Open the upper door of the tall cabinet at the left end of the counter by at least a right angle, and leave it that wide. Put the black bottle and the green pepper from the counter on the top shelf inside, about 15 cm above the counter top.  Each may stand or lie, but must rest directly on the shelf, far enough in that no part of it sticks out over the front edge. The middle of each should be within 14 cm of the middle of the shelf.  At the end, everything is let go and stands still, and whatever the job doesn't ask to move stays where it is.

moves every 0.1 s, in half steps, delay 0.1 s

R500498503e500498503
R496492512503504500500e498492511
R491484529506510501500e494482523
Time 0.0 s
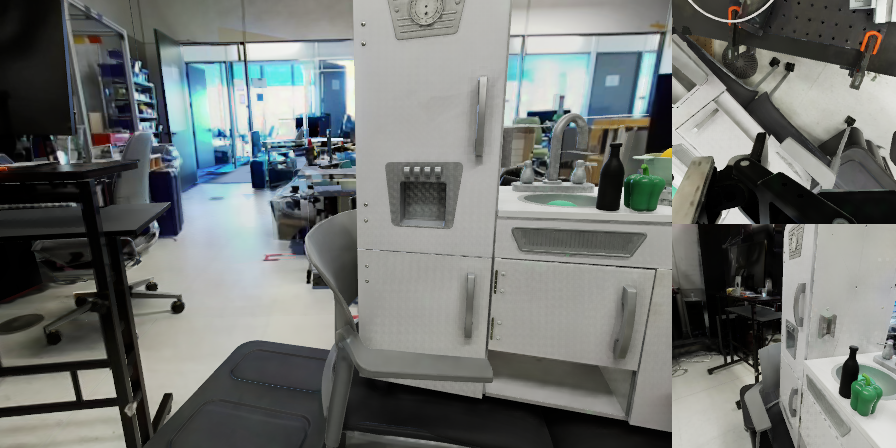C514 R565490301513596525416524452089e628408190

R485474548511516502500e490472541
R475462569515522504500e485458559
R466456587518528505500e479448578
R459452605520532508500e473442597
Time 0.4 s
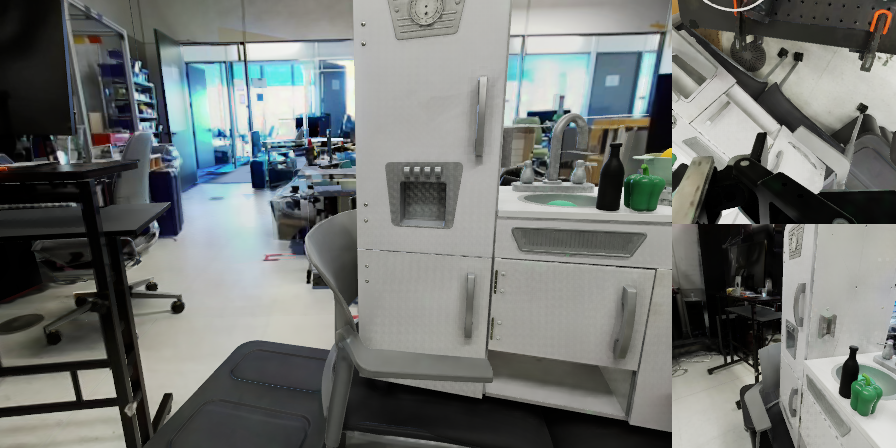C514 R564486307514594530412526460089e627405193

R455452620521536509500e466438612
R452456637524538510500e460438624
R451460649525540512500e451442632
R451464659528542515500e446448638
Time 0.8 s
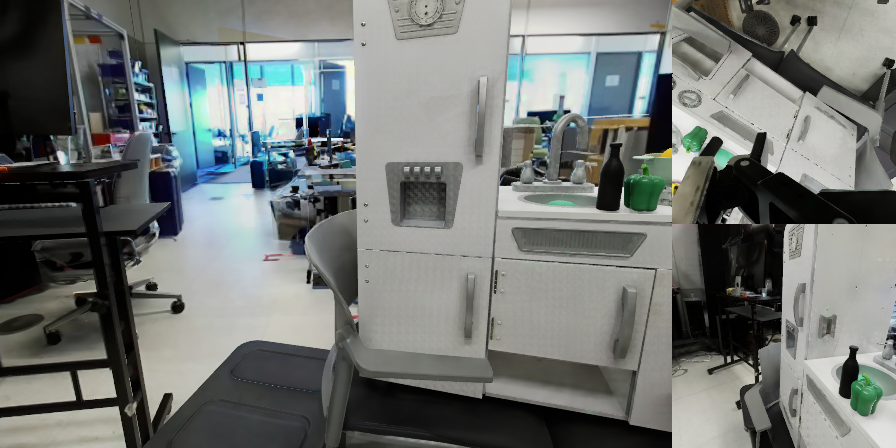C514 R560479323516590540406526479089e624398205

R450472665529542516500e442458641
R452478668530540515500e441466642
R455484669531538517500e437476640
R458492666531536517500e435486634
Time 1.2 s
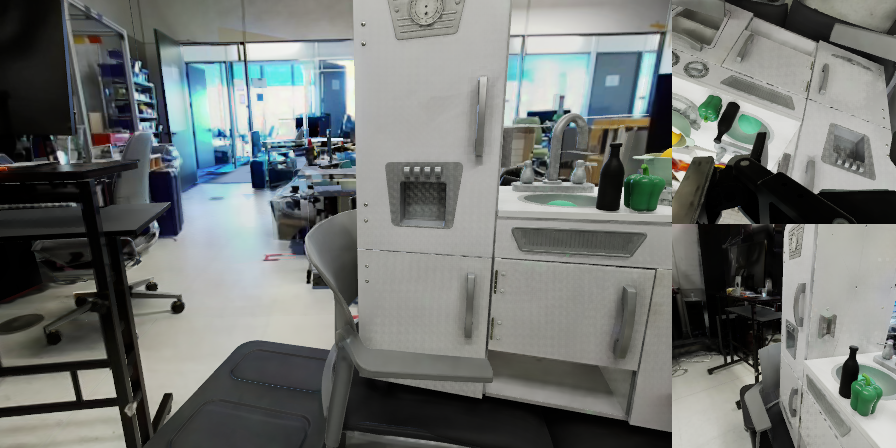C514 R555475345518584551402519503089e617393222

R461496660531534517500e437494625
R464502650530530515500e438502617
R466504636528526515500e443506606
R470506621524522513500e448510593
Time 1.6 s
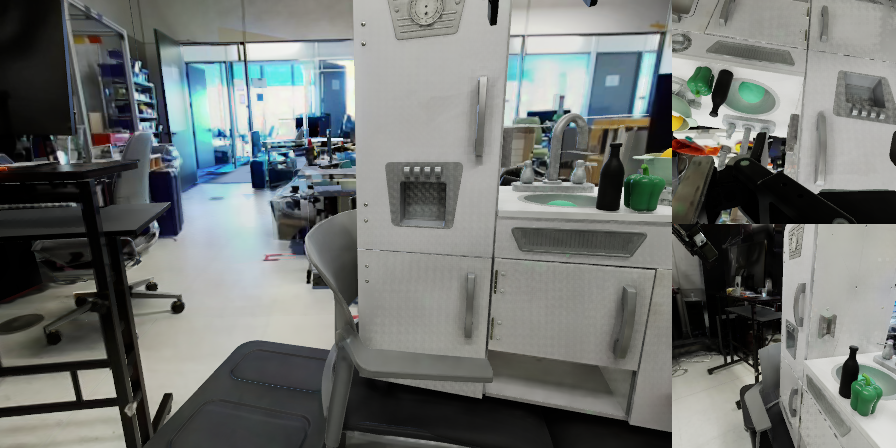C514 R552475366521577560403510522089e610391238

R475504603522516511500e456512577
R478502584519512509500e465512561
R481498560513508505500e474510543
R486494539508504504500e484506526
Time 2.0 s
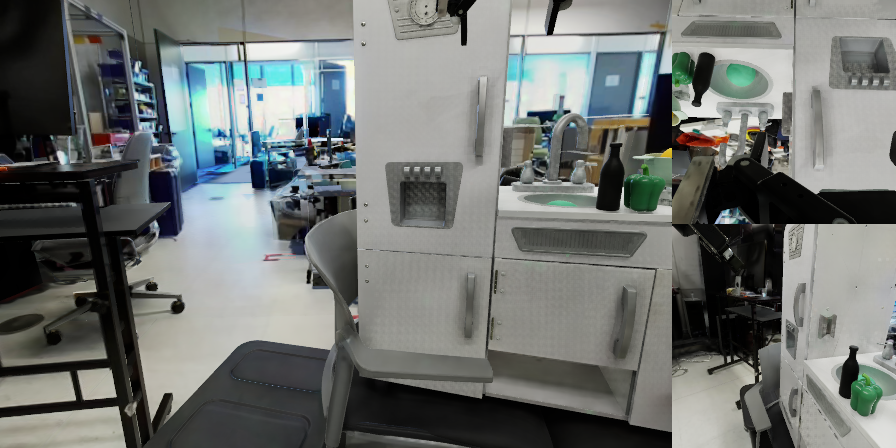C514 R549477380523572565405503530089e604392249

R488490525507502503500
R493488517
R495490513
R494490512
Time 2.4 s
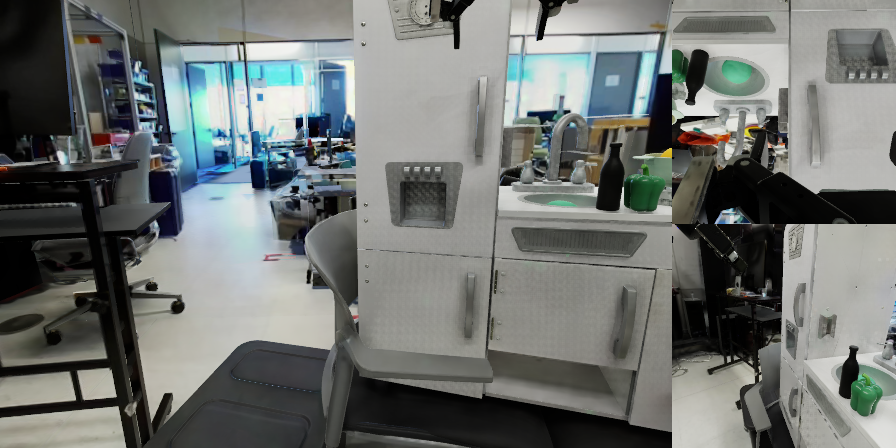C514 R548477382523571566405501532089e603393251

R494492512
R495492513
R496492512
R496492512
R496492512
R496492512
R496492512
R495494511
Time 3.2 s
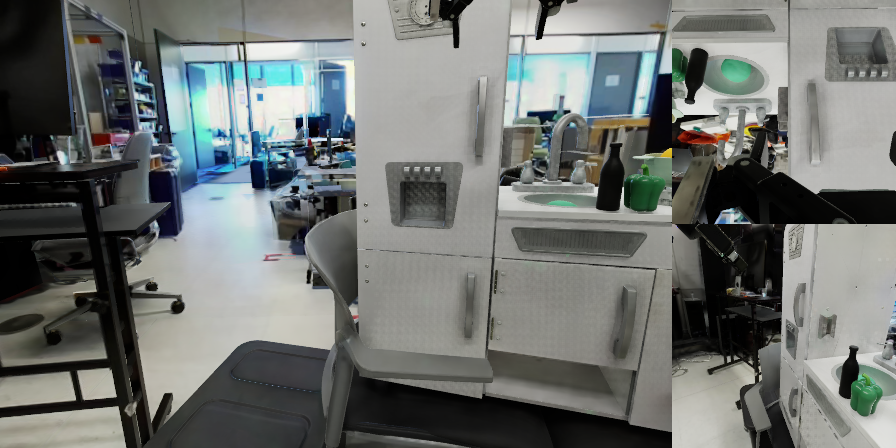C514 R548477382523571567405501532089e603393251

R496496508
R496498505
hold
hold
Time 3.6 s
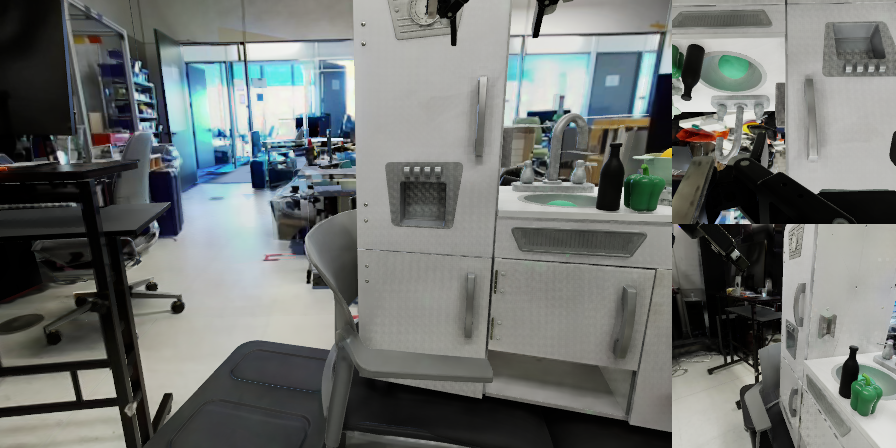C514 R548476383523570567405500532089e602393252

hold
hold
R504510512500498500483
R508520526500498500483
R515542553500496500471
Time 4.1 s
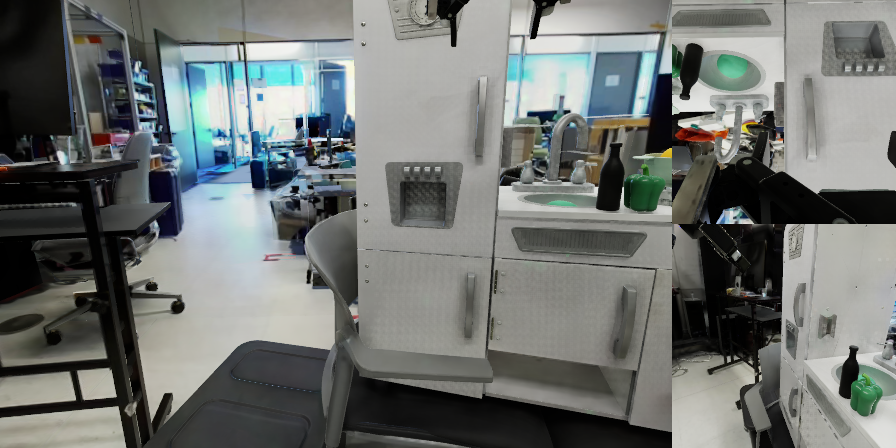C514 R548477384522570568405500531082e602393253

R521558575500494500481
R526576596498492501473
R529586611498490501482
R528582613500490500485
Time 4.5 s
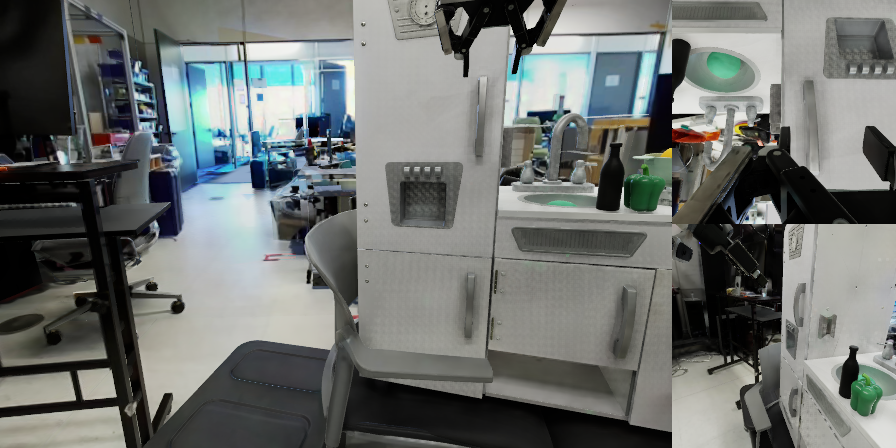C514 R551485394520570568404500528054e599396260

R525572609499490498492
R517552591499494498500
R512534577
R507518561
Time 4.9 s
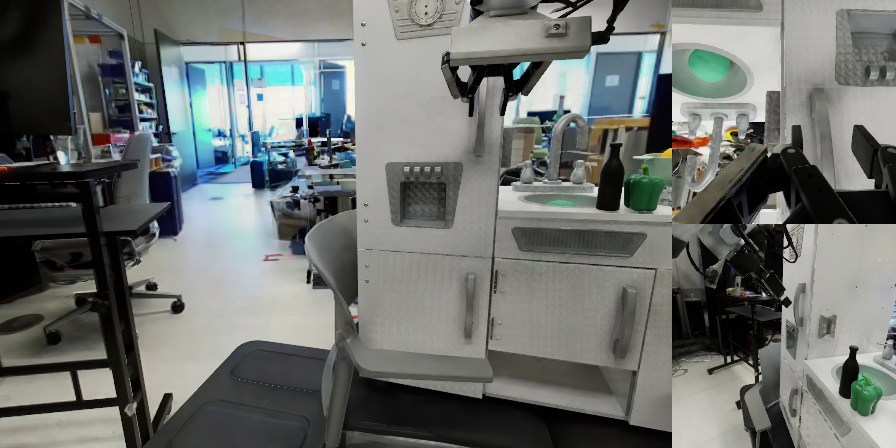C514 R556496408518571568403499526042e596401272

R507510551
R505504535
R504502524
R504500512
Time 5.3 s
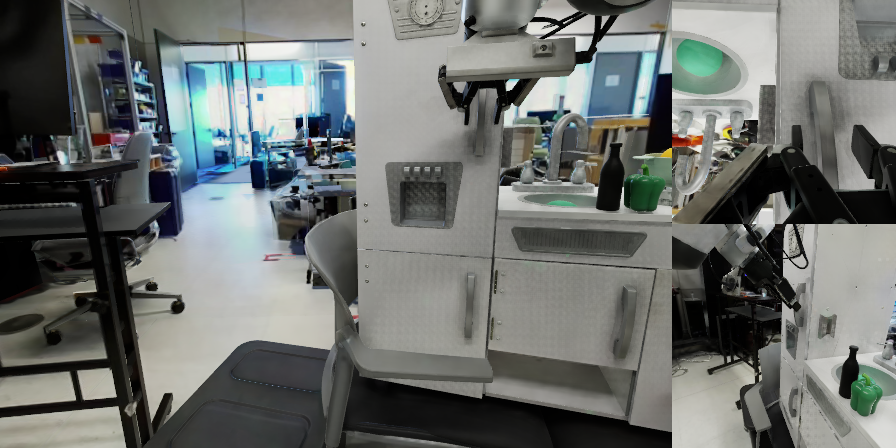C514 R557498414518570569403500525042e594405278

R502498506
R502496503497496500460
R504496502497496500460
R504498502497496500461
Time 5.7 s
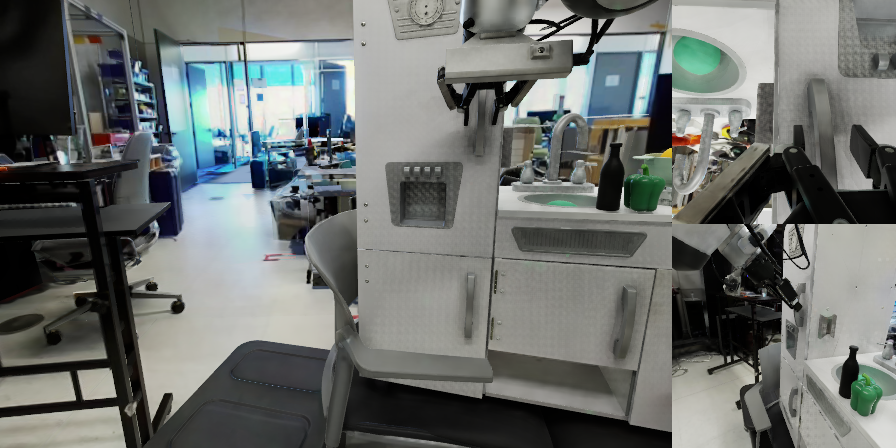C514 R556498415518570569403500525035e594405278

R504498502497498500471
R504498502497498500480
R498498501498496501487
R498498501498496501487
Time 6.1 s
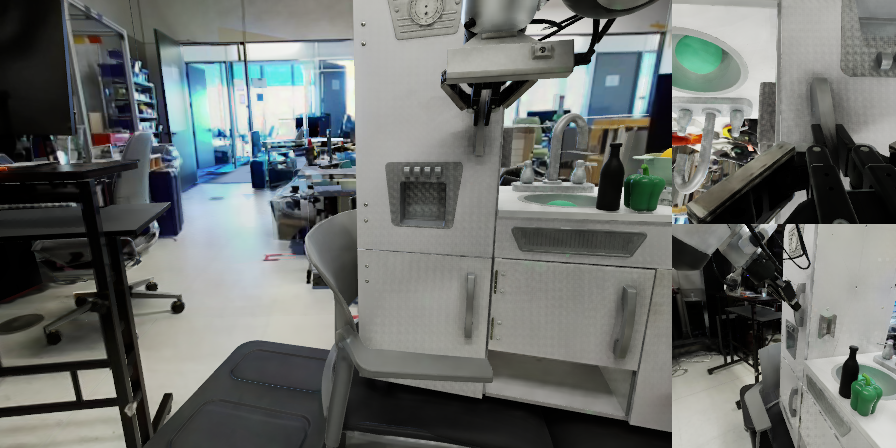C514 R557498415518570569403500525013e593405278

R498498501498496501487
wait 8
R493498490498502501490
R487498478498506501490
R477498464498514501490
R471498452498520501490
R453498433498530501490
R439498416498536501490
R421498409497540502490
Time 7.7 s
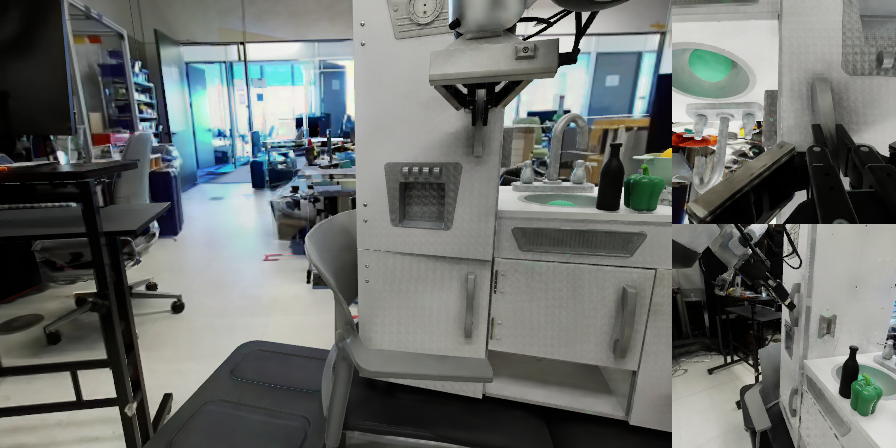C514 R555498411526569567407500536013e591405276

R410498407497542502490
R402498413495540503490
R397498423497542502490
R397498438497542502490
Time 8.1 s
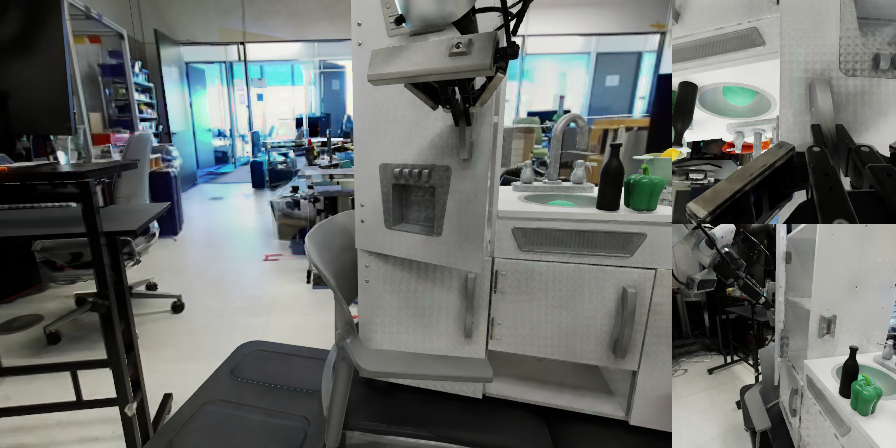C514 R544498398541569560417500556014e584406273

R396498446496542501490
R408498460494536502490
R419498471494528502490
R442498484494518502518
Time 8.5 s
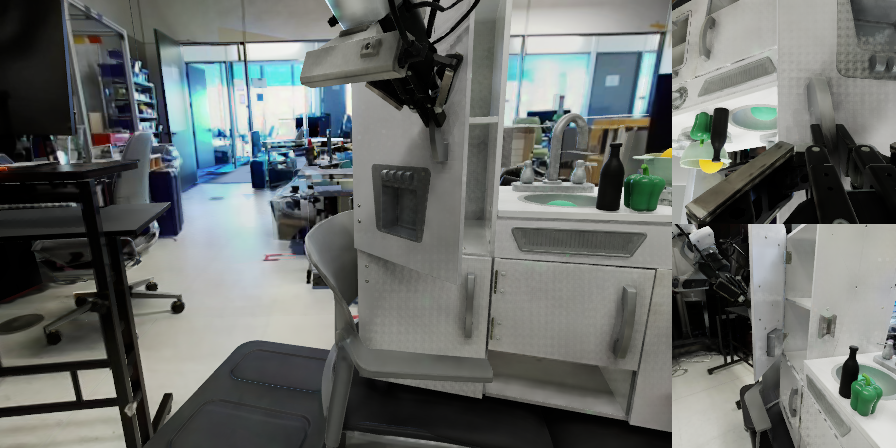C514 R532498390552569550431499573015e575411275

R460498492494508502518
R472498498494502502518
R487500495494502502510
R482496481493500500500
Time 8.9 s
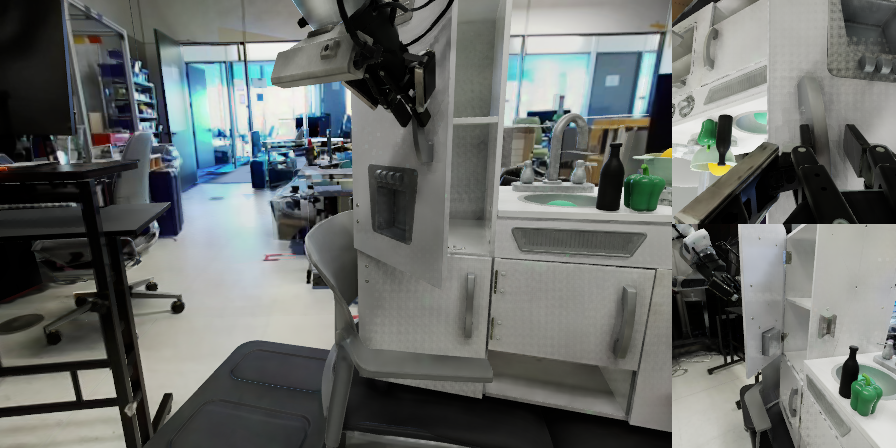C514 R525498390554569549434498575031e571415277

R471494466493496500500
R481490431492482499500
R497484402492470499500
R543482377492454499500
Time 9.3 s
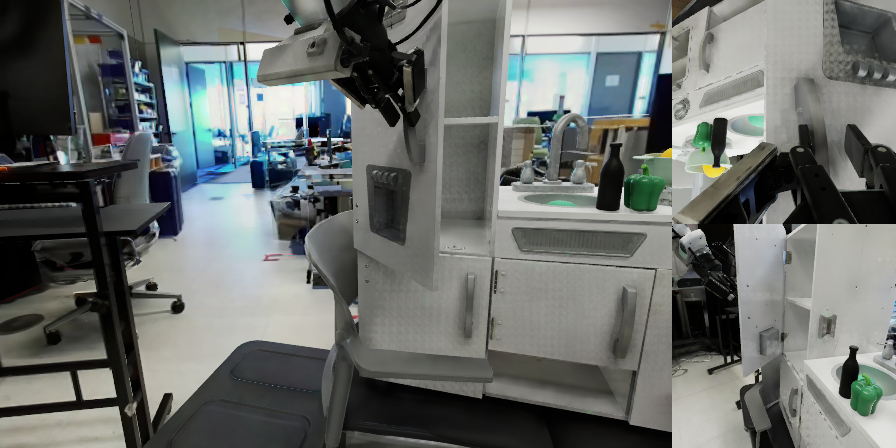C514 R521498387552569551431497573032e571414275

R586478359492442499500
R632480385492436499500
R663484412490432497500
R682494460490434497500
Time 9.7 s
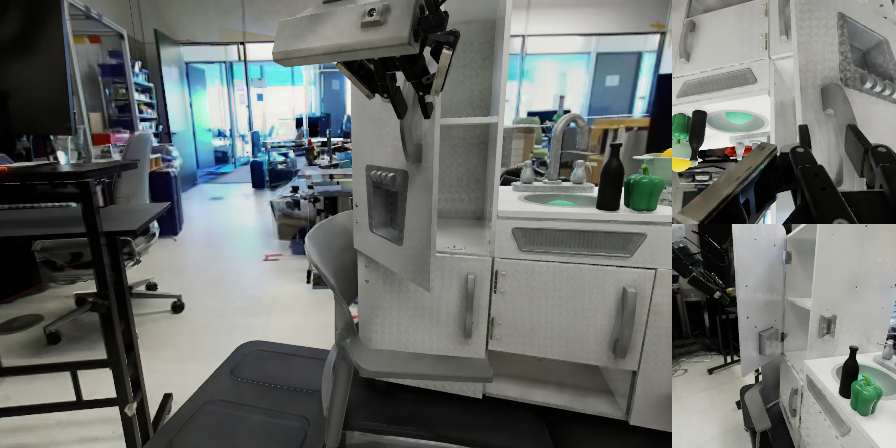C514 R525496377536568563415498552032e583402264

R683500496492434499500
R669502525493434497500
R651500541493436497500
R594500564495440496500
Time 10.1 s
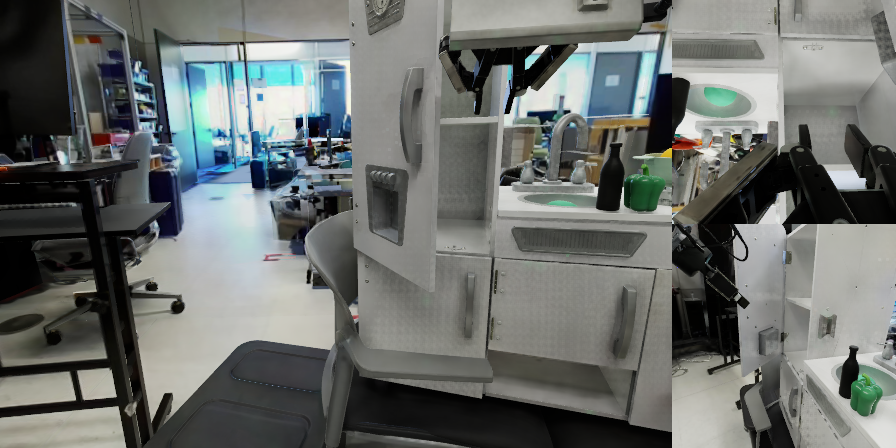C514 R551495382514569571402498521032e601394256

R541498586498446497500
R479498603499454496500
R439504619499462496500
R405508594499472496500
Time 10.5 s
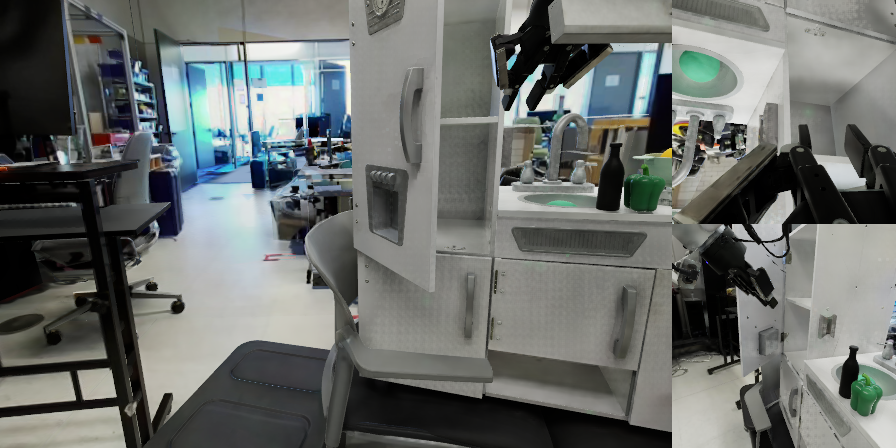C514 R560494393496570571400499496032e604395261

R386510563500480497500
R382508520499490498500
R388500491
R398496474500502497500
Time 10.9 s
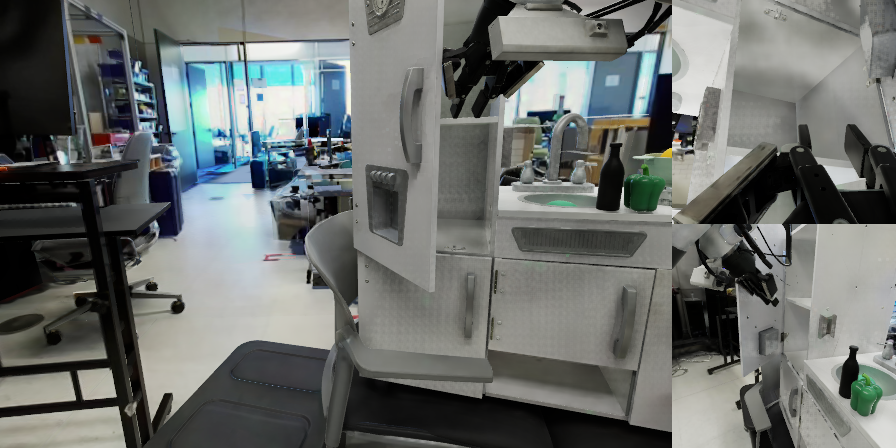C514 R544496401489570570401499485032e598400270

R403492466500506497500
R404492467500510500500
R404494472502510499500
R405496479502510499500
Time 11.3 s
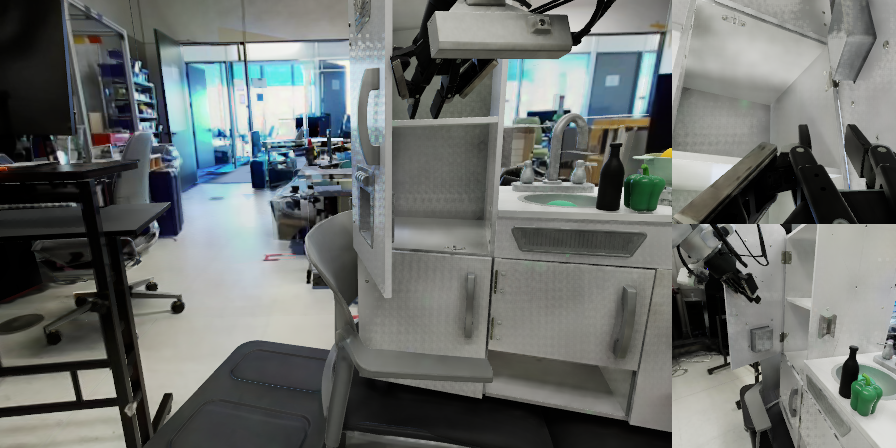C514 R527495396489570570401499485032e592401270

R403498487500510497500
R401500499499510498500
R398500508499510498500
R398502518497512500500
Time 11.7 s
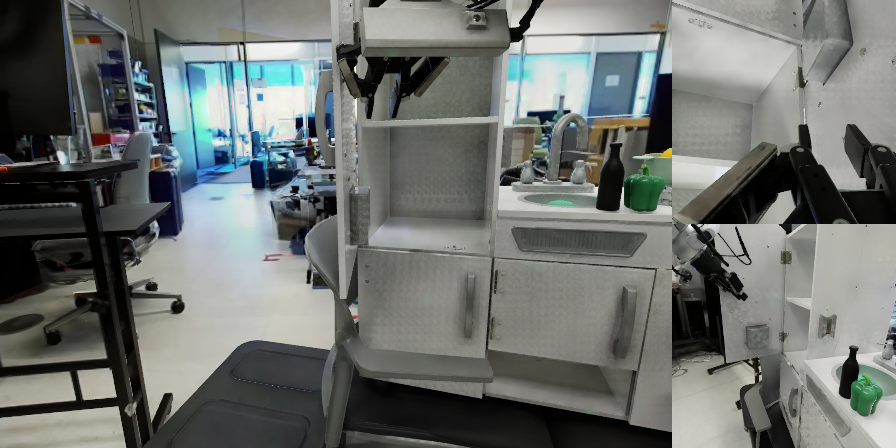C514 R511495392491570571401500488032e587403270

R396502526497512500500
R413504529497510500500
R429504528497508500500
R460504523499506498500
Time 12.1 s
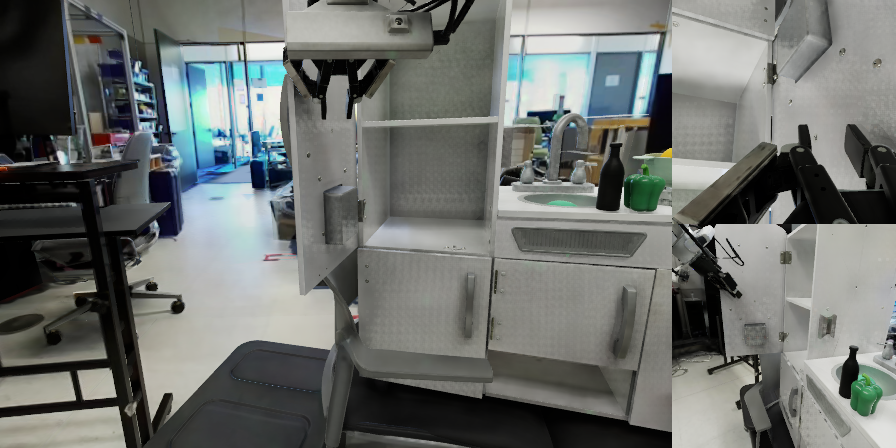C514 R496495394493570571400499491032e579408274

R483502517498504497500
R497500510496504498500
R502498503496504498500
R506498501496504498500
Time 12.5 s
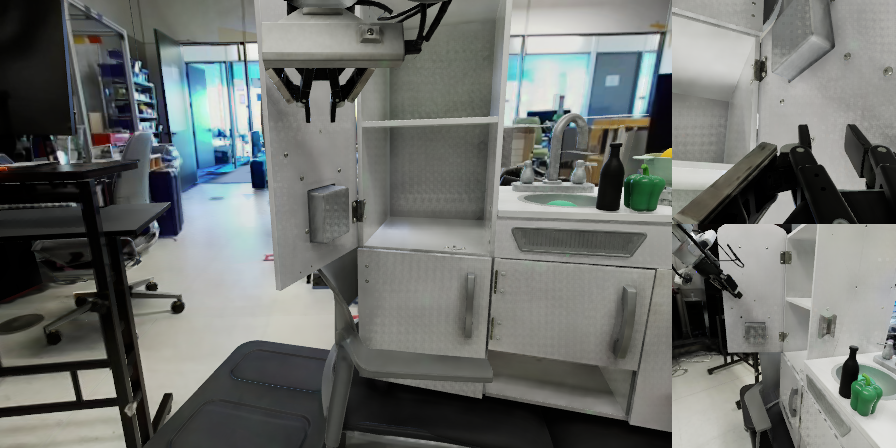C514 R492496397493569572400499492032e576411276

R507498500495504496500
R508500497495504496500
R506500498495504496500
R505500497495504496500
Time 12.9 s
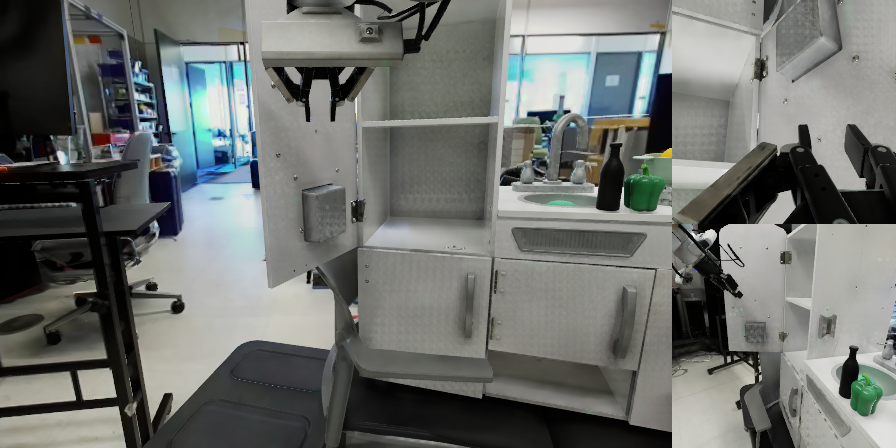C514 R492495397494569572400499492032e576411276

R505500497496502498500
R505500497
R505500497
R505500497
R505500497
R505500497
R505500497
R504498499
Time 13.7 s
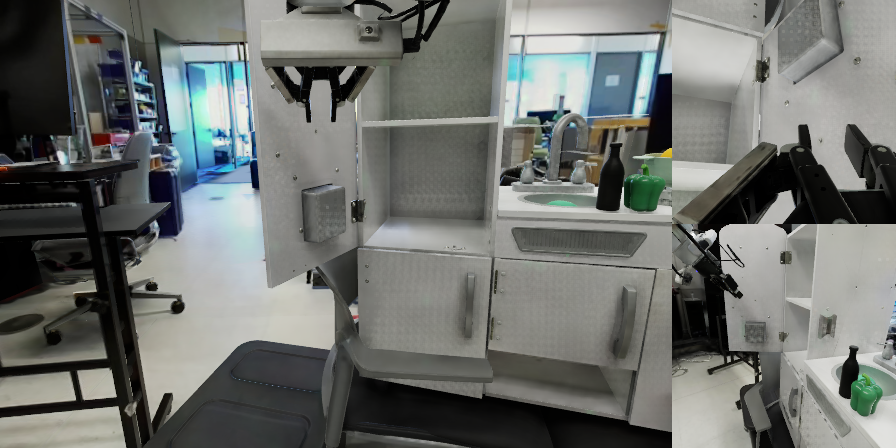C514 R492496397495570571400499493032e576411277

R504498499
R503498500
R503498500
R503498500
R503498500
R503498500
hold
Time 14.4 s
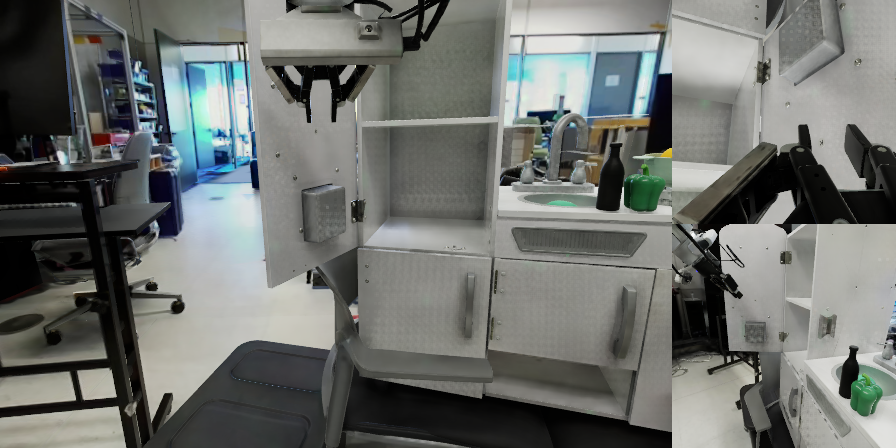C514 R492496397495570571400500493032e576411277

hold
hold
hold
R519500496499510498500
R537500496500518500500
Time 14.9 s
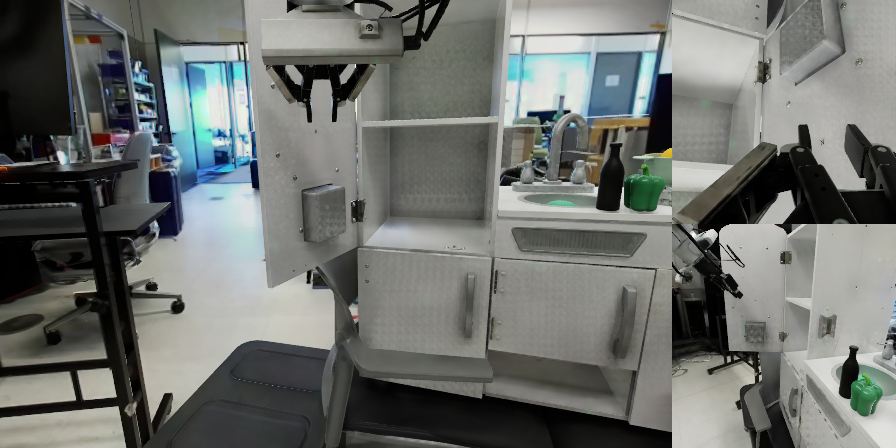C514 R493496397496570571400500494032e576411277

R570500492500534500506
R598500487501548502506
R631500481502560503510
R652502473502570503505
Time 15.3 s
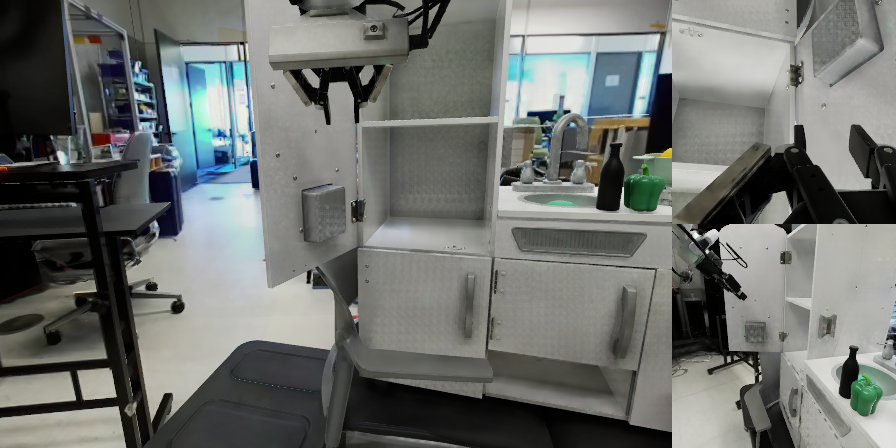C514 R503497398509571570401502510039e577411276

R663502468502574503509
R667502466503576505505
R667502466505576504509
R665504467505576504505
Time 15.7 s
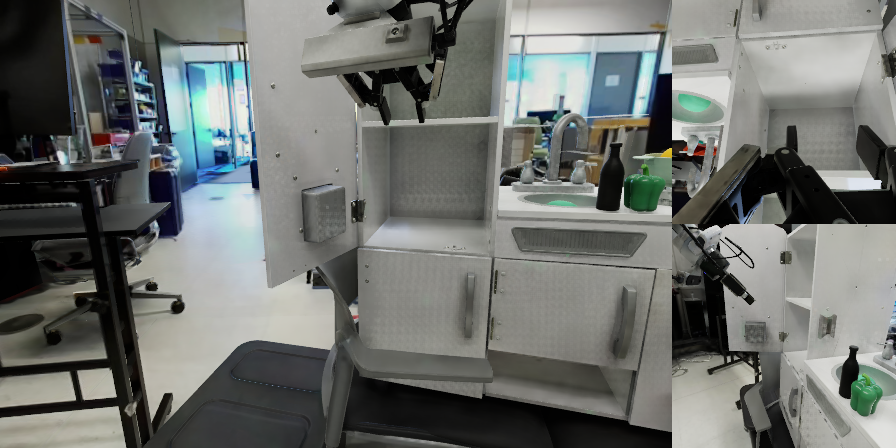C514 R526498396534571562411503546049e579408274

R665504470505576504509
R664506473507576503505
R669512486508570504507
R671520500508564504500
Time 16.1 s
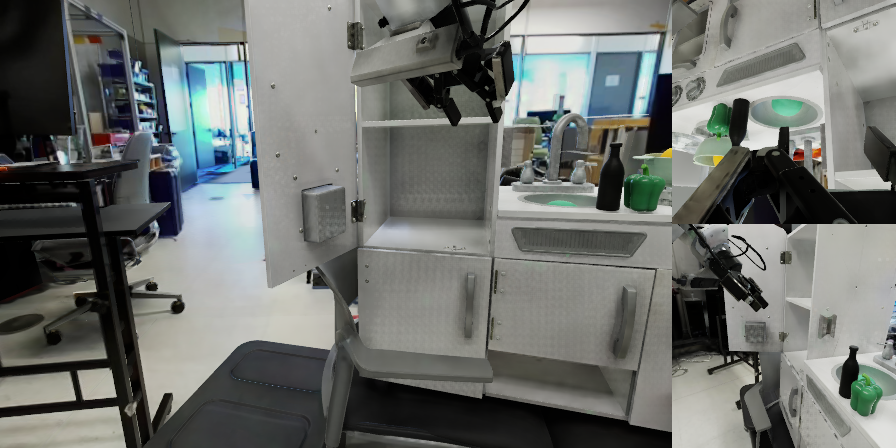C514 R551499393555571544435504576059e581408274

R670532520508550504500
R667542532507540503500
R650550539507528503500
R630554546507520503500
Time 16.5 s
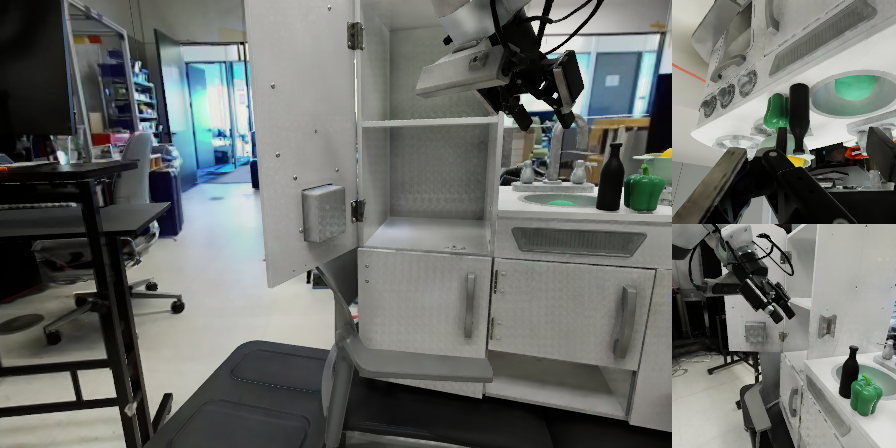C514 R577502395565571529456504590061e584408278

R595546541510514503500
R567538533510510503500
R533522523510504503500
R512512516510502503500
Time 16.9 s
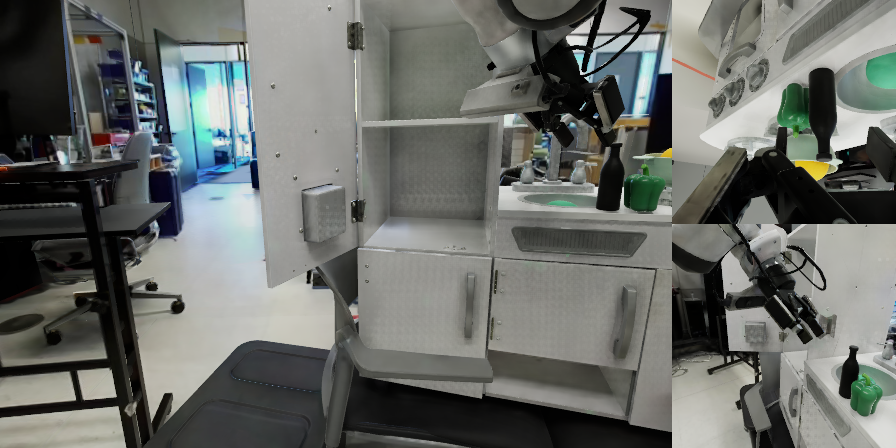C514 R593509399567571523463505593061e587410282

R500504514510502503500
R499502513510500503500
R499502513510500503500
R499502513510502503500
R499502513510502503500
R499502513508502501500
R499502513508502501500
R499502513508502501500
R499502513508502501500
R499502513508502501500
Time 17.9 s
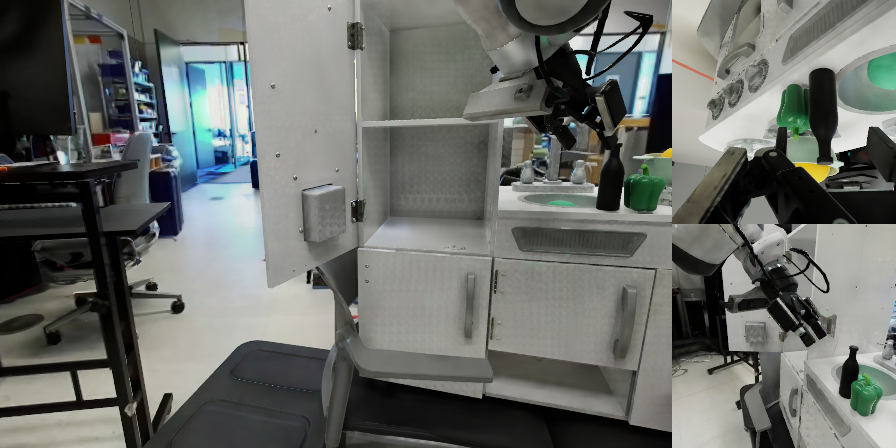C514 R594509400567571523463504593061e587411283

R499502513508500501500
R500500510507500500500
R502498506
R502498503
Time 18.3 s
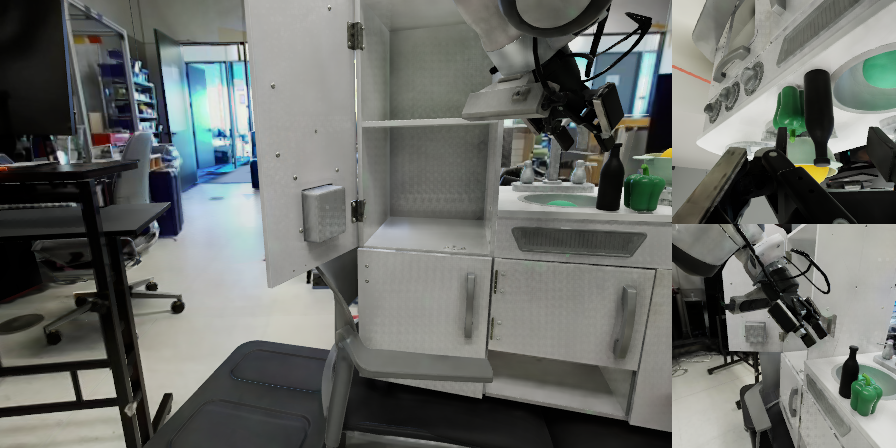C514 R594510401566571524464501593061e587411283

R502498503
R502498503
R502498503
R502498503
R502498503
hold
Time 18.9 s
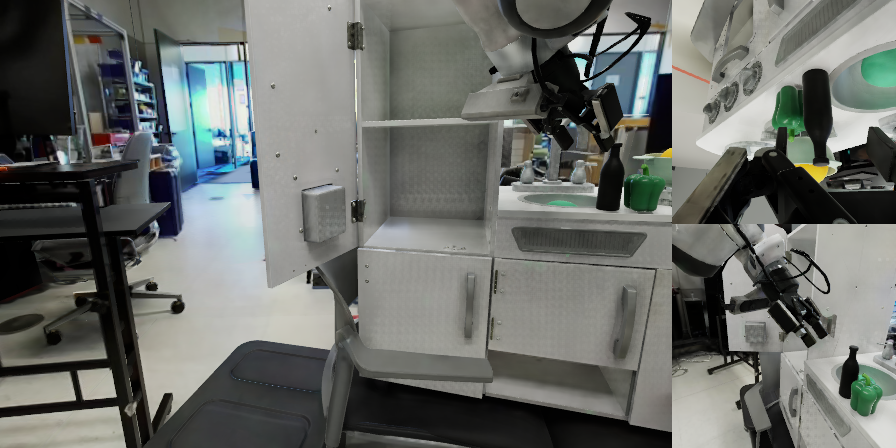C514 R594510401566571525464500593061e587411283

hold
hold
hold
R512510504
R523522508
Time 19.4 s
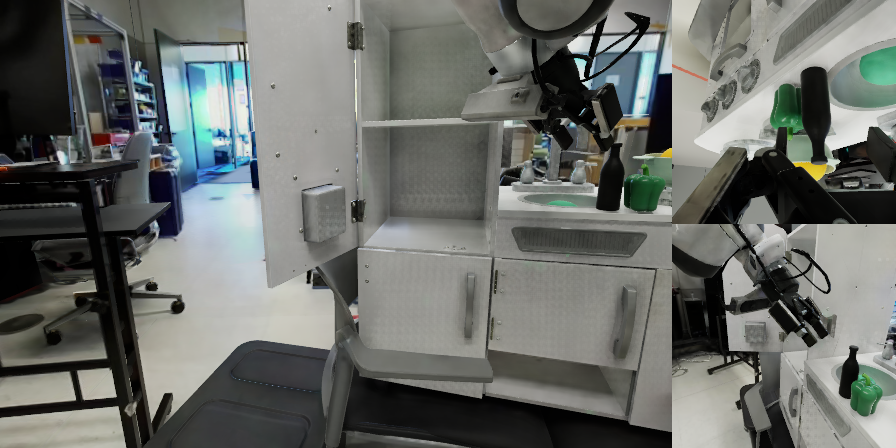C514 R594510402566570526464500593061e586411283

R536538514
R545548519
R549550522
R549548522
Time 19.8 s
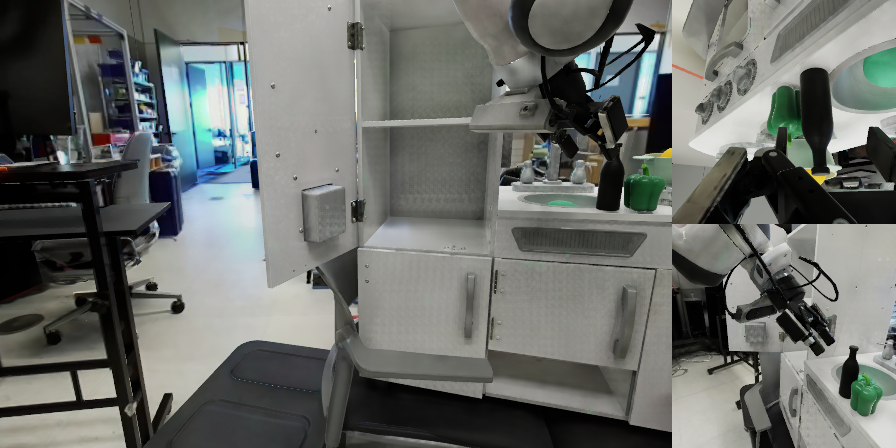C514 R598514404567570526464500593061e586413285

R543538519
R536528516
R530520515
R526514513
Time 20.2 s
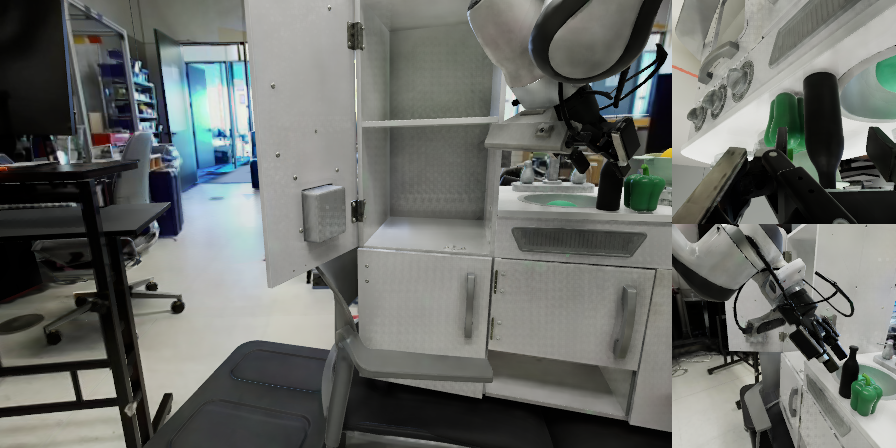C514 R605520406567570526464500593061e587415289

R528512515
R531512517
R524508513
R515506511
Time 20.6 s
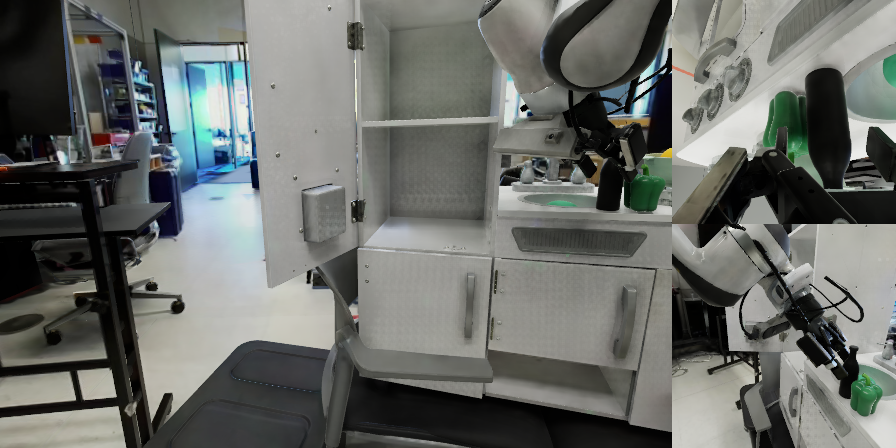C514 R609522408567570526464500593061e588416290

R506502508
R499500506
R499500506498498501460
R499500506498498501460
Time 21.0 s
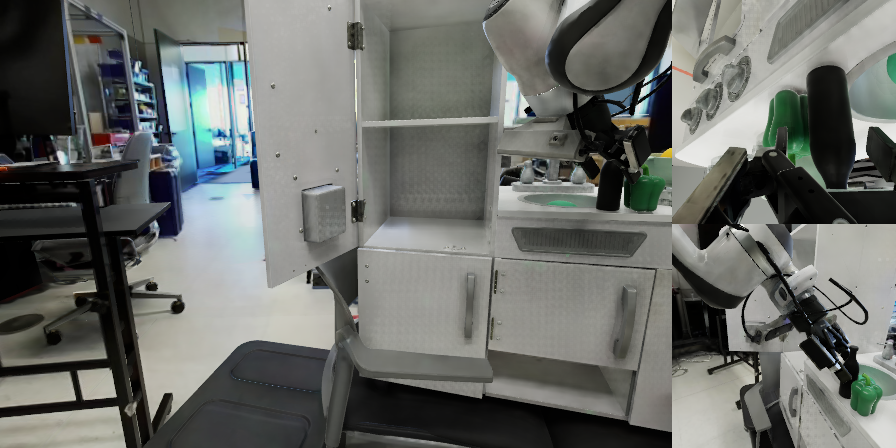C514 R610523408567570526464500593060e588416290

R499500506498498501460
R499500506498498501460
R501500504498500501460
R501500504498500501469
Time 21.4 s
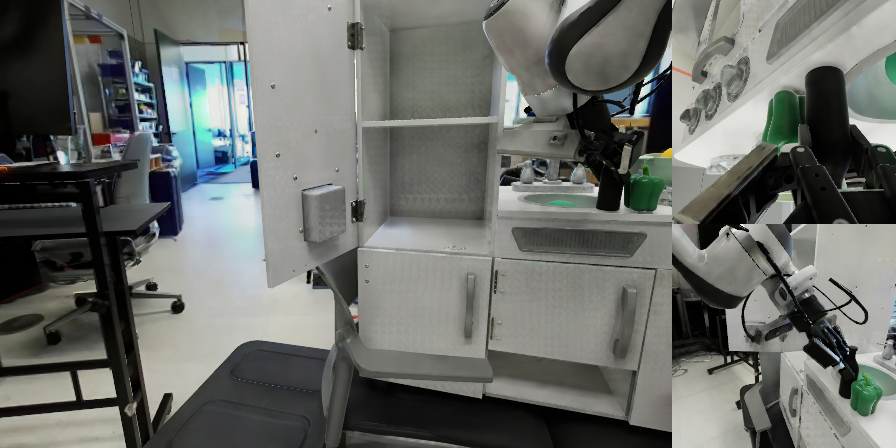C514 R610523408567570526464500593031e588416291

R501500504498500501471
R501500504498500501471
R500500503498500501471
hold
hold
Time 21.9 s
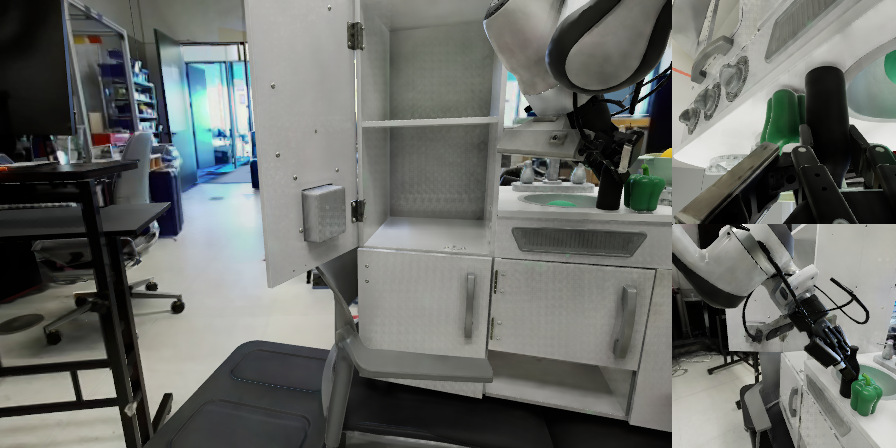C514 R610523409566570526464499593030e589416291

hold
hold
R497486500
R496468498
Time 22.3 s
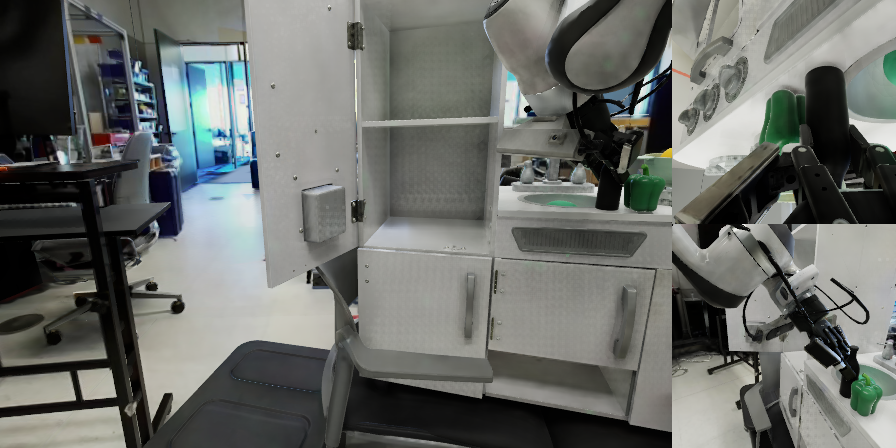C514 R610523409566570526464499593030e589416291

R496444498
R497422492
R500420486
R499426481
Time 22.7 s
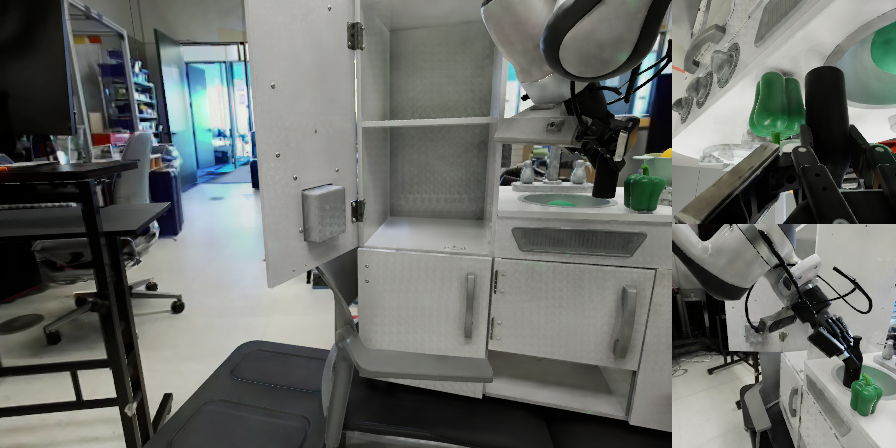C514 R610517411566570528463499593030e589415290

R500452476
R499474474
R499490474494504502490
R499496474494504502490
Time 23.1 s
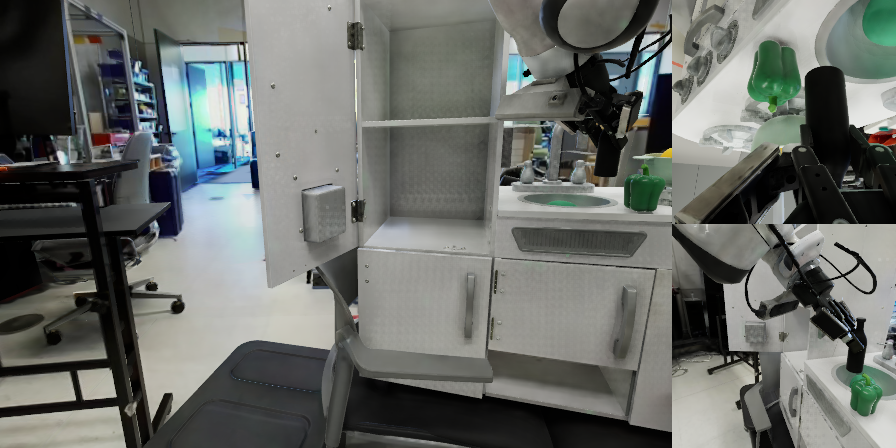C514 R610509412566569528462499593030e591413288

R500498476495504503490
R498496477
R500496476
R499496478
R499496478
R499496478
R499496478
R499496478
R499494478
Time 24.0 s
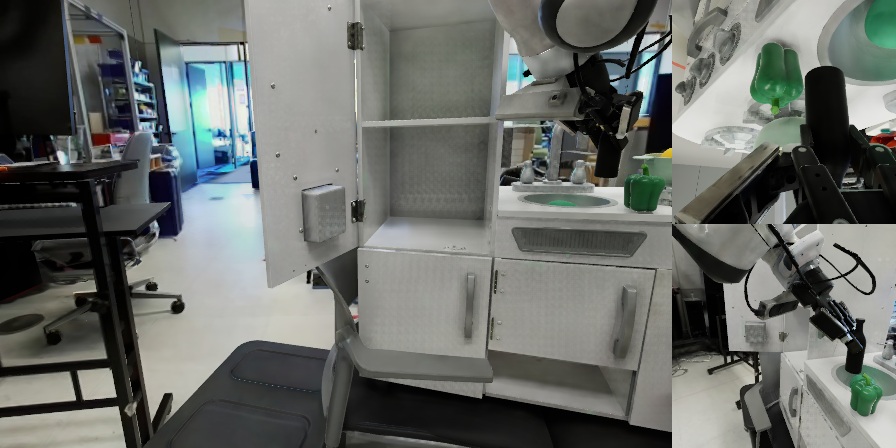C514 R610510411566570527463499593030e591413288

R500494483
R500496486
R501500487
R501502487
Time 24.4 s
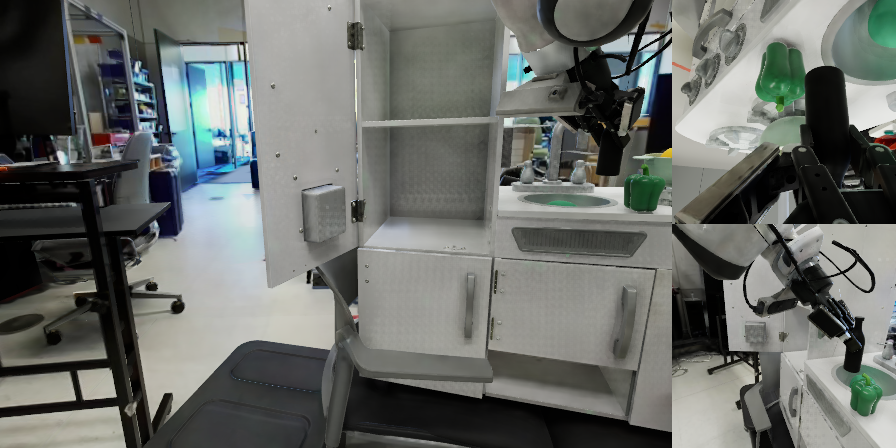C514 R609509410566570526464500593030e591412287

R501502487
R500500490
R500500493
R500500493
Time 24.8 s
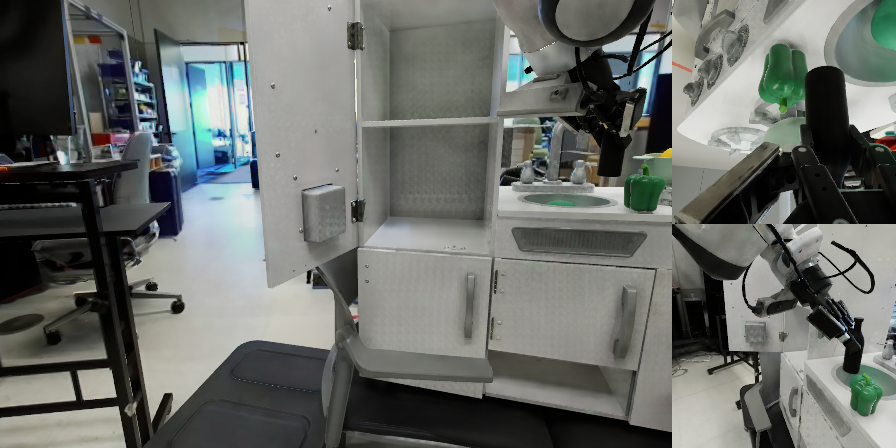C514 R610509409566571526464500593030e591412287

R500500493
R500500493
R500500493
R501498494
R501498494
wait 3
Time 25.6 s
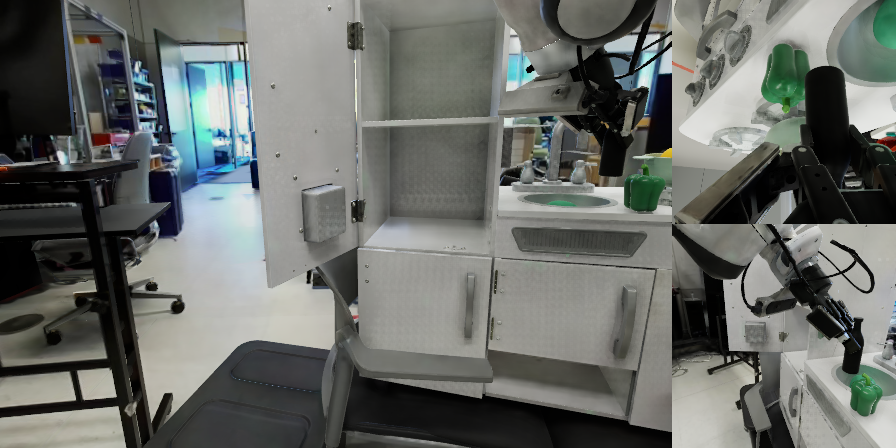C514 R610509409566571525464500593030e591412286

hold
R484488494502496499490
R470474489502492499490
R441446478502482499490
R418422467500476497490
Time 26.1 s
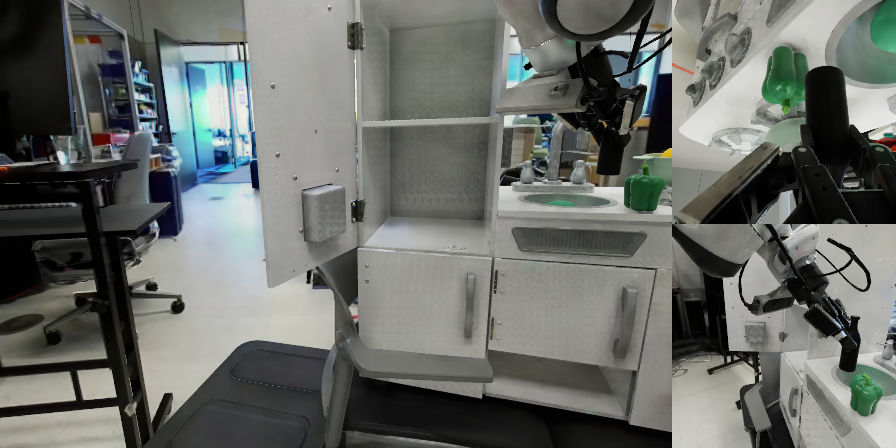C514 R607508408565571527462500593030e591410285

R400400458500468497490
R389388451502464496490
R380394462502460496490
R372406475501456494490
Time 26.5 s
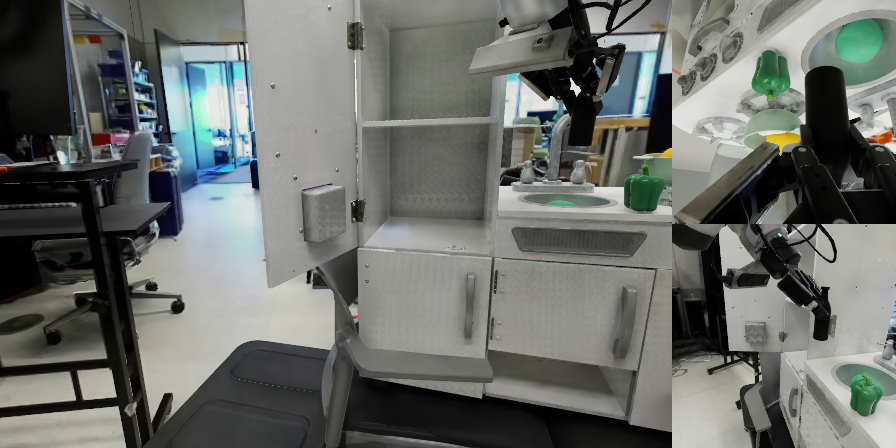C514 R590494403559572536449499586030e592404276

R365430502501450494490
R360450527501446494490
R355466551502442496490
R349470570505442497490
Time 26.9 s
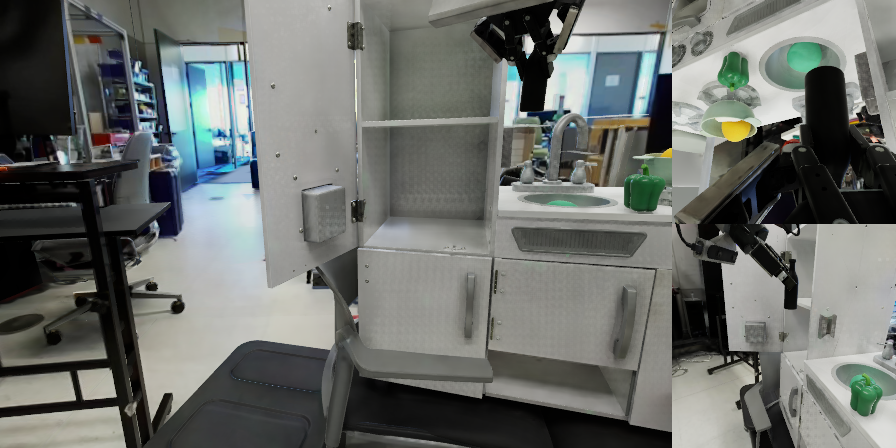C514 R568483400549572549429500570030e592400269

R346472584505442497490
R340474593507442495490
R360486618505450497490
R382496639505458497490
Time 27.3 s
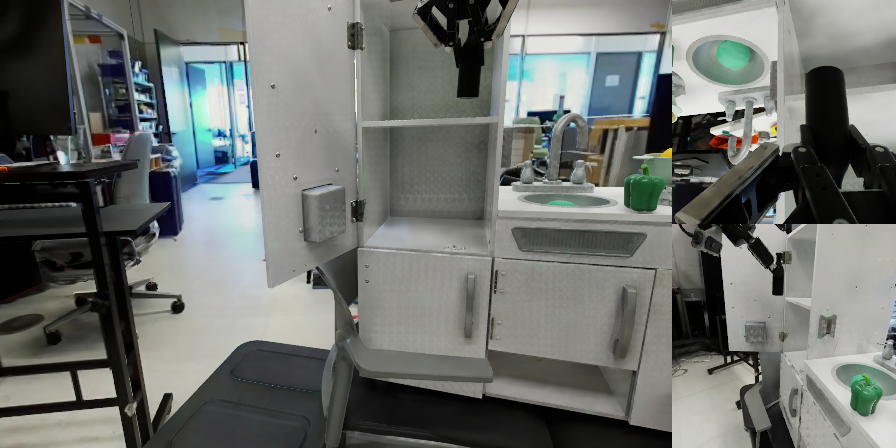C514 R546477407532572562411500546030e590402271

R426510662503472498490
R458518676502484499490
R478526681503492500490
R483526681503494500490
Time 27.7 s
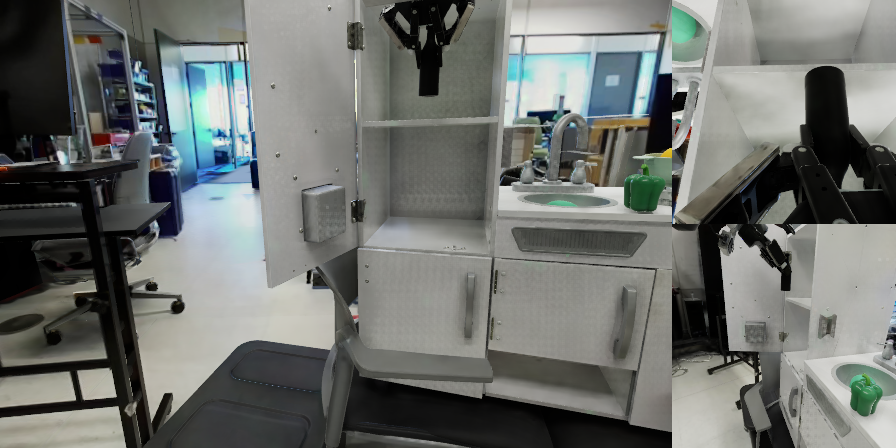C514 R537475423524572565406501534030e584411282

R485534662
R485542645
R483548605
R482550571
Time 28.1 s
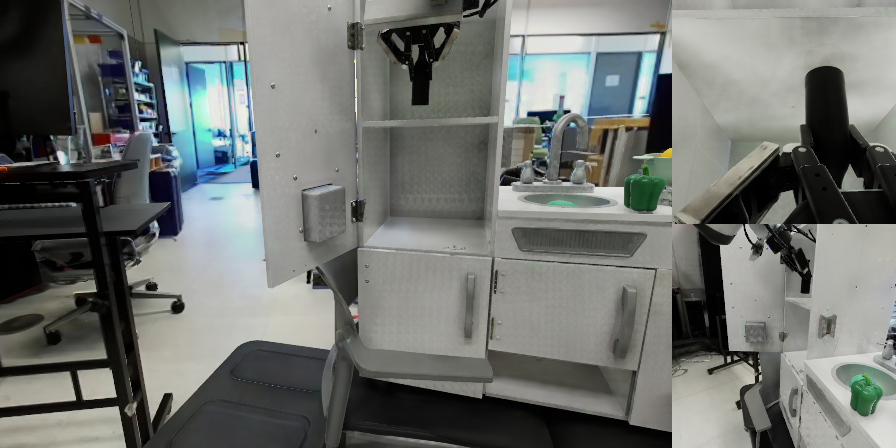C514 R538478443523572566405500532030e581426295

R482538544
R484524529
R488512521
R490508517
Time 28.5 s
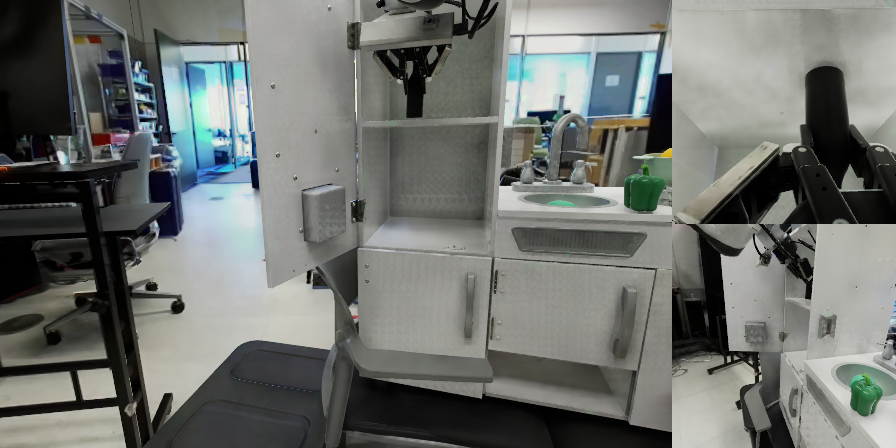C514 R536483448523571566405500532030e580434300

R493512515
R493514515
R493518515
R493518515
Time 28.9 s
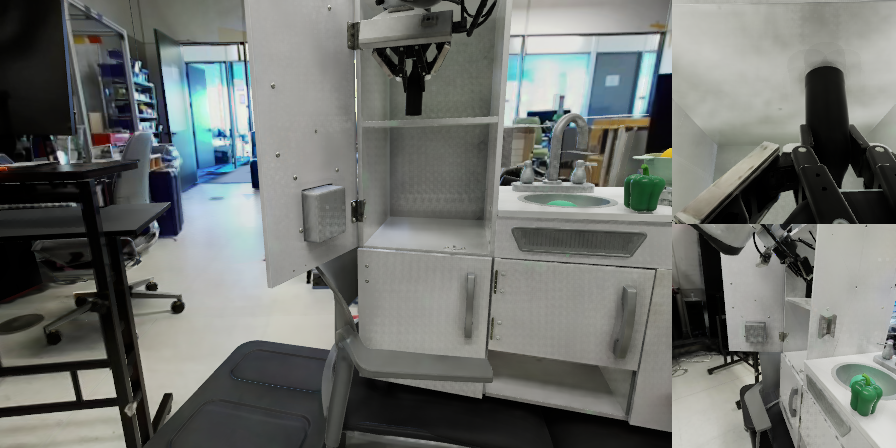C514 R536482448523571567405500532030e579434301

R493518515
R493518515
R493516515
R493512515
R494504512
R496502508
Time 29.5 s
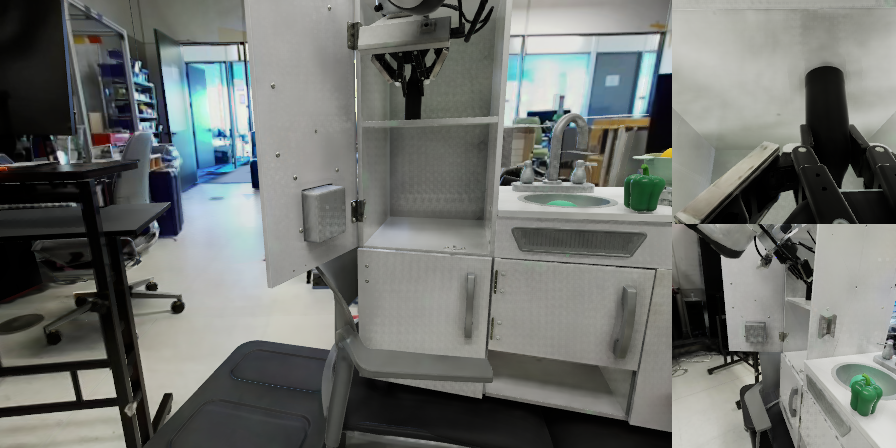C514 R536484449523571566405501532030e579436301

R497500507
R497500507
R497500507
R497500507
R497500507
R497500507
R498500504
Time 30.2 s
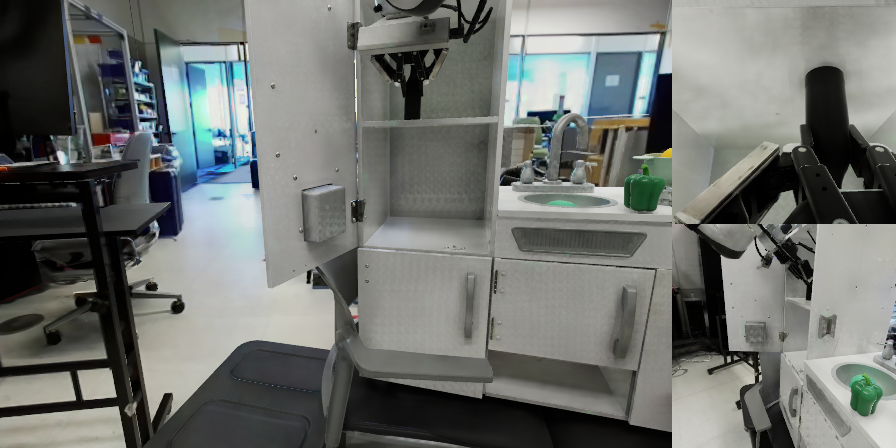C514 R536484449523571566405501532030e579437302

R498500504
R498500504
R498500504
hold
R497500502503500500526
R498500501503500500526
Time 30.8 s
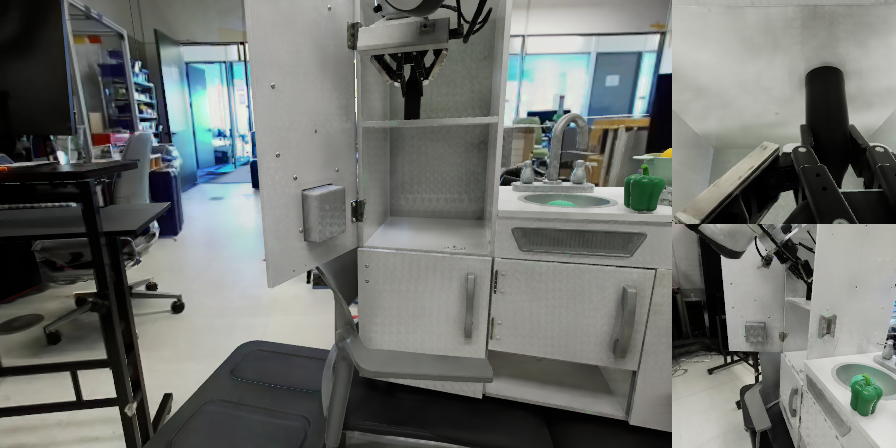C514 R536484450523571567405501532030e579437302

R498500501503500500526
R498500501503500500518
R491496484503500500510
R486492466
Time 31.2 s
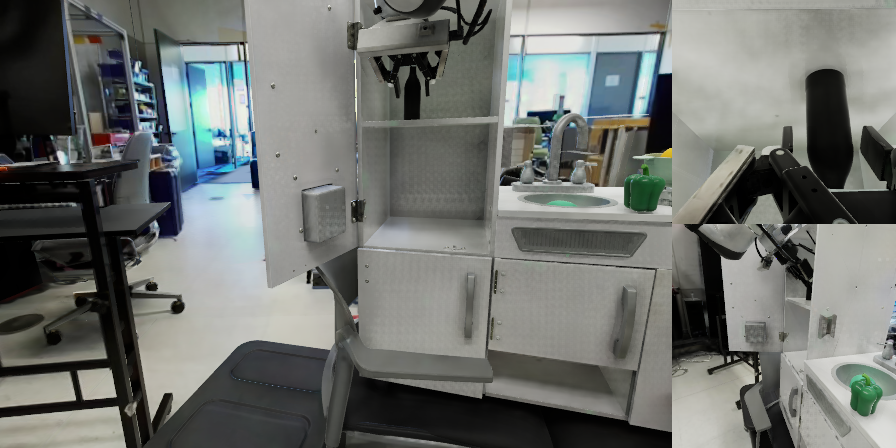C514 R536484450523571566405501532055e579437302

R473488431
R466484397
R465476363
R469474338
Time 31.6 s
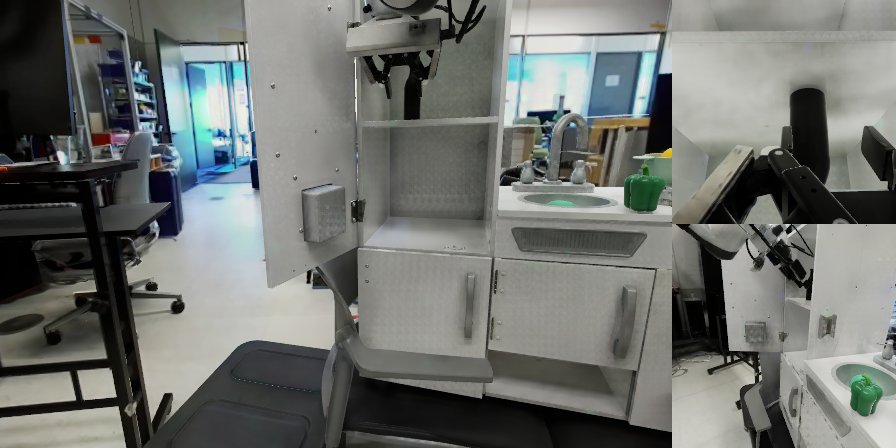C514 R530485443522571567405501531055e578432298

R507482326503508500500
R544492322503512500500
R607510346501518502507
R654524367501522502507
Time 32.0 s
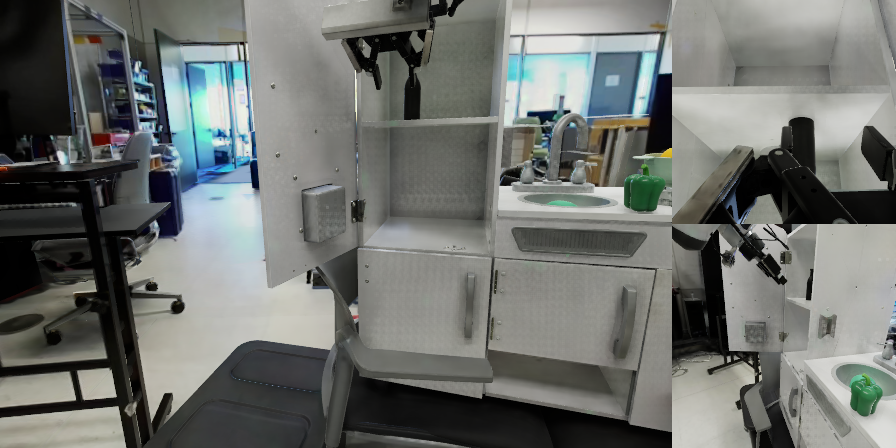C514 R525483423525571566406501534056e578417285

R682534387501526502510
R686538396502526503505
R678540399502524506509
R671540399503524508505
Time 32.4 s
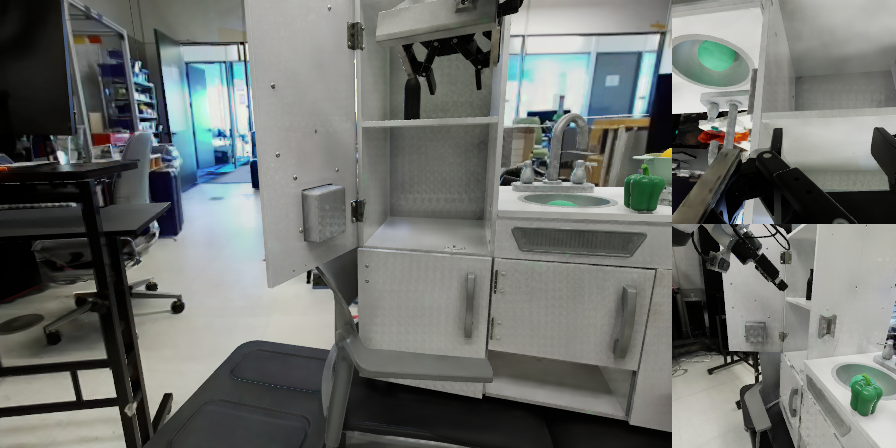C514 R549487411536570562412503547068e586406275

R664544407503522508507
R660550414505522507500
R652560427505518507500
R644570438503516508500
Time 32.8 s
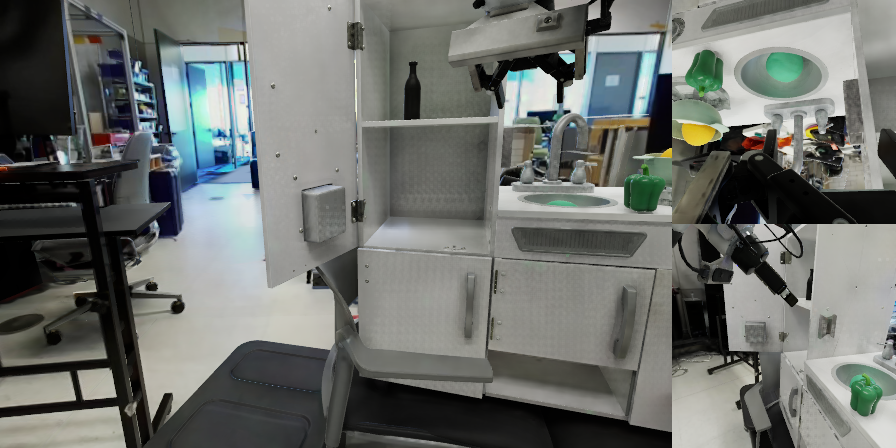C514 R574495402544570557419504558076e594400269

R637578448503514508500
R630582455503514508500
R616576463504512509500
R602572468504510509500
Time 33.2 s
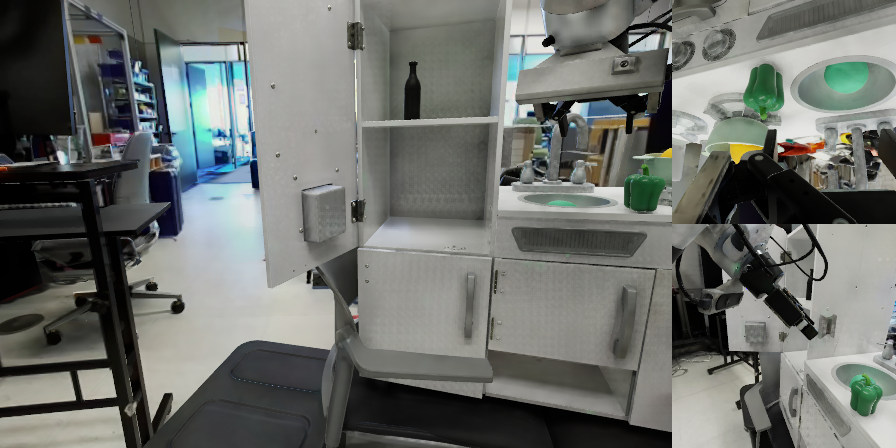C514 R596506397549570552424504565076e598399269

R575560474505508507500
R554548479505506507500
R526532484505502507500
R508518487503500508500
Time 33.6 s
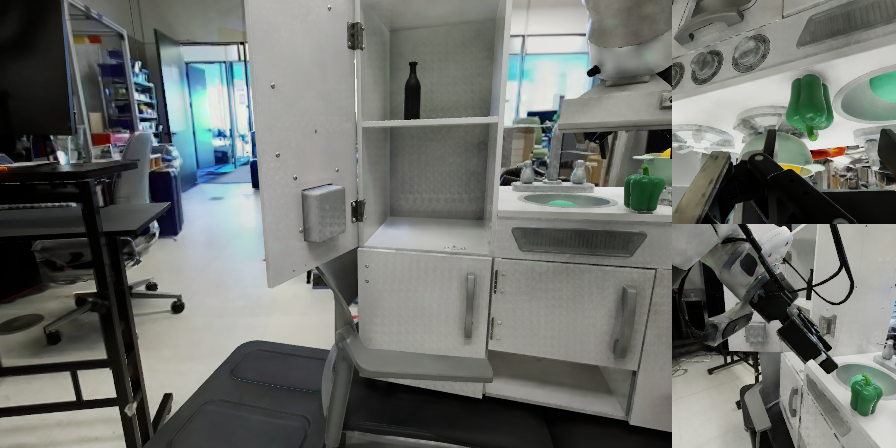C514 R608514395551570550428503569076e600400271

R501510487503500508500
R499508488502500506500
R499508488502500506500
R499508488502500506500
R499508488502500506500
R499508488502500506500
R501506487502500506500
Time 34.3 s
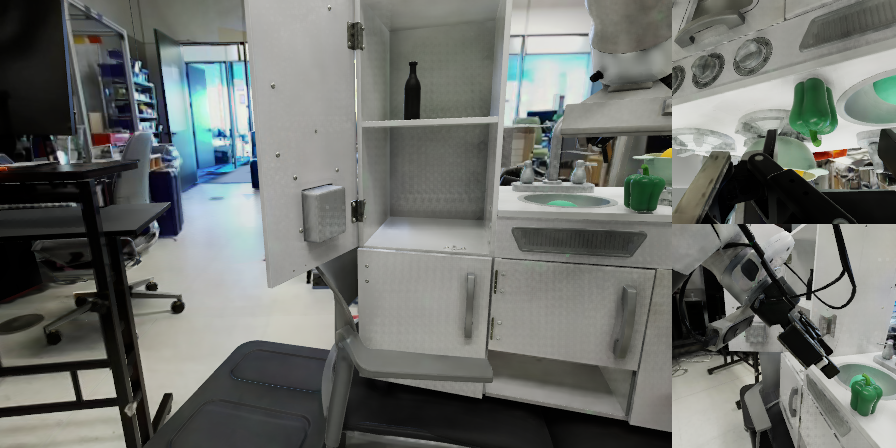C514 R609515395551570550428503569076e600400272

R502504489
R501500492
R501496494
R499494496
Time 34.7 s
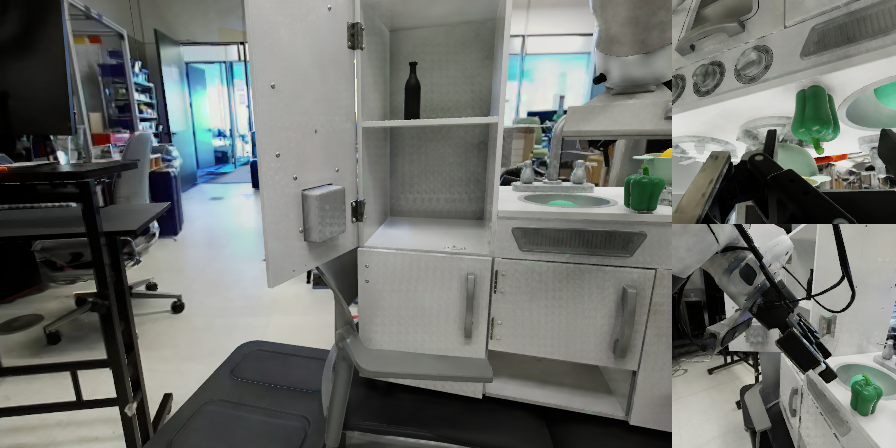C514 R609516394550571550428501570076e600400272

R499494496
R501494494
R501494494
R501494494
R501494494
R501494494
R501494494
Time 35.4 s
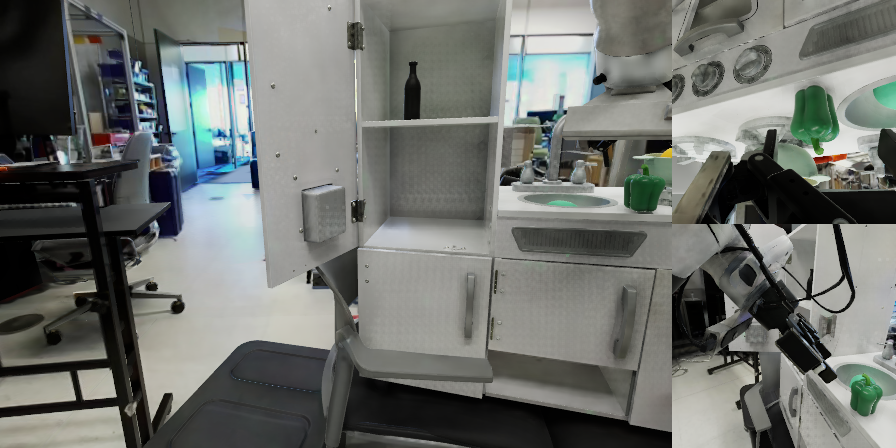C514 R609517394550571550428501570076e600400272

R501494494
R500496497
hold
hold
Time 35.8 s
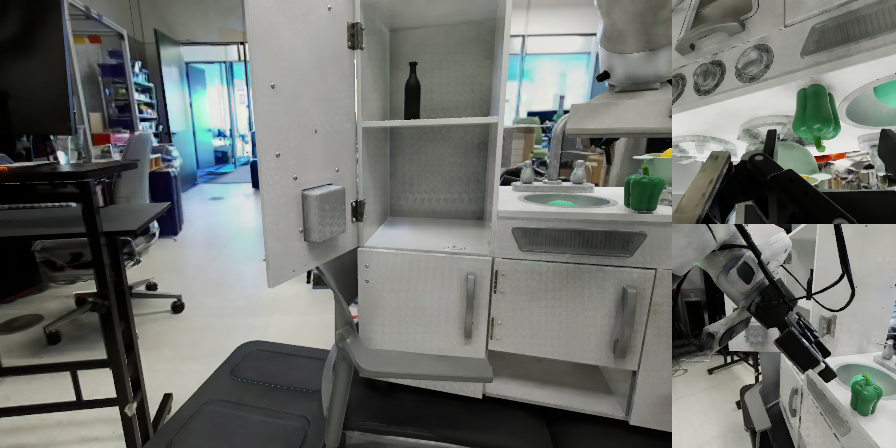C514 R609516393549571551428500569076e601400271

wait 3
R508514511
R516526523
R532548541
R544570559
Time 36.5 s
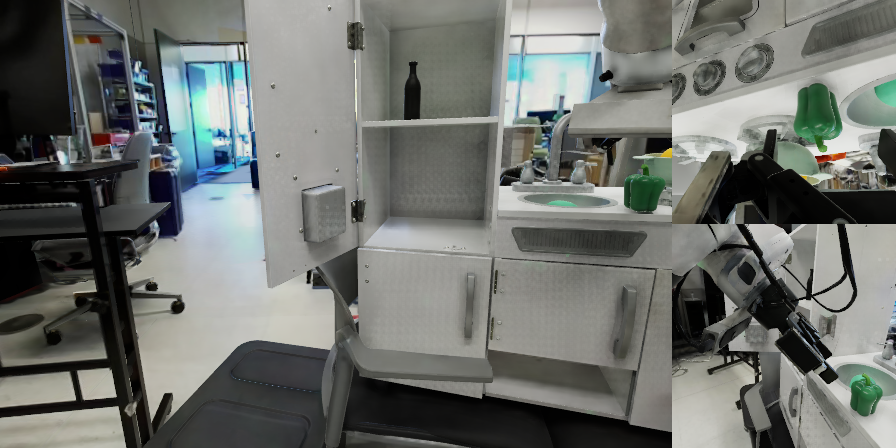C514 R610517393549571551428500569076e601400272

R548570572
R547566577
R538552576
R535540573
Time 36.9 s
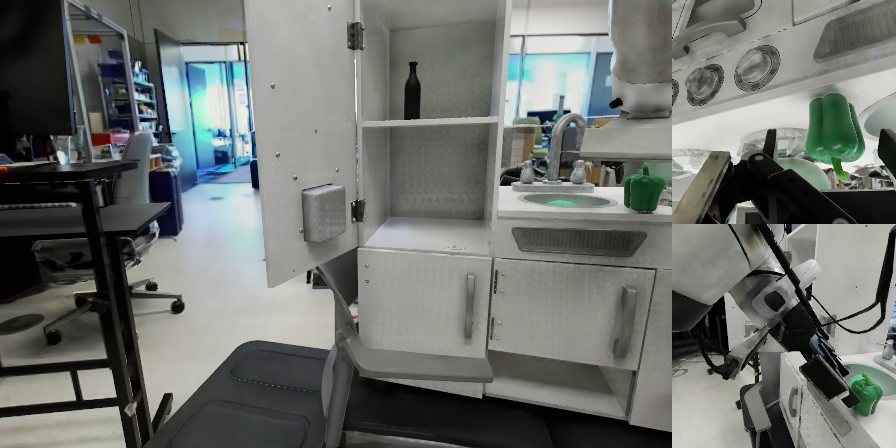C514 R618525399549572550428500570076e600404279

R520526559
R509518545
R500512532
R496510525
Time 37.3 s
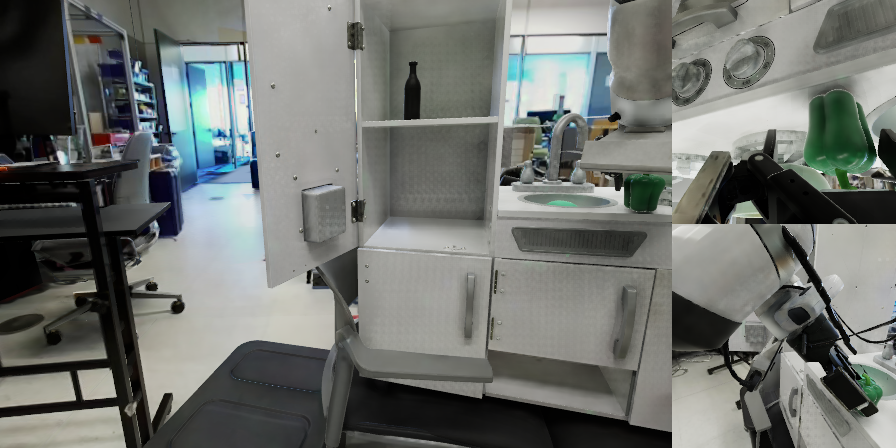C514 R621528404549571550428500570076e600408285

R495508521502498499460
R497508520500498497460
R497508520500498497460
R498508518500498497460
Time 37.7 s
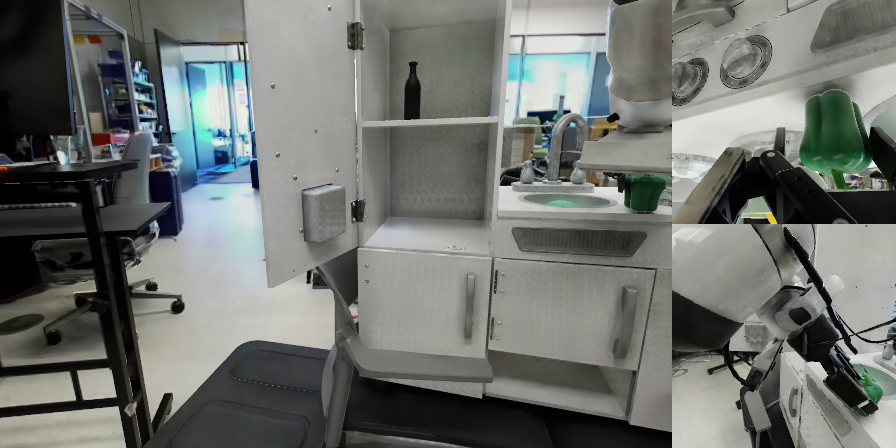C514 R621528404549571550428500570059e599408285

R498508518500498497460
R498510518500498497460
R498510518500500497460
R498510518502500499460
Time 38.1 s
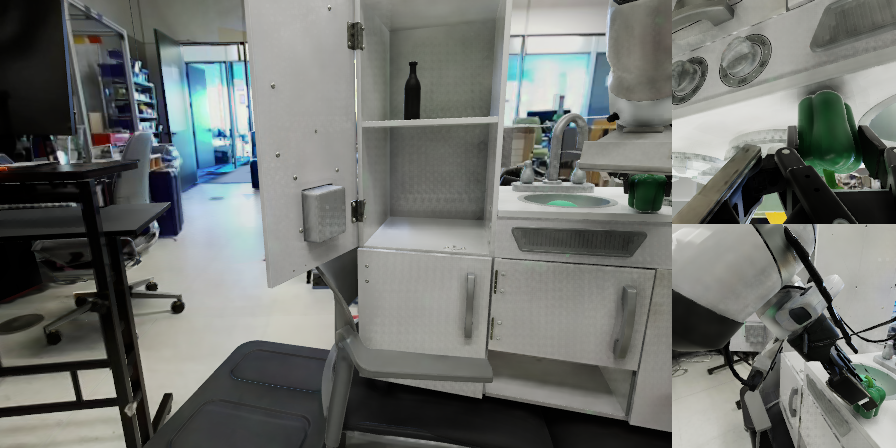C514 R621528404549571551428500569048e599408285

R498510518
R498510518
R498510518
R498510518
R498494514
R496478508
R495452503
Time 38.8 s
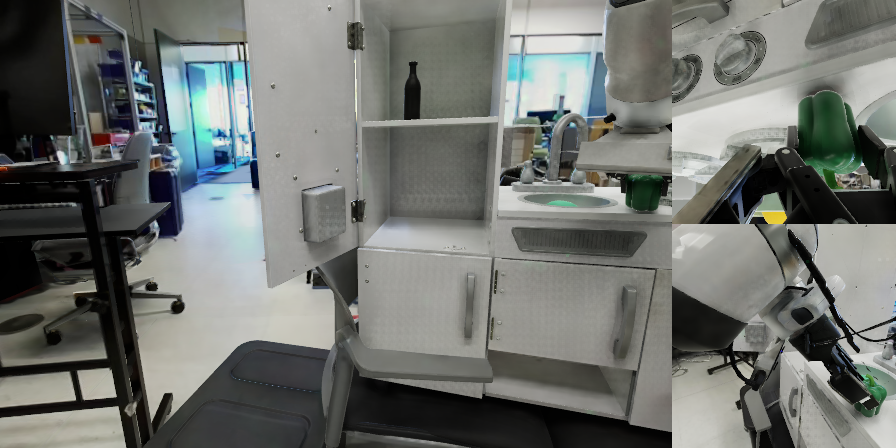C514 R621527406549571551428499569048e599409285

R496428498
R497422492
R500424486
R502446482495500496490
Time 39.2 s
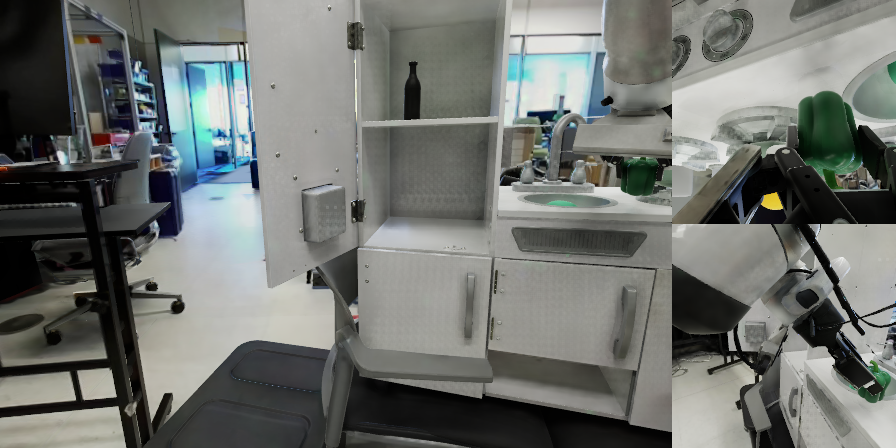C514 R620520409548570553427497569048e600407284

R501468477493502497490
R500486473492502496490
R501494470490502497490
R502494472492502499490
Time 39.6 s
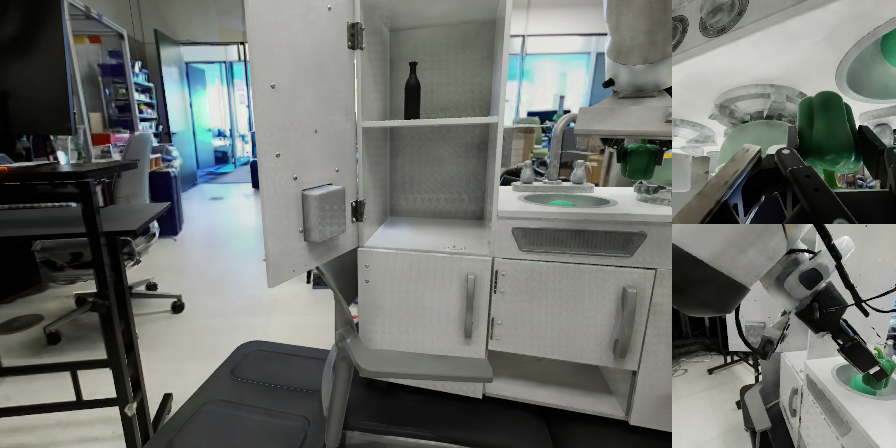C514 R620516410548569554427497568048e601406281

R502494472493502497490
R502492472493502497490
R502492474493502497490
R502492474493502497490
R502490474493502497490
R502490474493502497490
R502490474493502497490
R502490474493502497490
R502490474493502497490
R500492476494502499490
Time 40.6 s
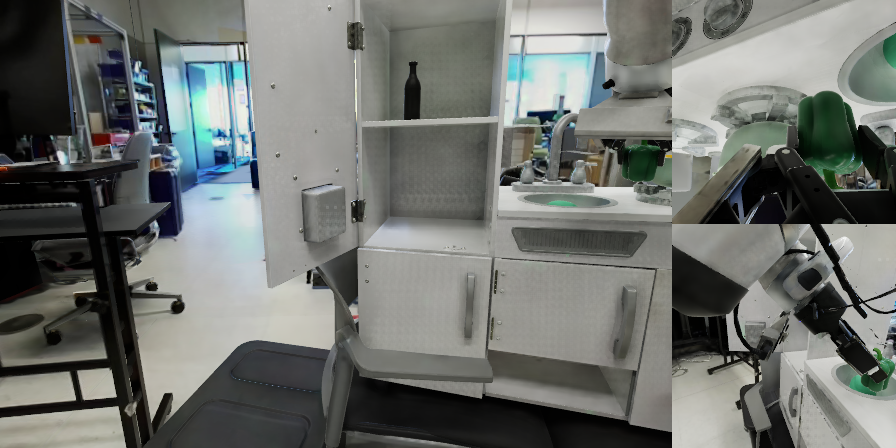C514 R620516409548569553427498568048e601405281

R501492480
R501496487
R503498493
R502500496
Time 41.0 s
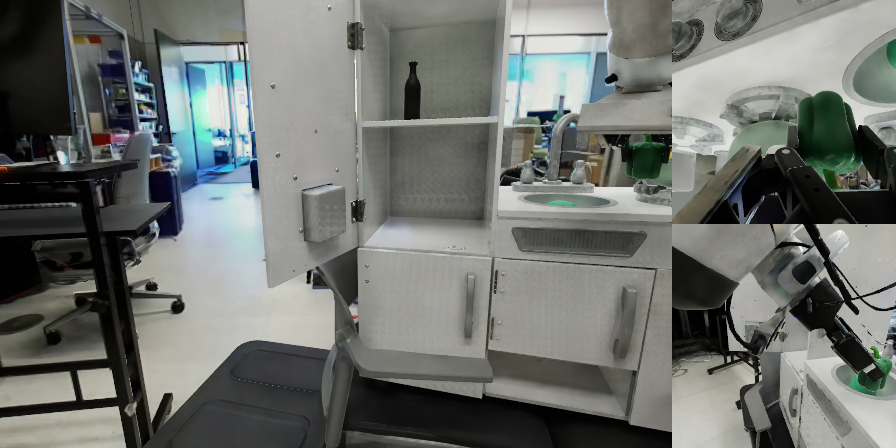C514 R620515406549570552427500569048e602404279

R503502498
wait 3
R485490496
R468478493500498500490
R432456487500494500490
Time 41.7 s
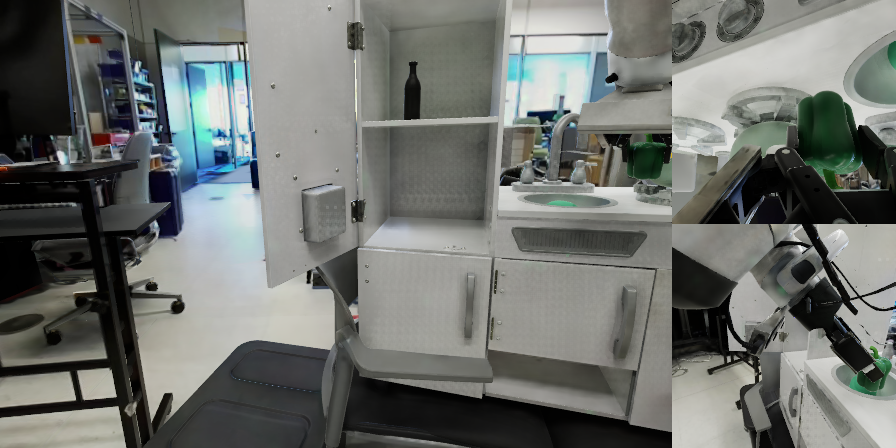C514 R619515406549570552427500569048e602404278

R405436479500490500490
R379420470499488498490
R365410465499486498490
R359410467500484500490
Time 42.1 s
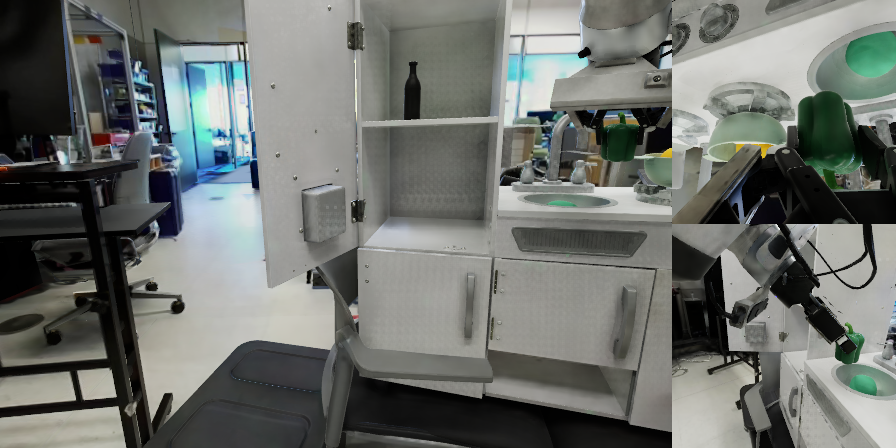C514 R605506404546570554424500565048e601401273

R357412471500484500490
R357426488500480500490
R354436508499476498490
R349448535499472498490
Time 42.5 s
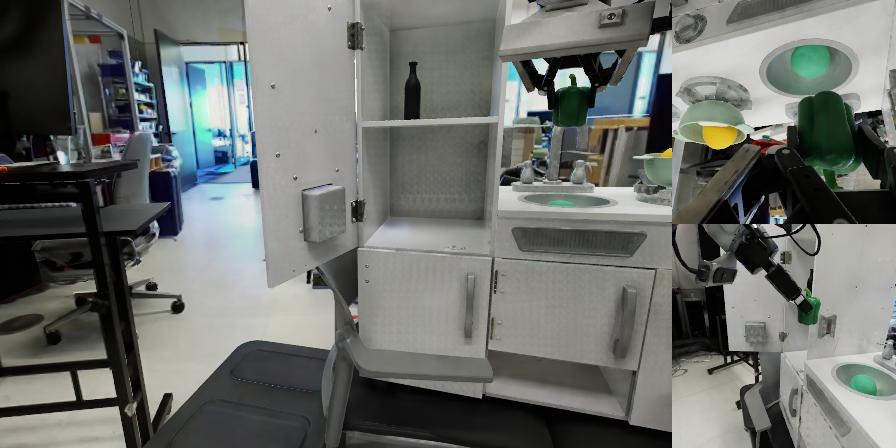C514 R582493400540571558418500557048e600397265

R345456555502470499490
R348466575502468499490
R347476593502468499490
R382492624502474499490
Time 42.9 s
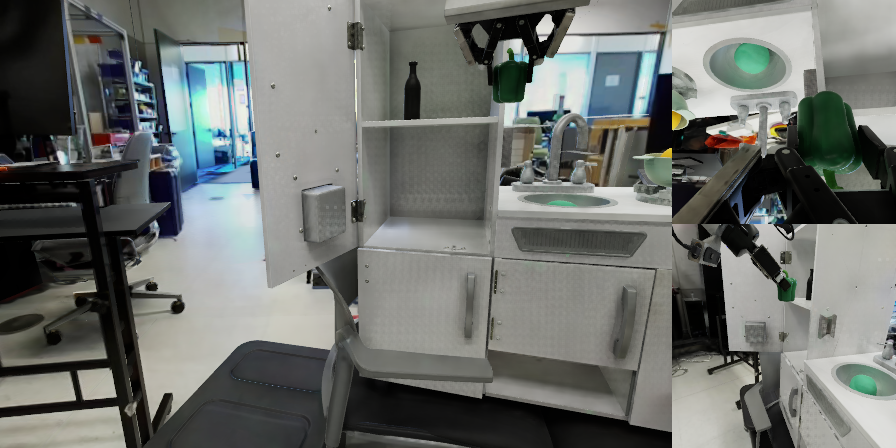C514 R559484403530571563410500543048e596398266

R416502652502478499490
R462516669503486500490
R495524677506492501490
R509536662506494501490
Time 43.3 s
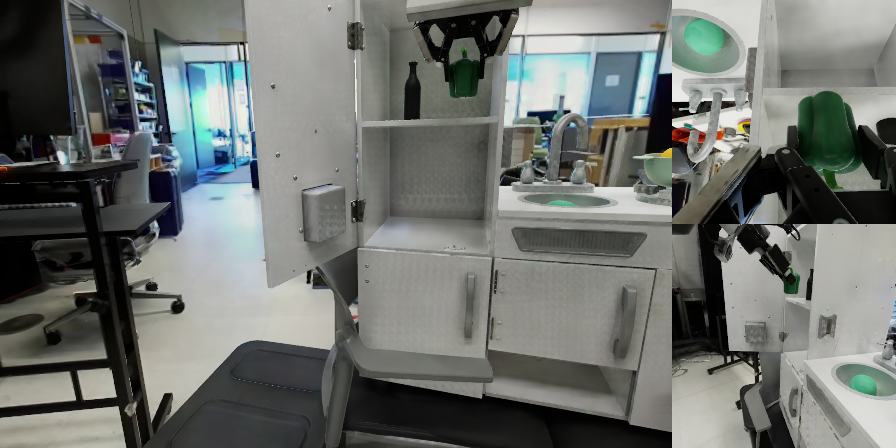C514 R550482417525572565406501534048e591405276

R509544645506496501490
R494548607504496502490
R484548575504496502490
R476534549505496504490
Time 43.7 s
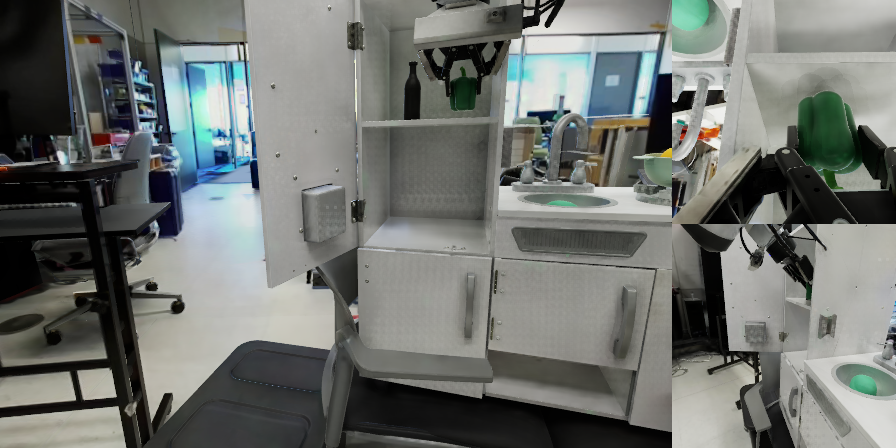C514 R555487433525572565406502534048e589413287

R474522536505496504490
R477510531505496504490
R481510525505498504490
R484512526
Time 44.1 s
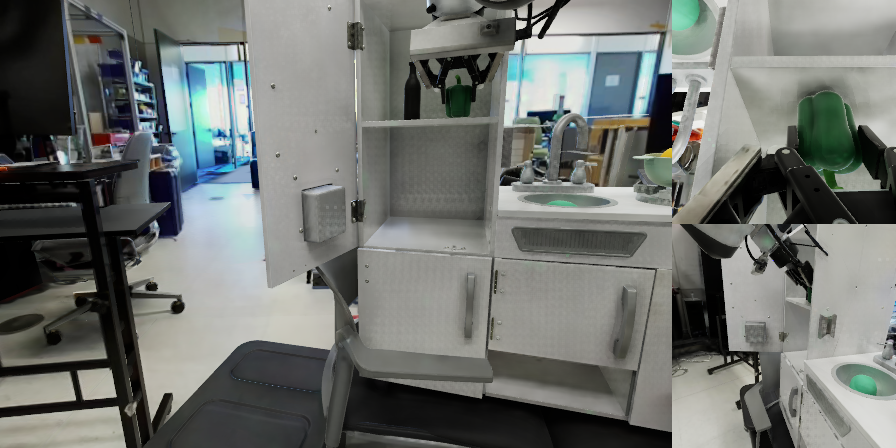C514 R554489435524572565406502533048e588416290

R484512526
R484514526
R484514526
R484514526
R484512526
R484512526
R487512524
R489510520
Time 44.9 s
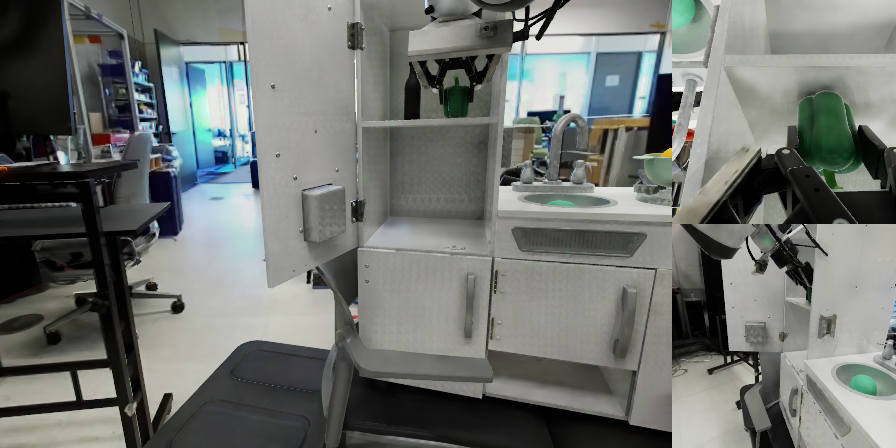C514 R553489436524571566405501533048e588416290

R490510517
R493510515
R494510512
R495510511
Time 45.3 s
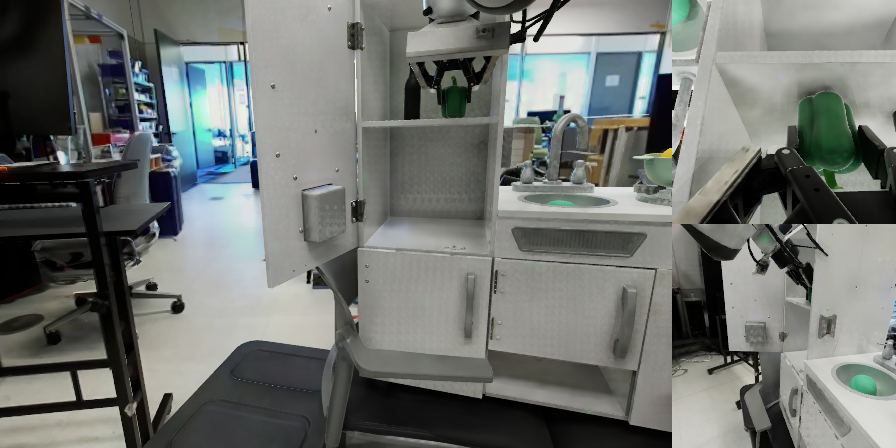C514 R552489437523571567405501532048e587417291

R496510508
R499510506
R500510503
R500510500
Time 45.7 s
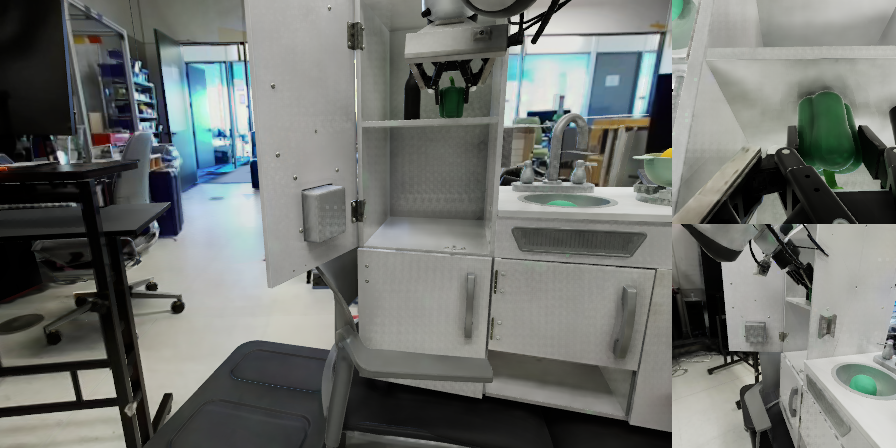C514 R552489439522570567405500532048e587418292

R500510497
R500510497
R500510497
R500510497499500498521
R499510496499500498521
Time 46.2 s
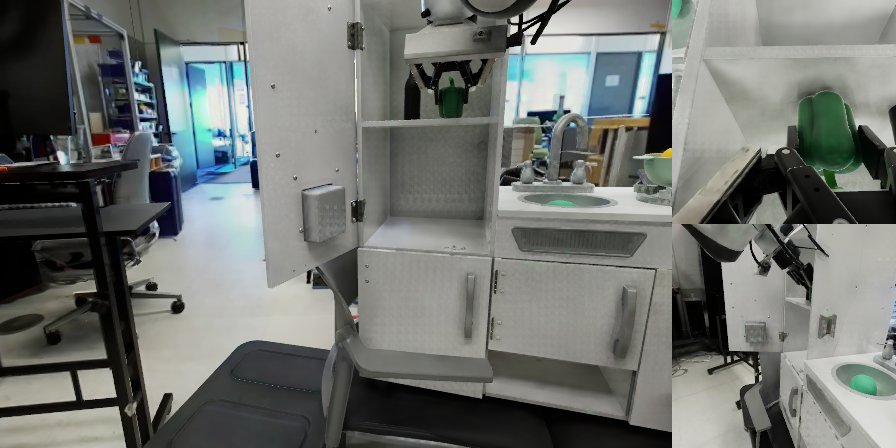C514 R552489439522570567405500532048e587418292

R501510494499500498521
R501506494500500500514
R495488479500500500505
R490476465
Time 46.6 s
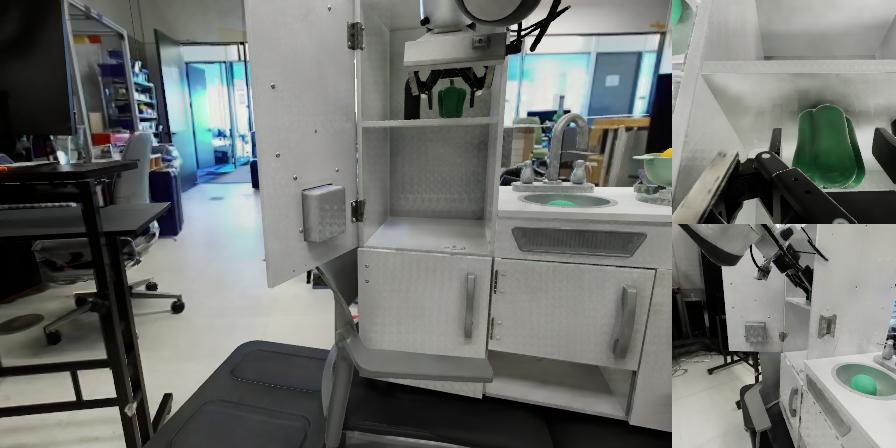C514 R551492439522571567405500532069e587419292

R482460432
R473448399
R471434364
R474426342
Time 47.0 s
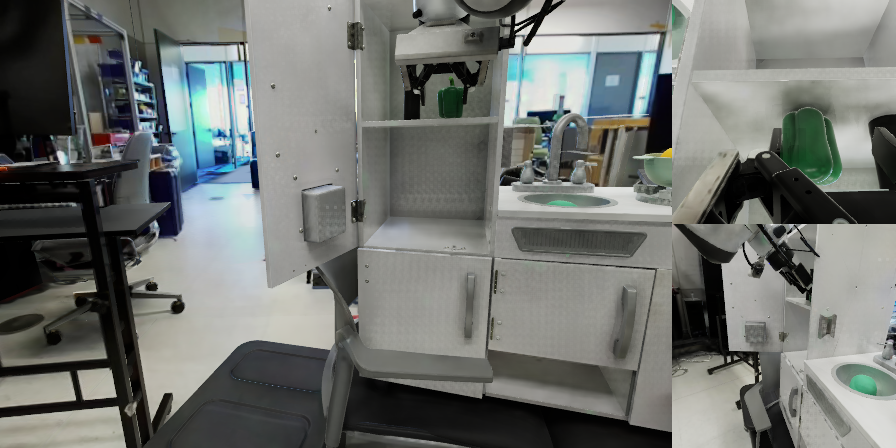C514 R546489434520571568405498531069e586416289

R485428337499504496500
R493434341498504494500
R506450366498504494500
R515462392498504494500
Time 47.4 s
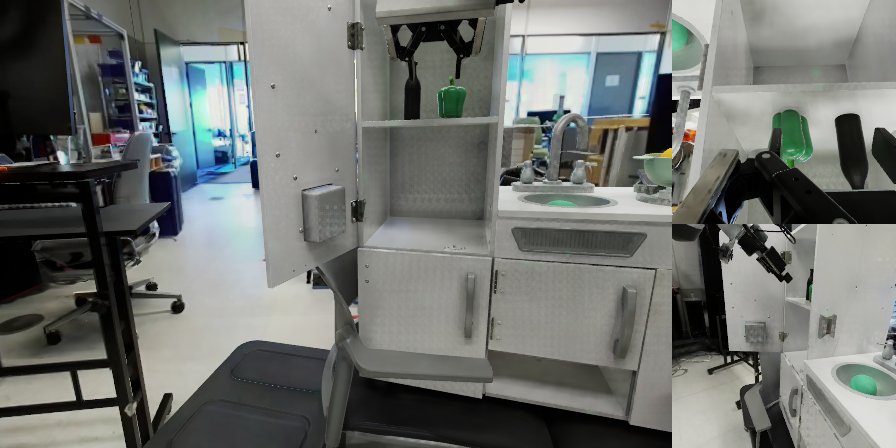C514 R538480417520571568405497530069e587407278

R524476422500504493500
R526484447500504493500
R526488460501504494500
R524490468501504494500
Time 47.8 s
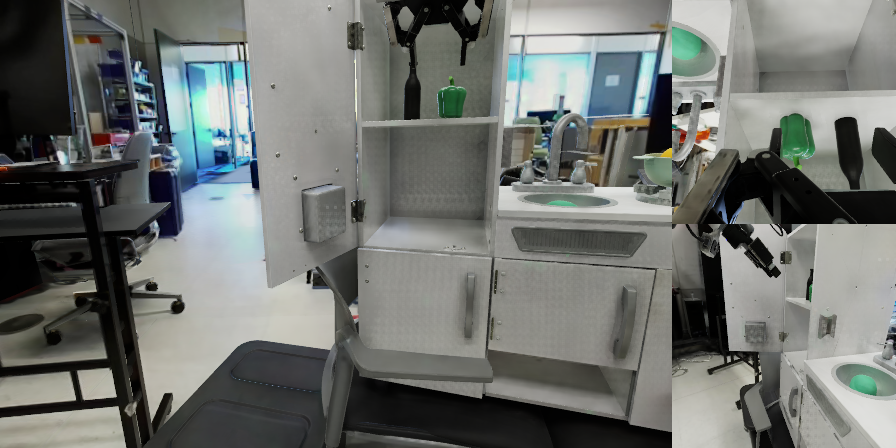C514 R538478410520571567405498531069e589403272

R523488469501502494500
R521486471501502494500
R521484471501502494500
R521482471501502494500
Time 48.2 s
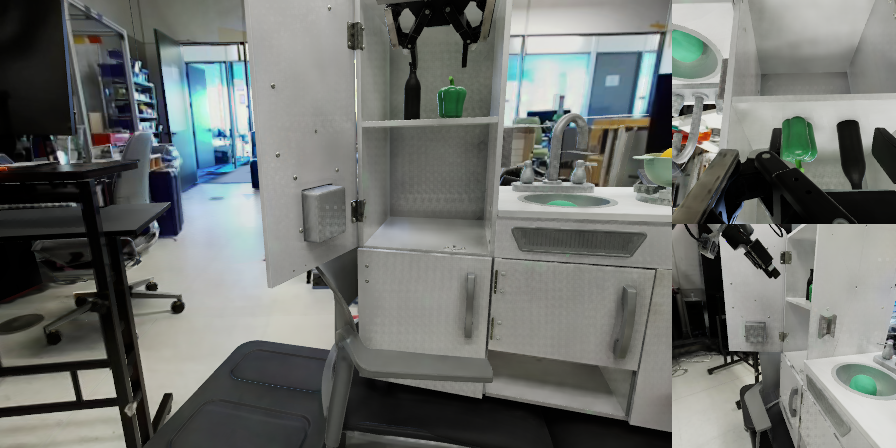C514 R538478409521571567405498531069e589403271

R521482471501502494500
R521482471501502494500
R521484471501502494500
R521484471501502494500
R518486473
R516486477
R512488479
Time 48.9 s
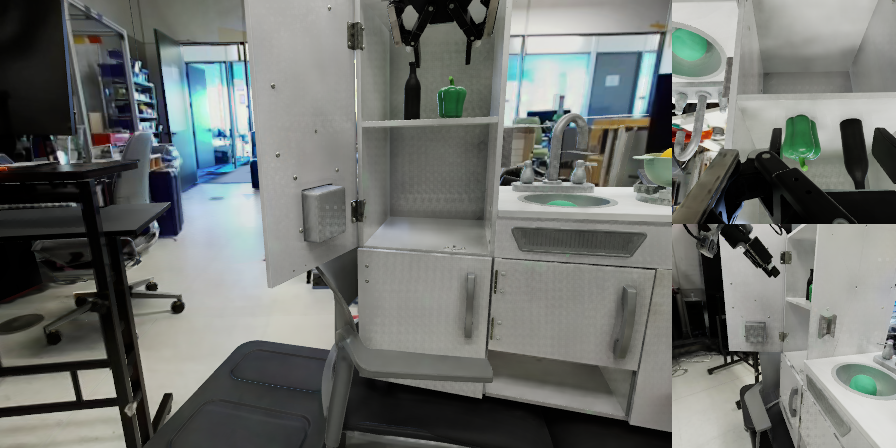C514 R539478408521571567405499531069e590402270

R510490483
R507492485
R508494487
R506494488
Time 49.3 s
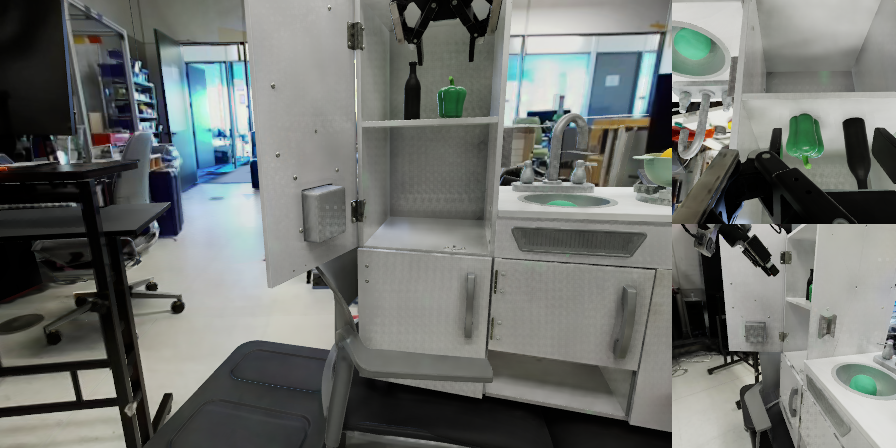C514 R540477407522571567405500531069e591401270

R506494488
R506492488
R506492488
R506492488
R508492490
R506492491
R506494491
R504496492
R504496492
R503496493
R503496493
R503496493
R503496493
R503496493
R504496495
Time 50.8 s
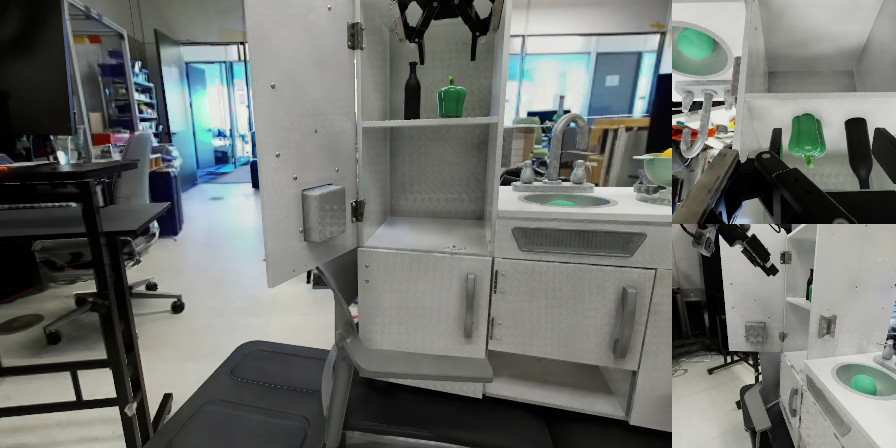C514 R540477406522571567405500532069e591401269

R502496496
R503498498
hold
hold
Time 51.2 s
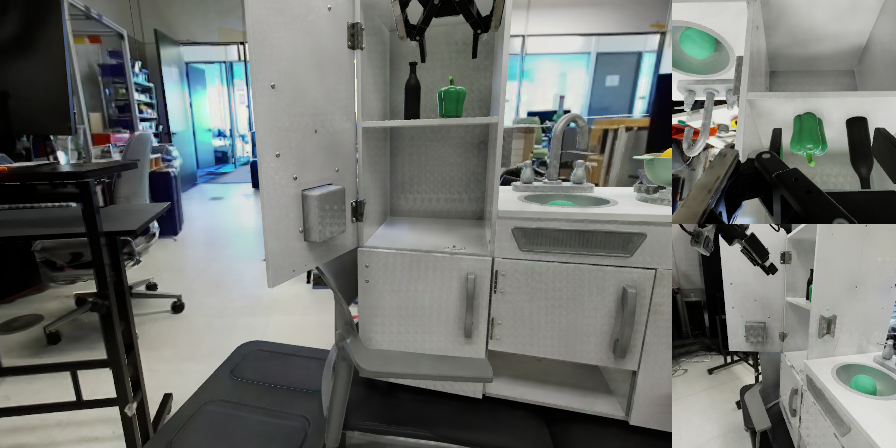C514 R540476406523571567405500532069e591401268

hold
hold
hold
hold
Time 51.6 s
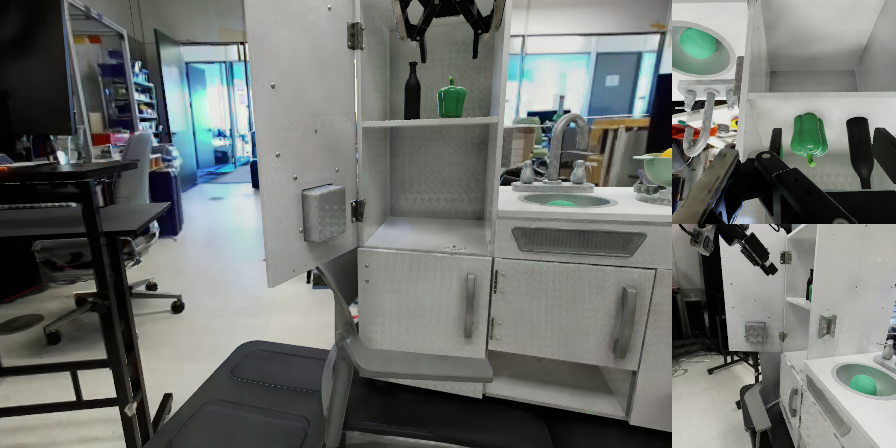C514 R540476406523571567405500532069e591401268

done
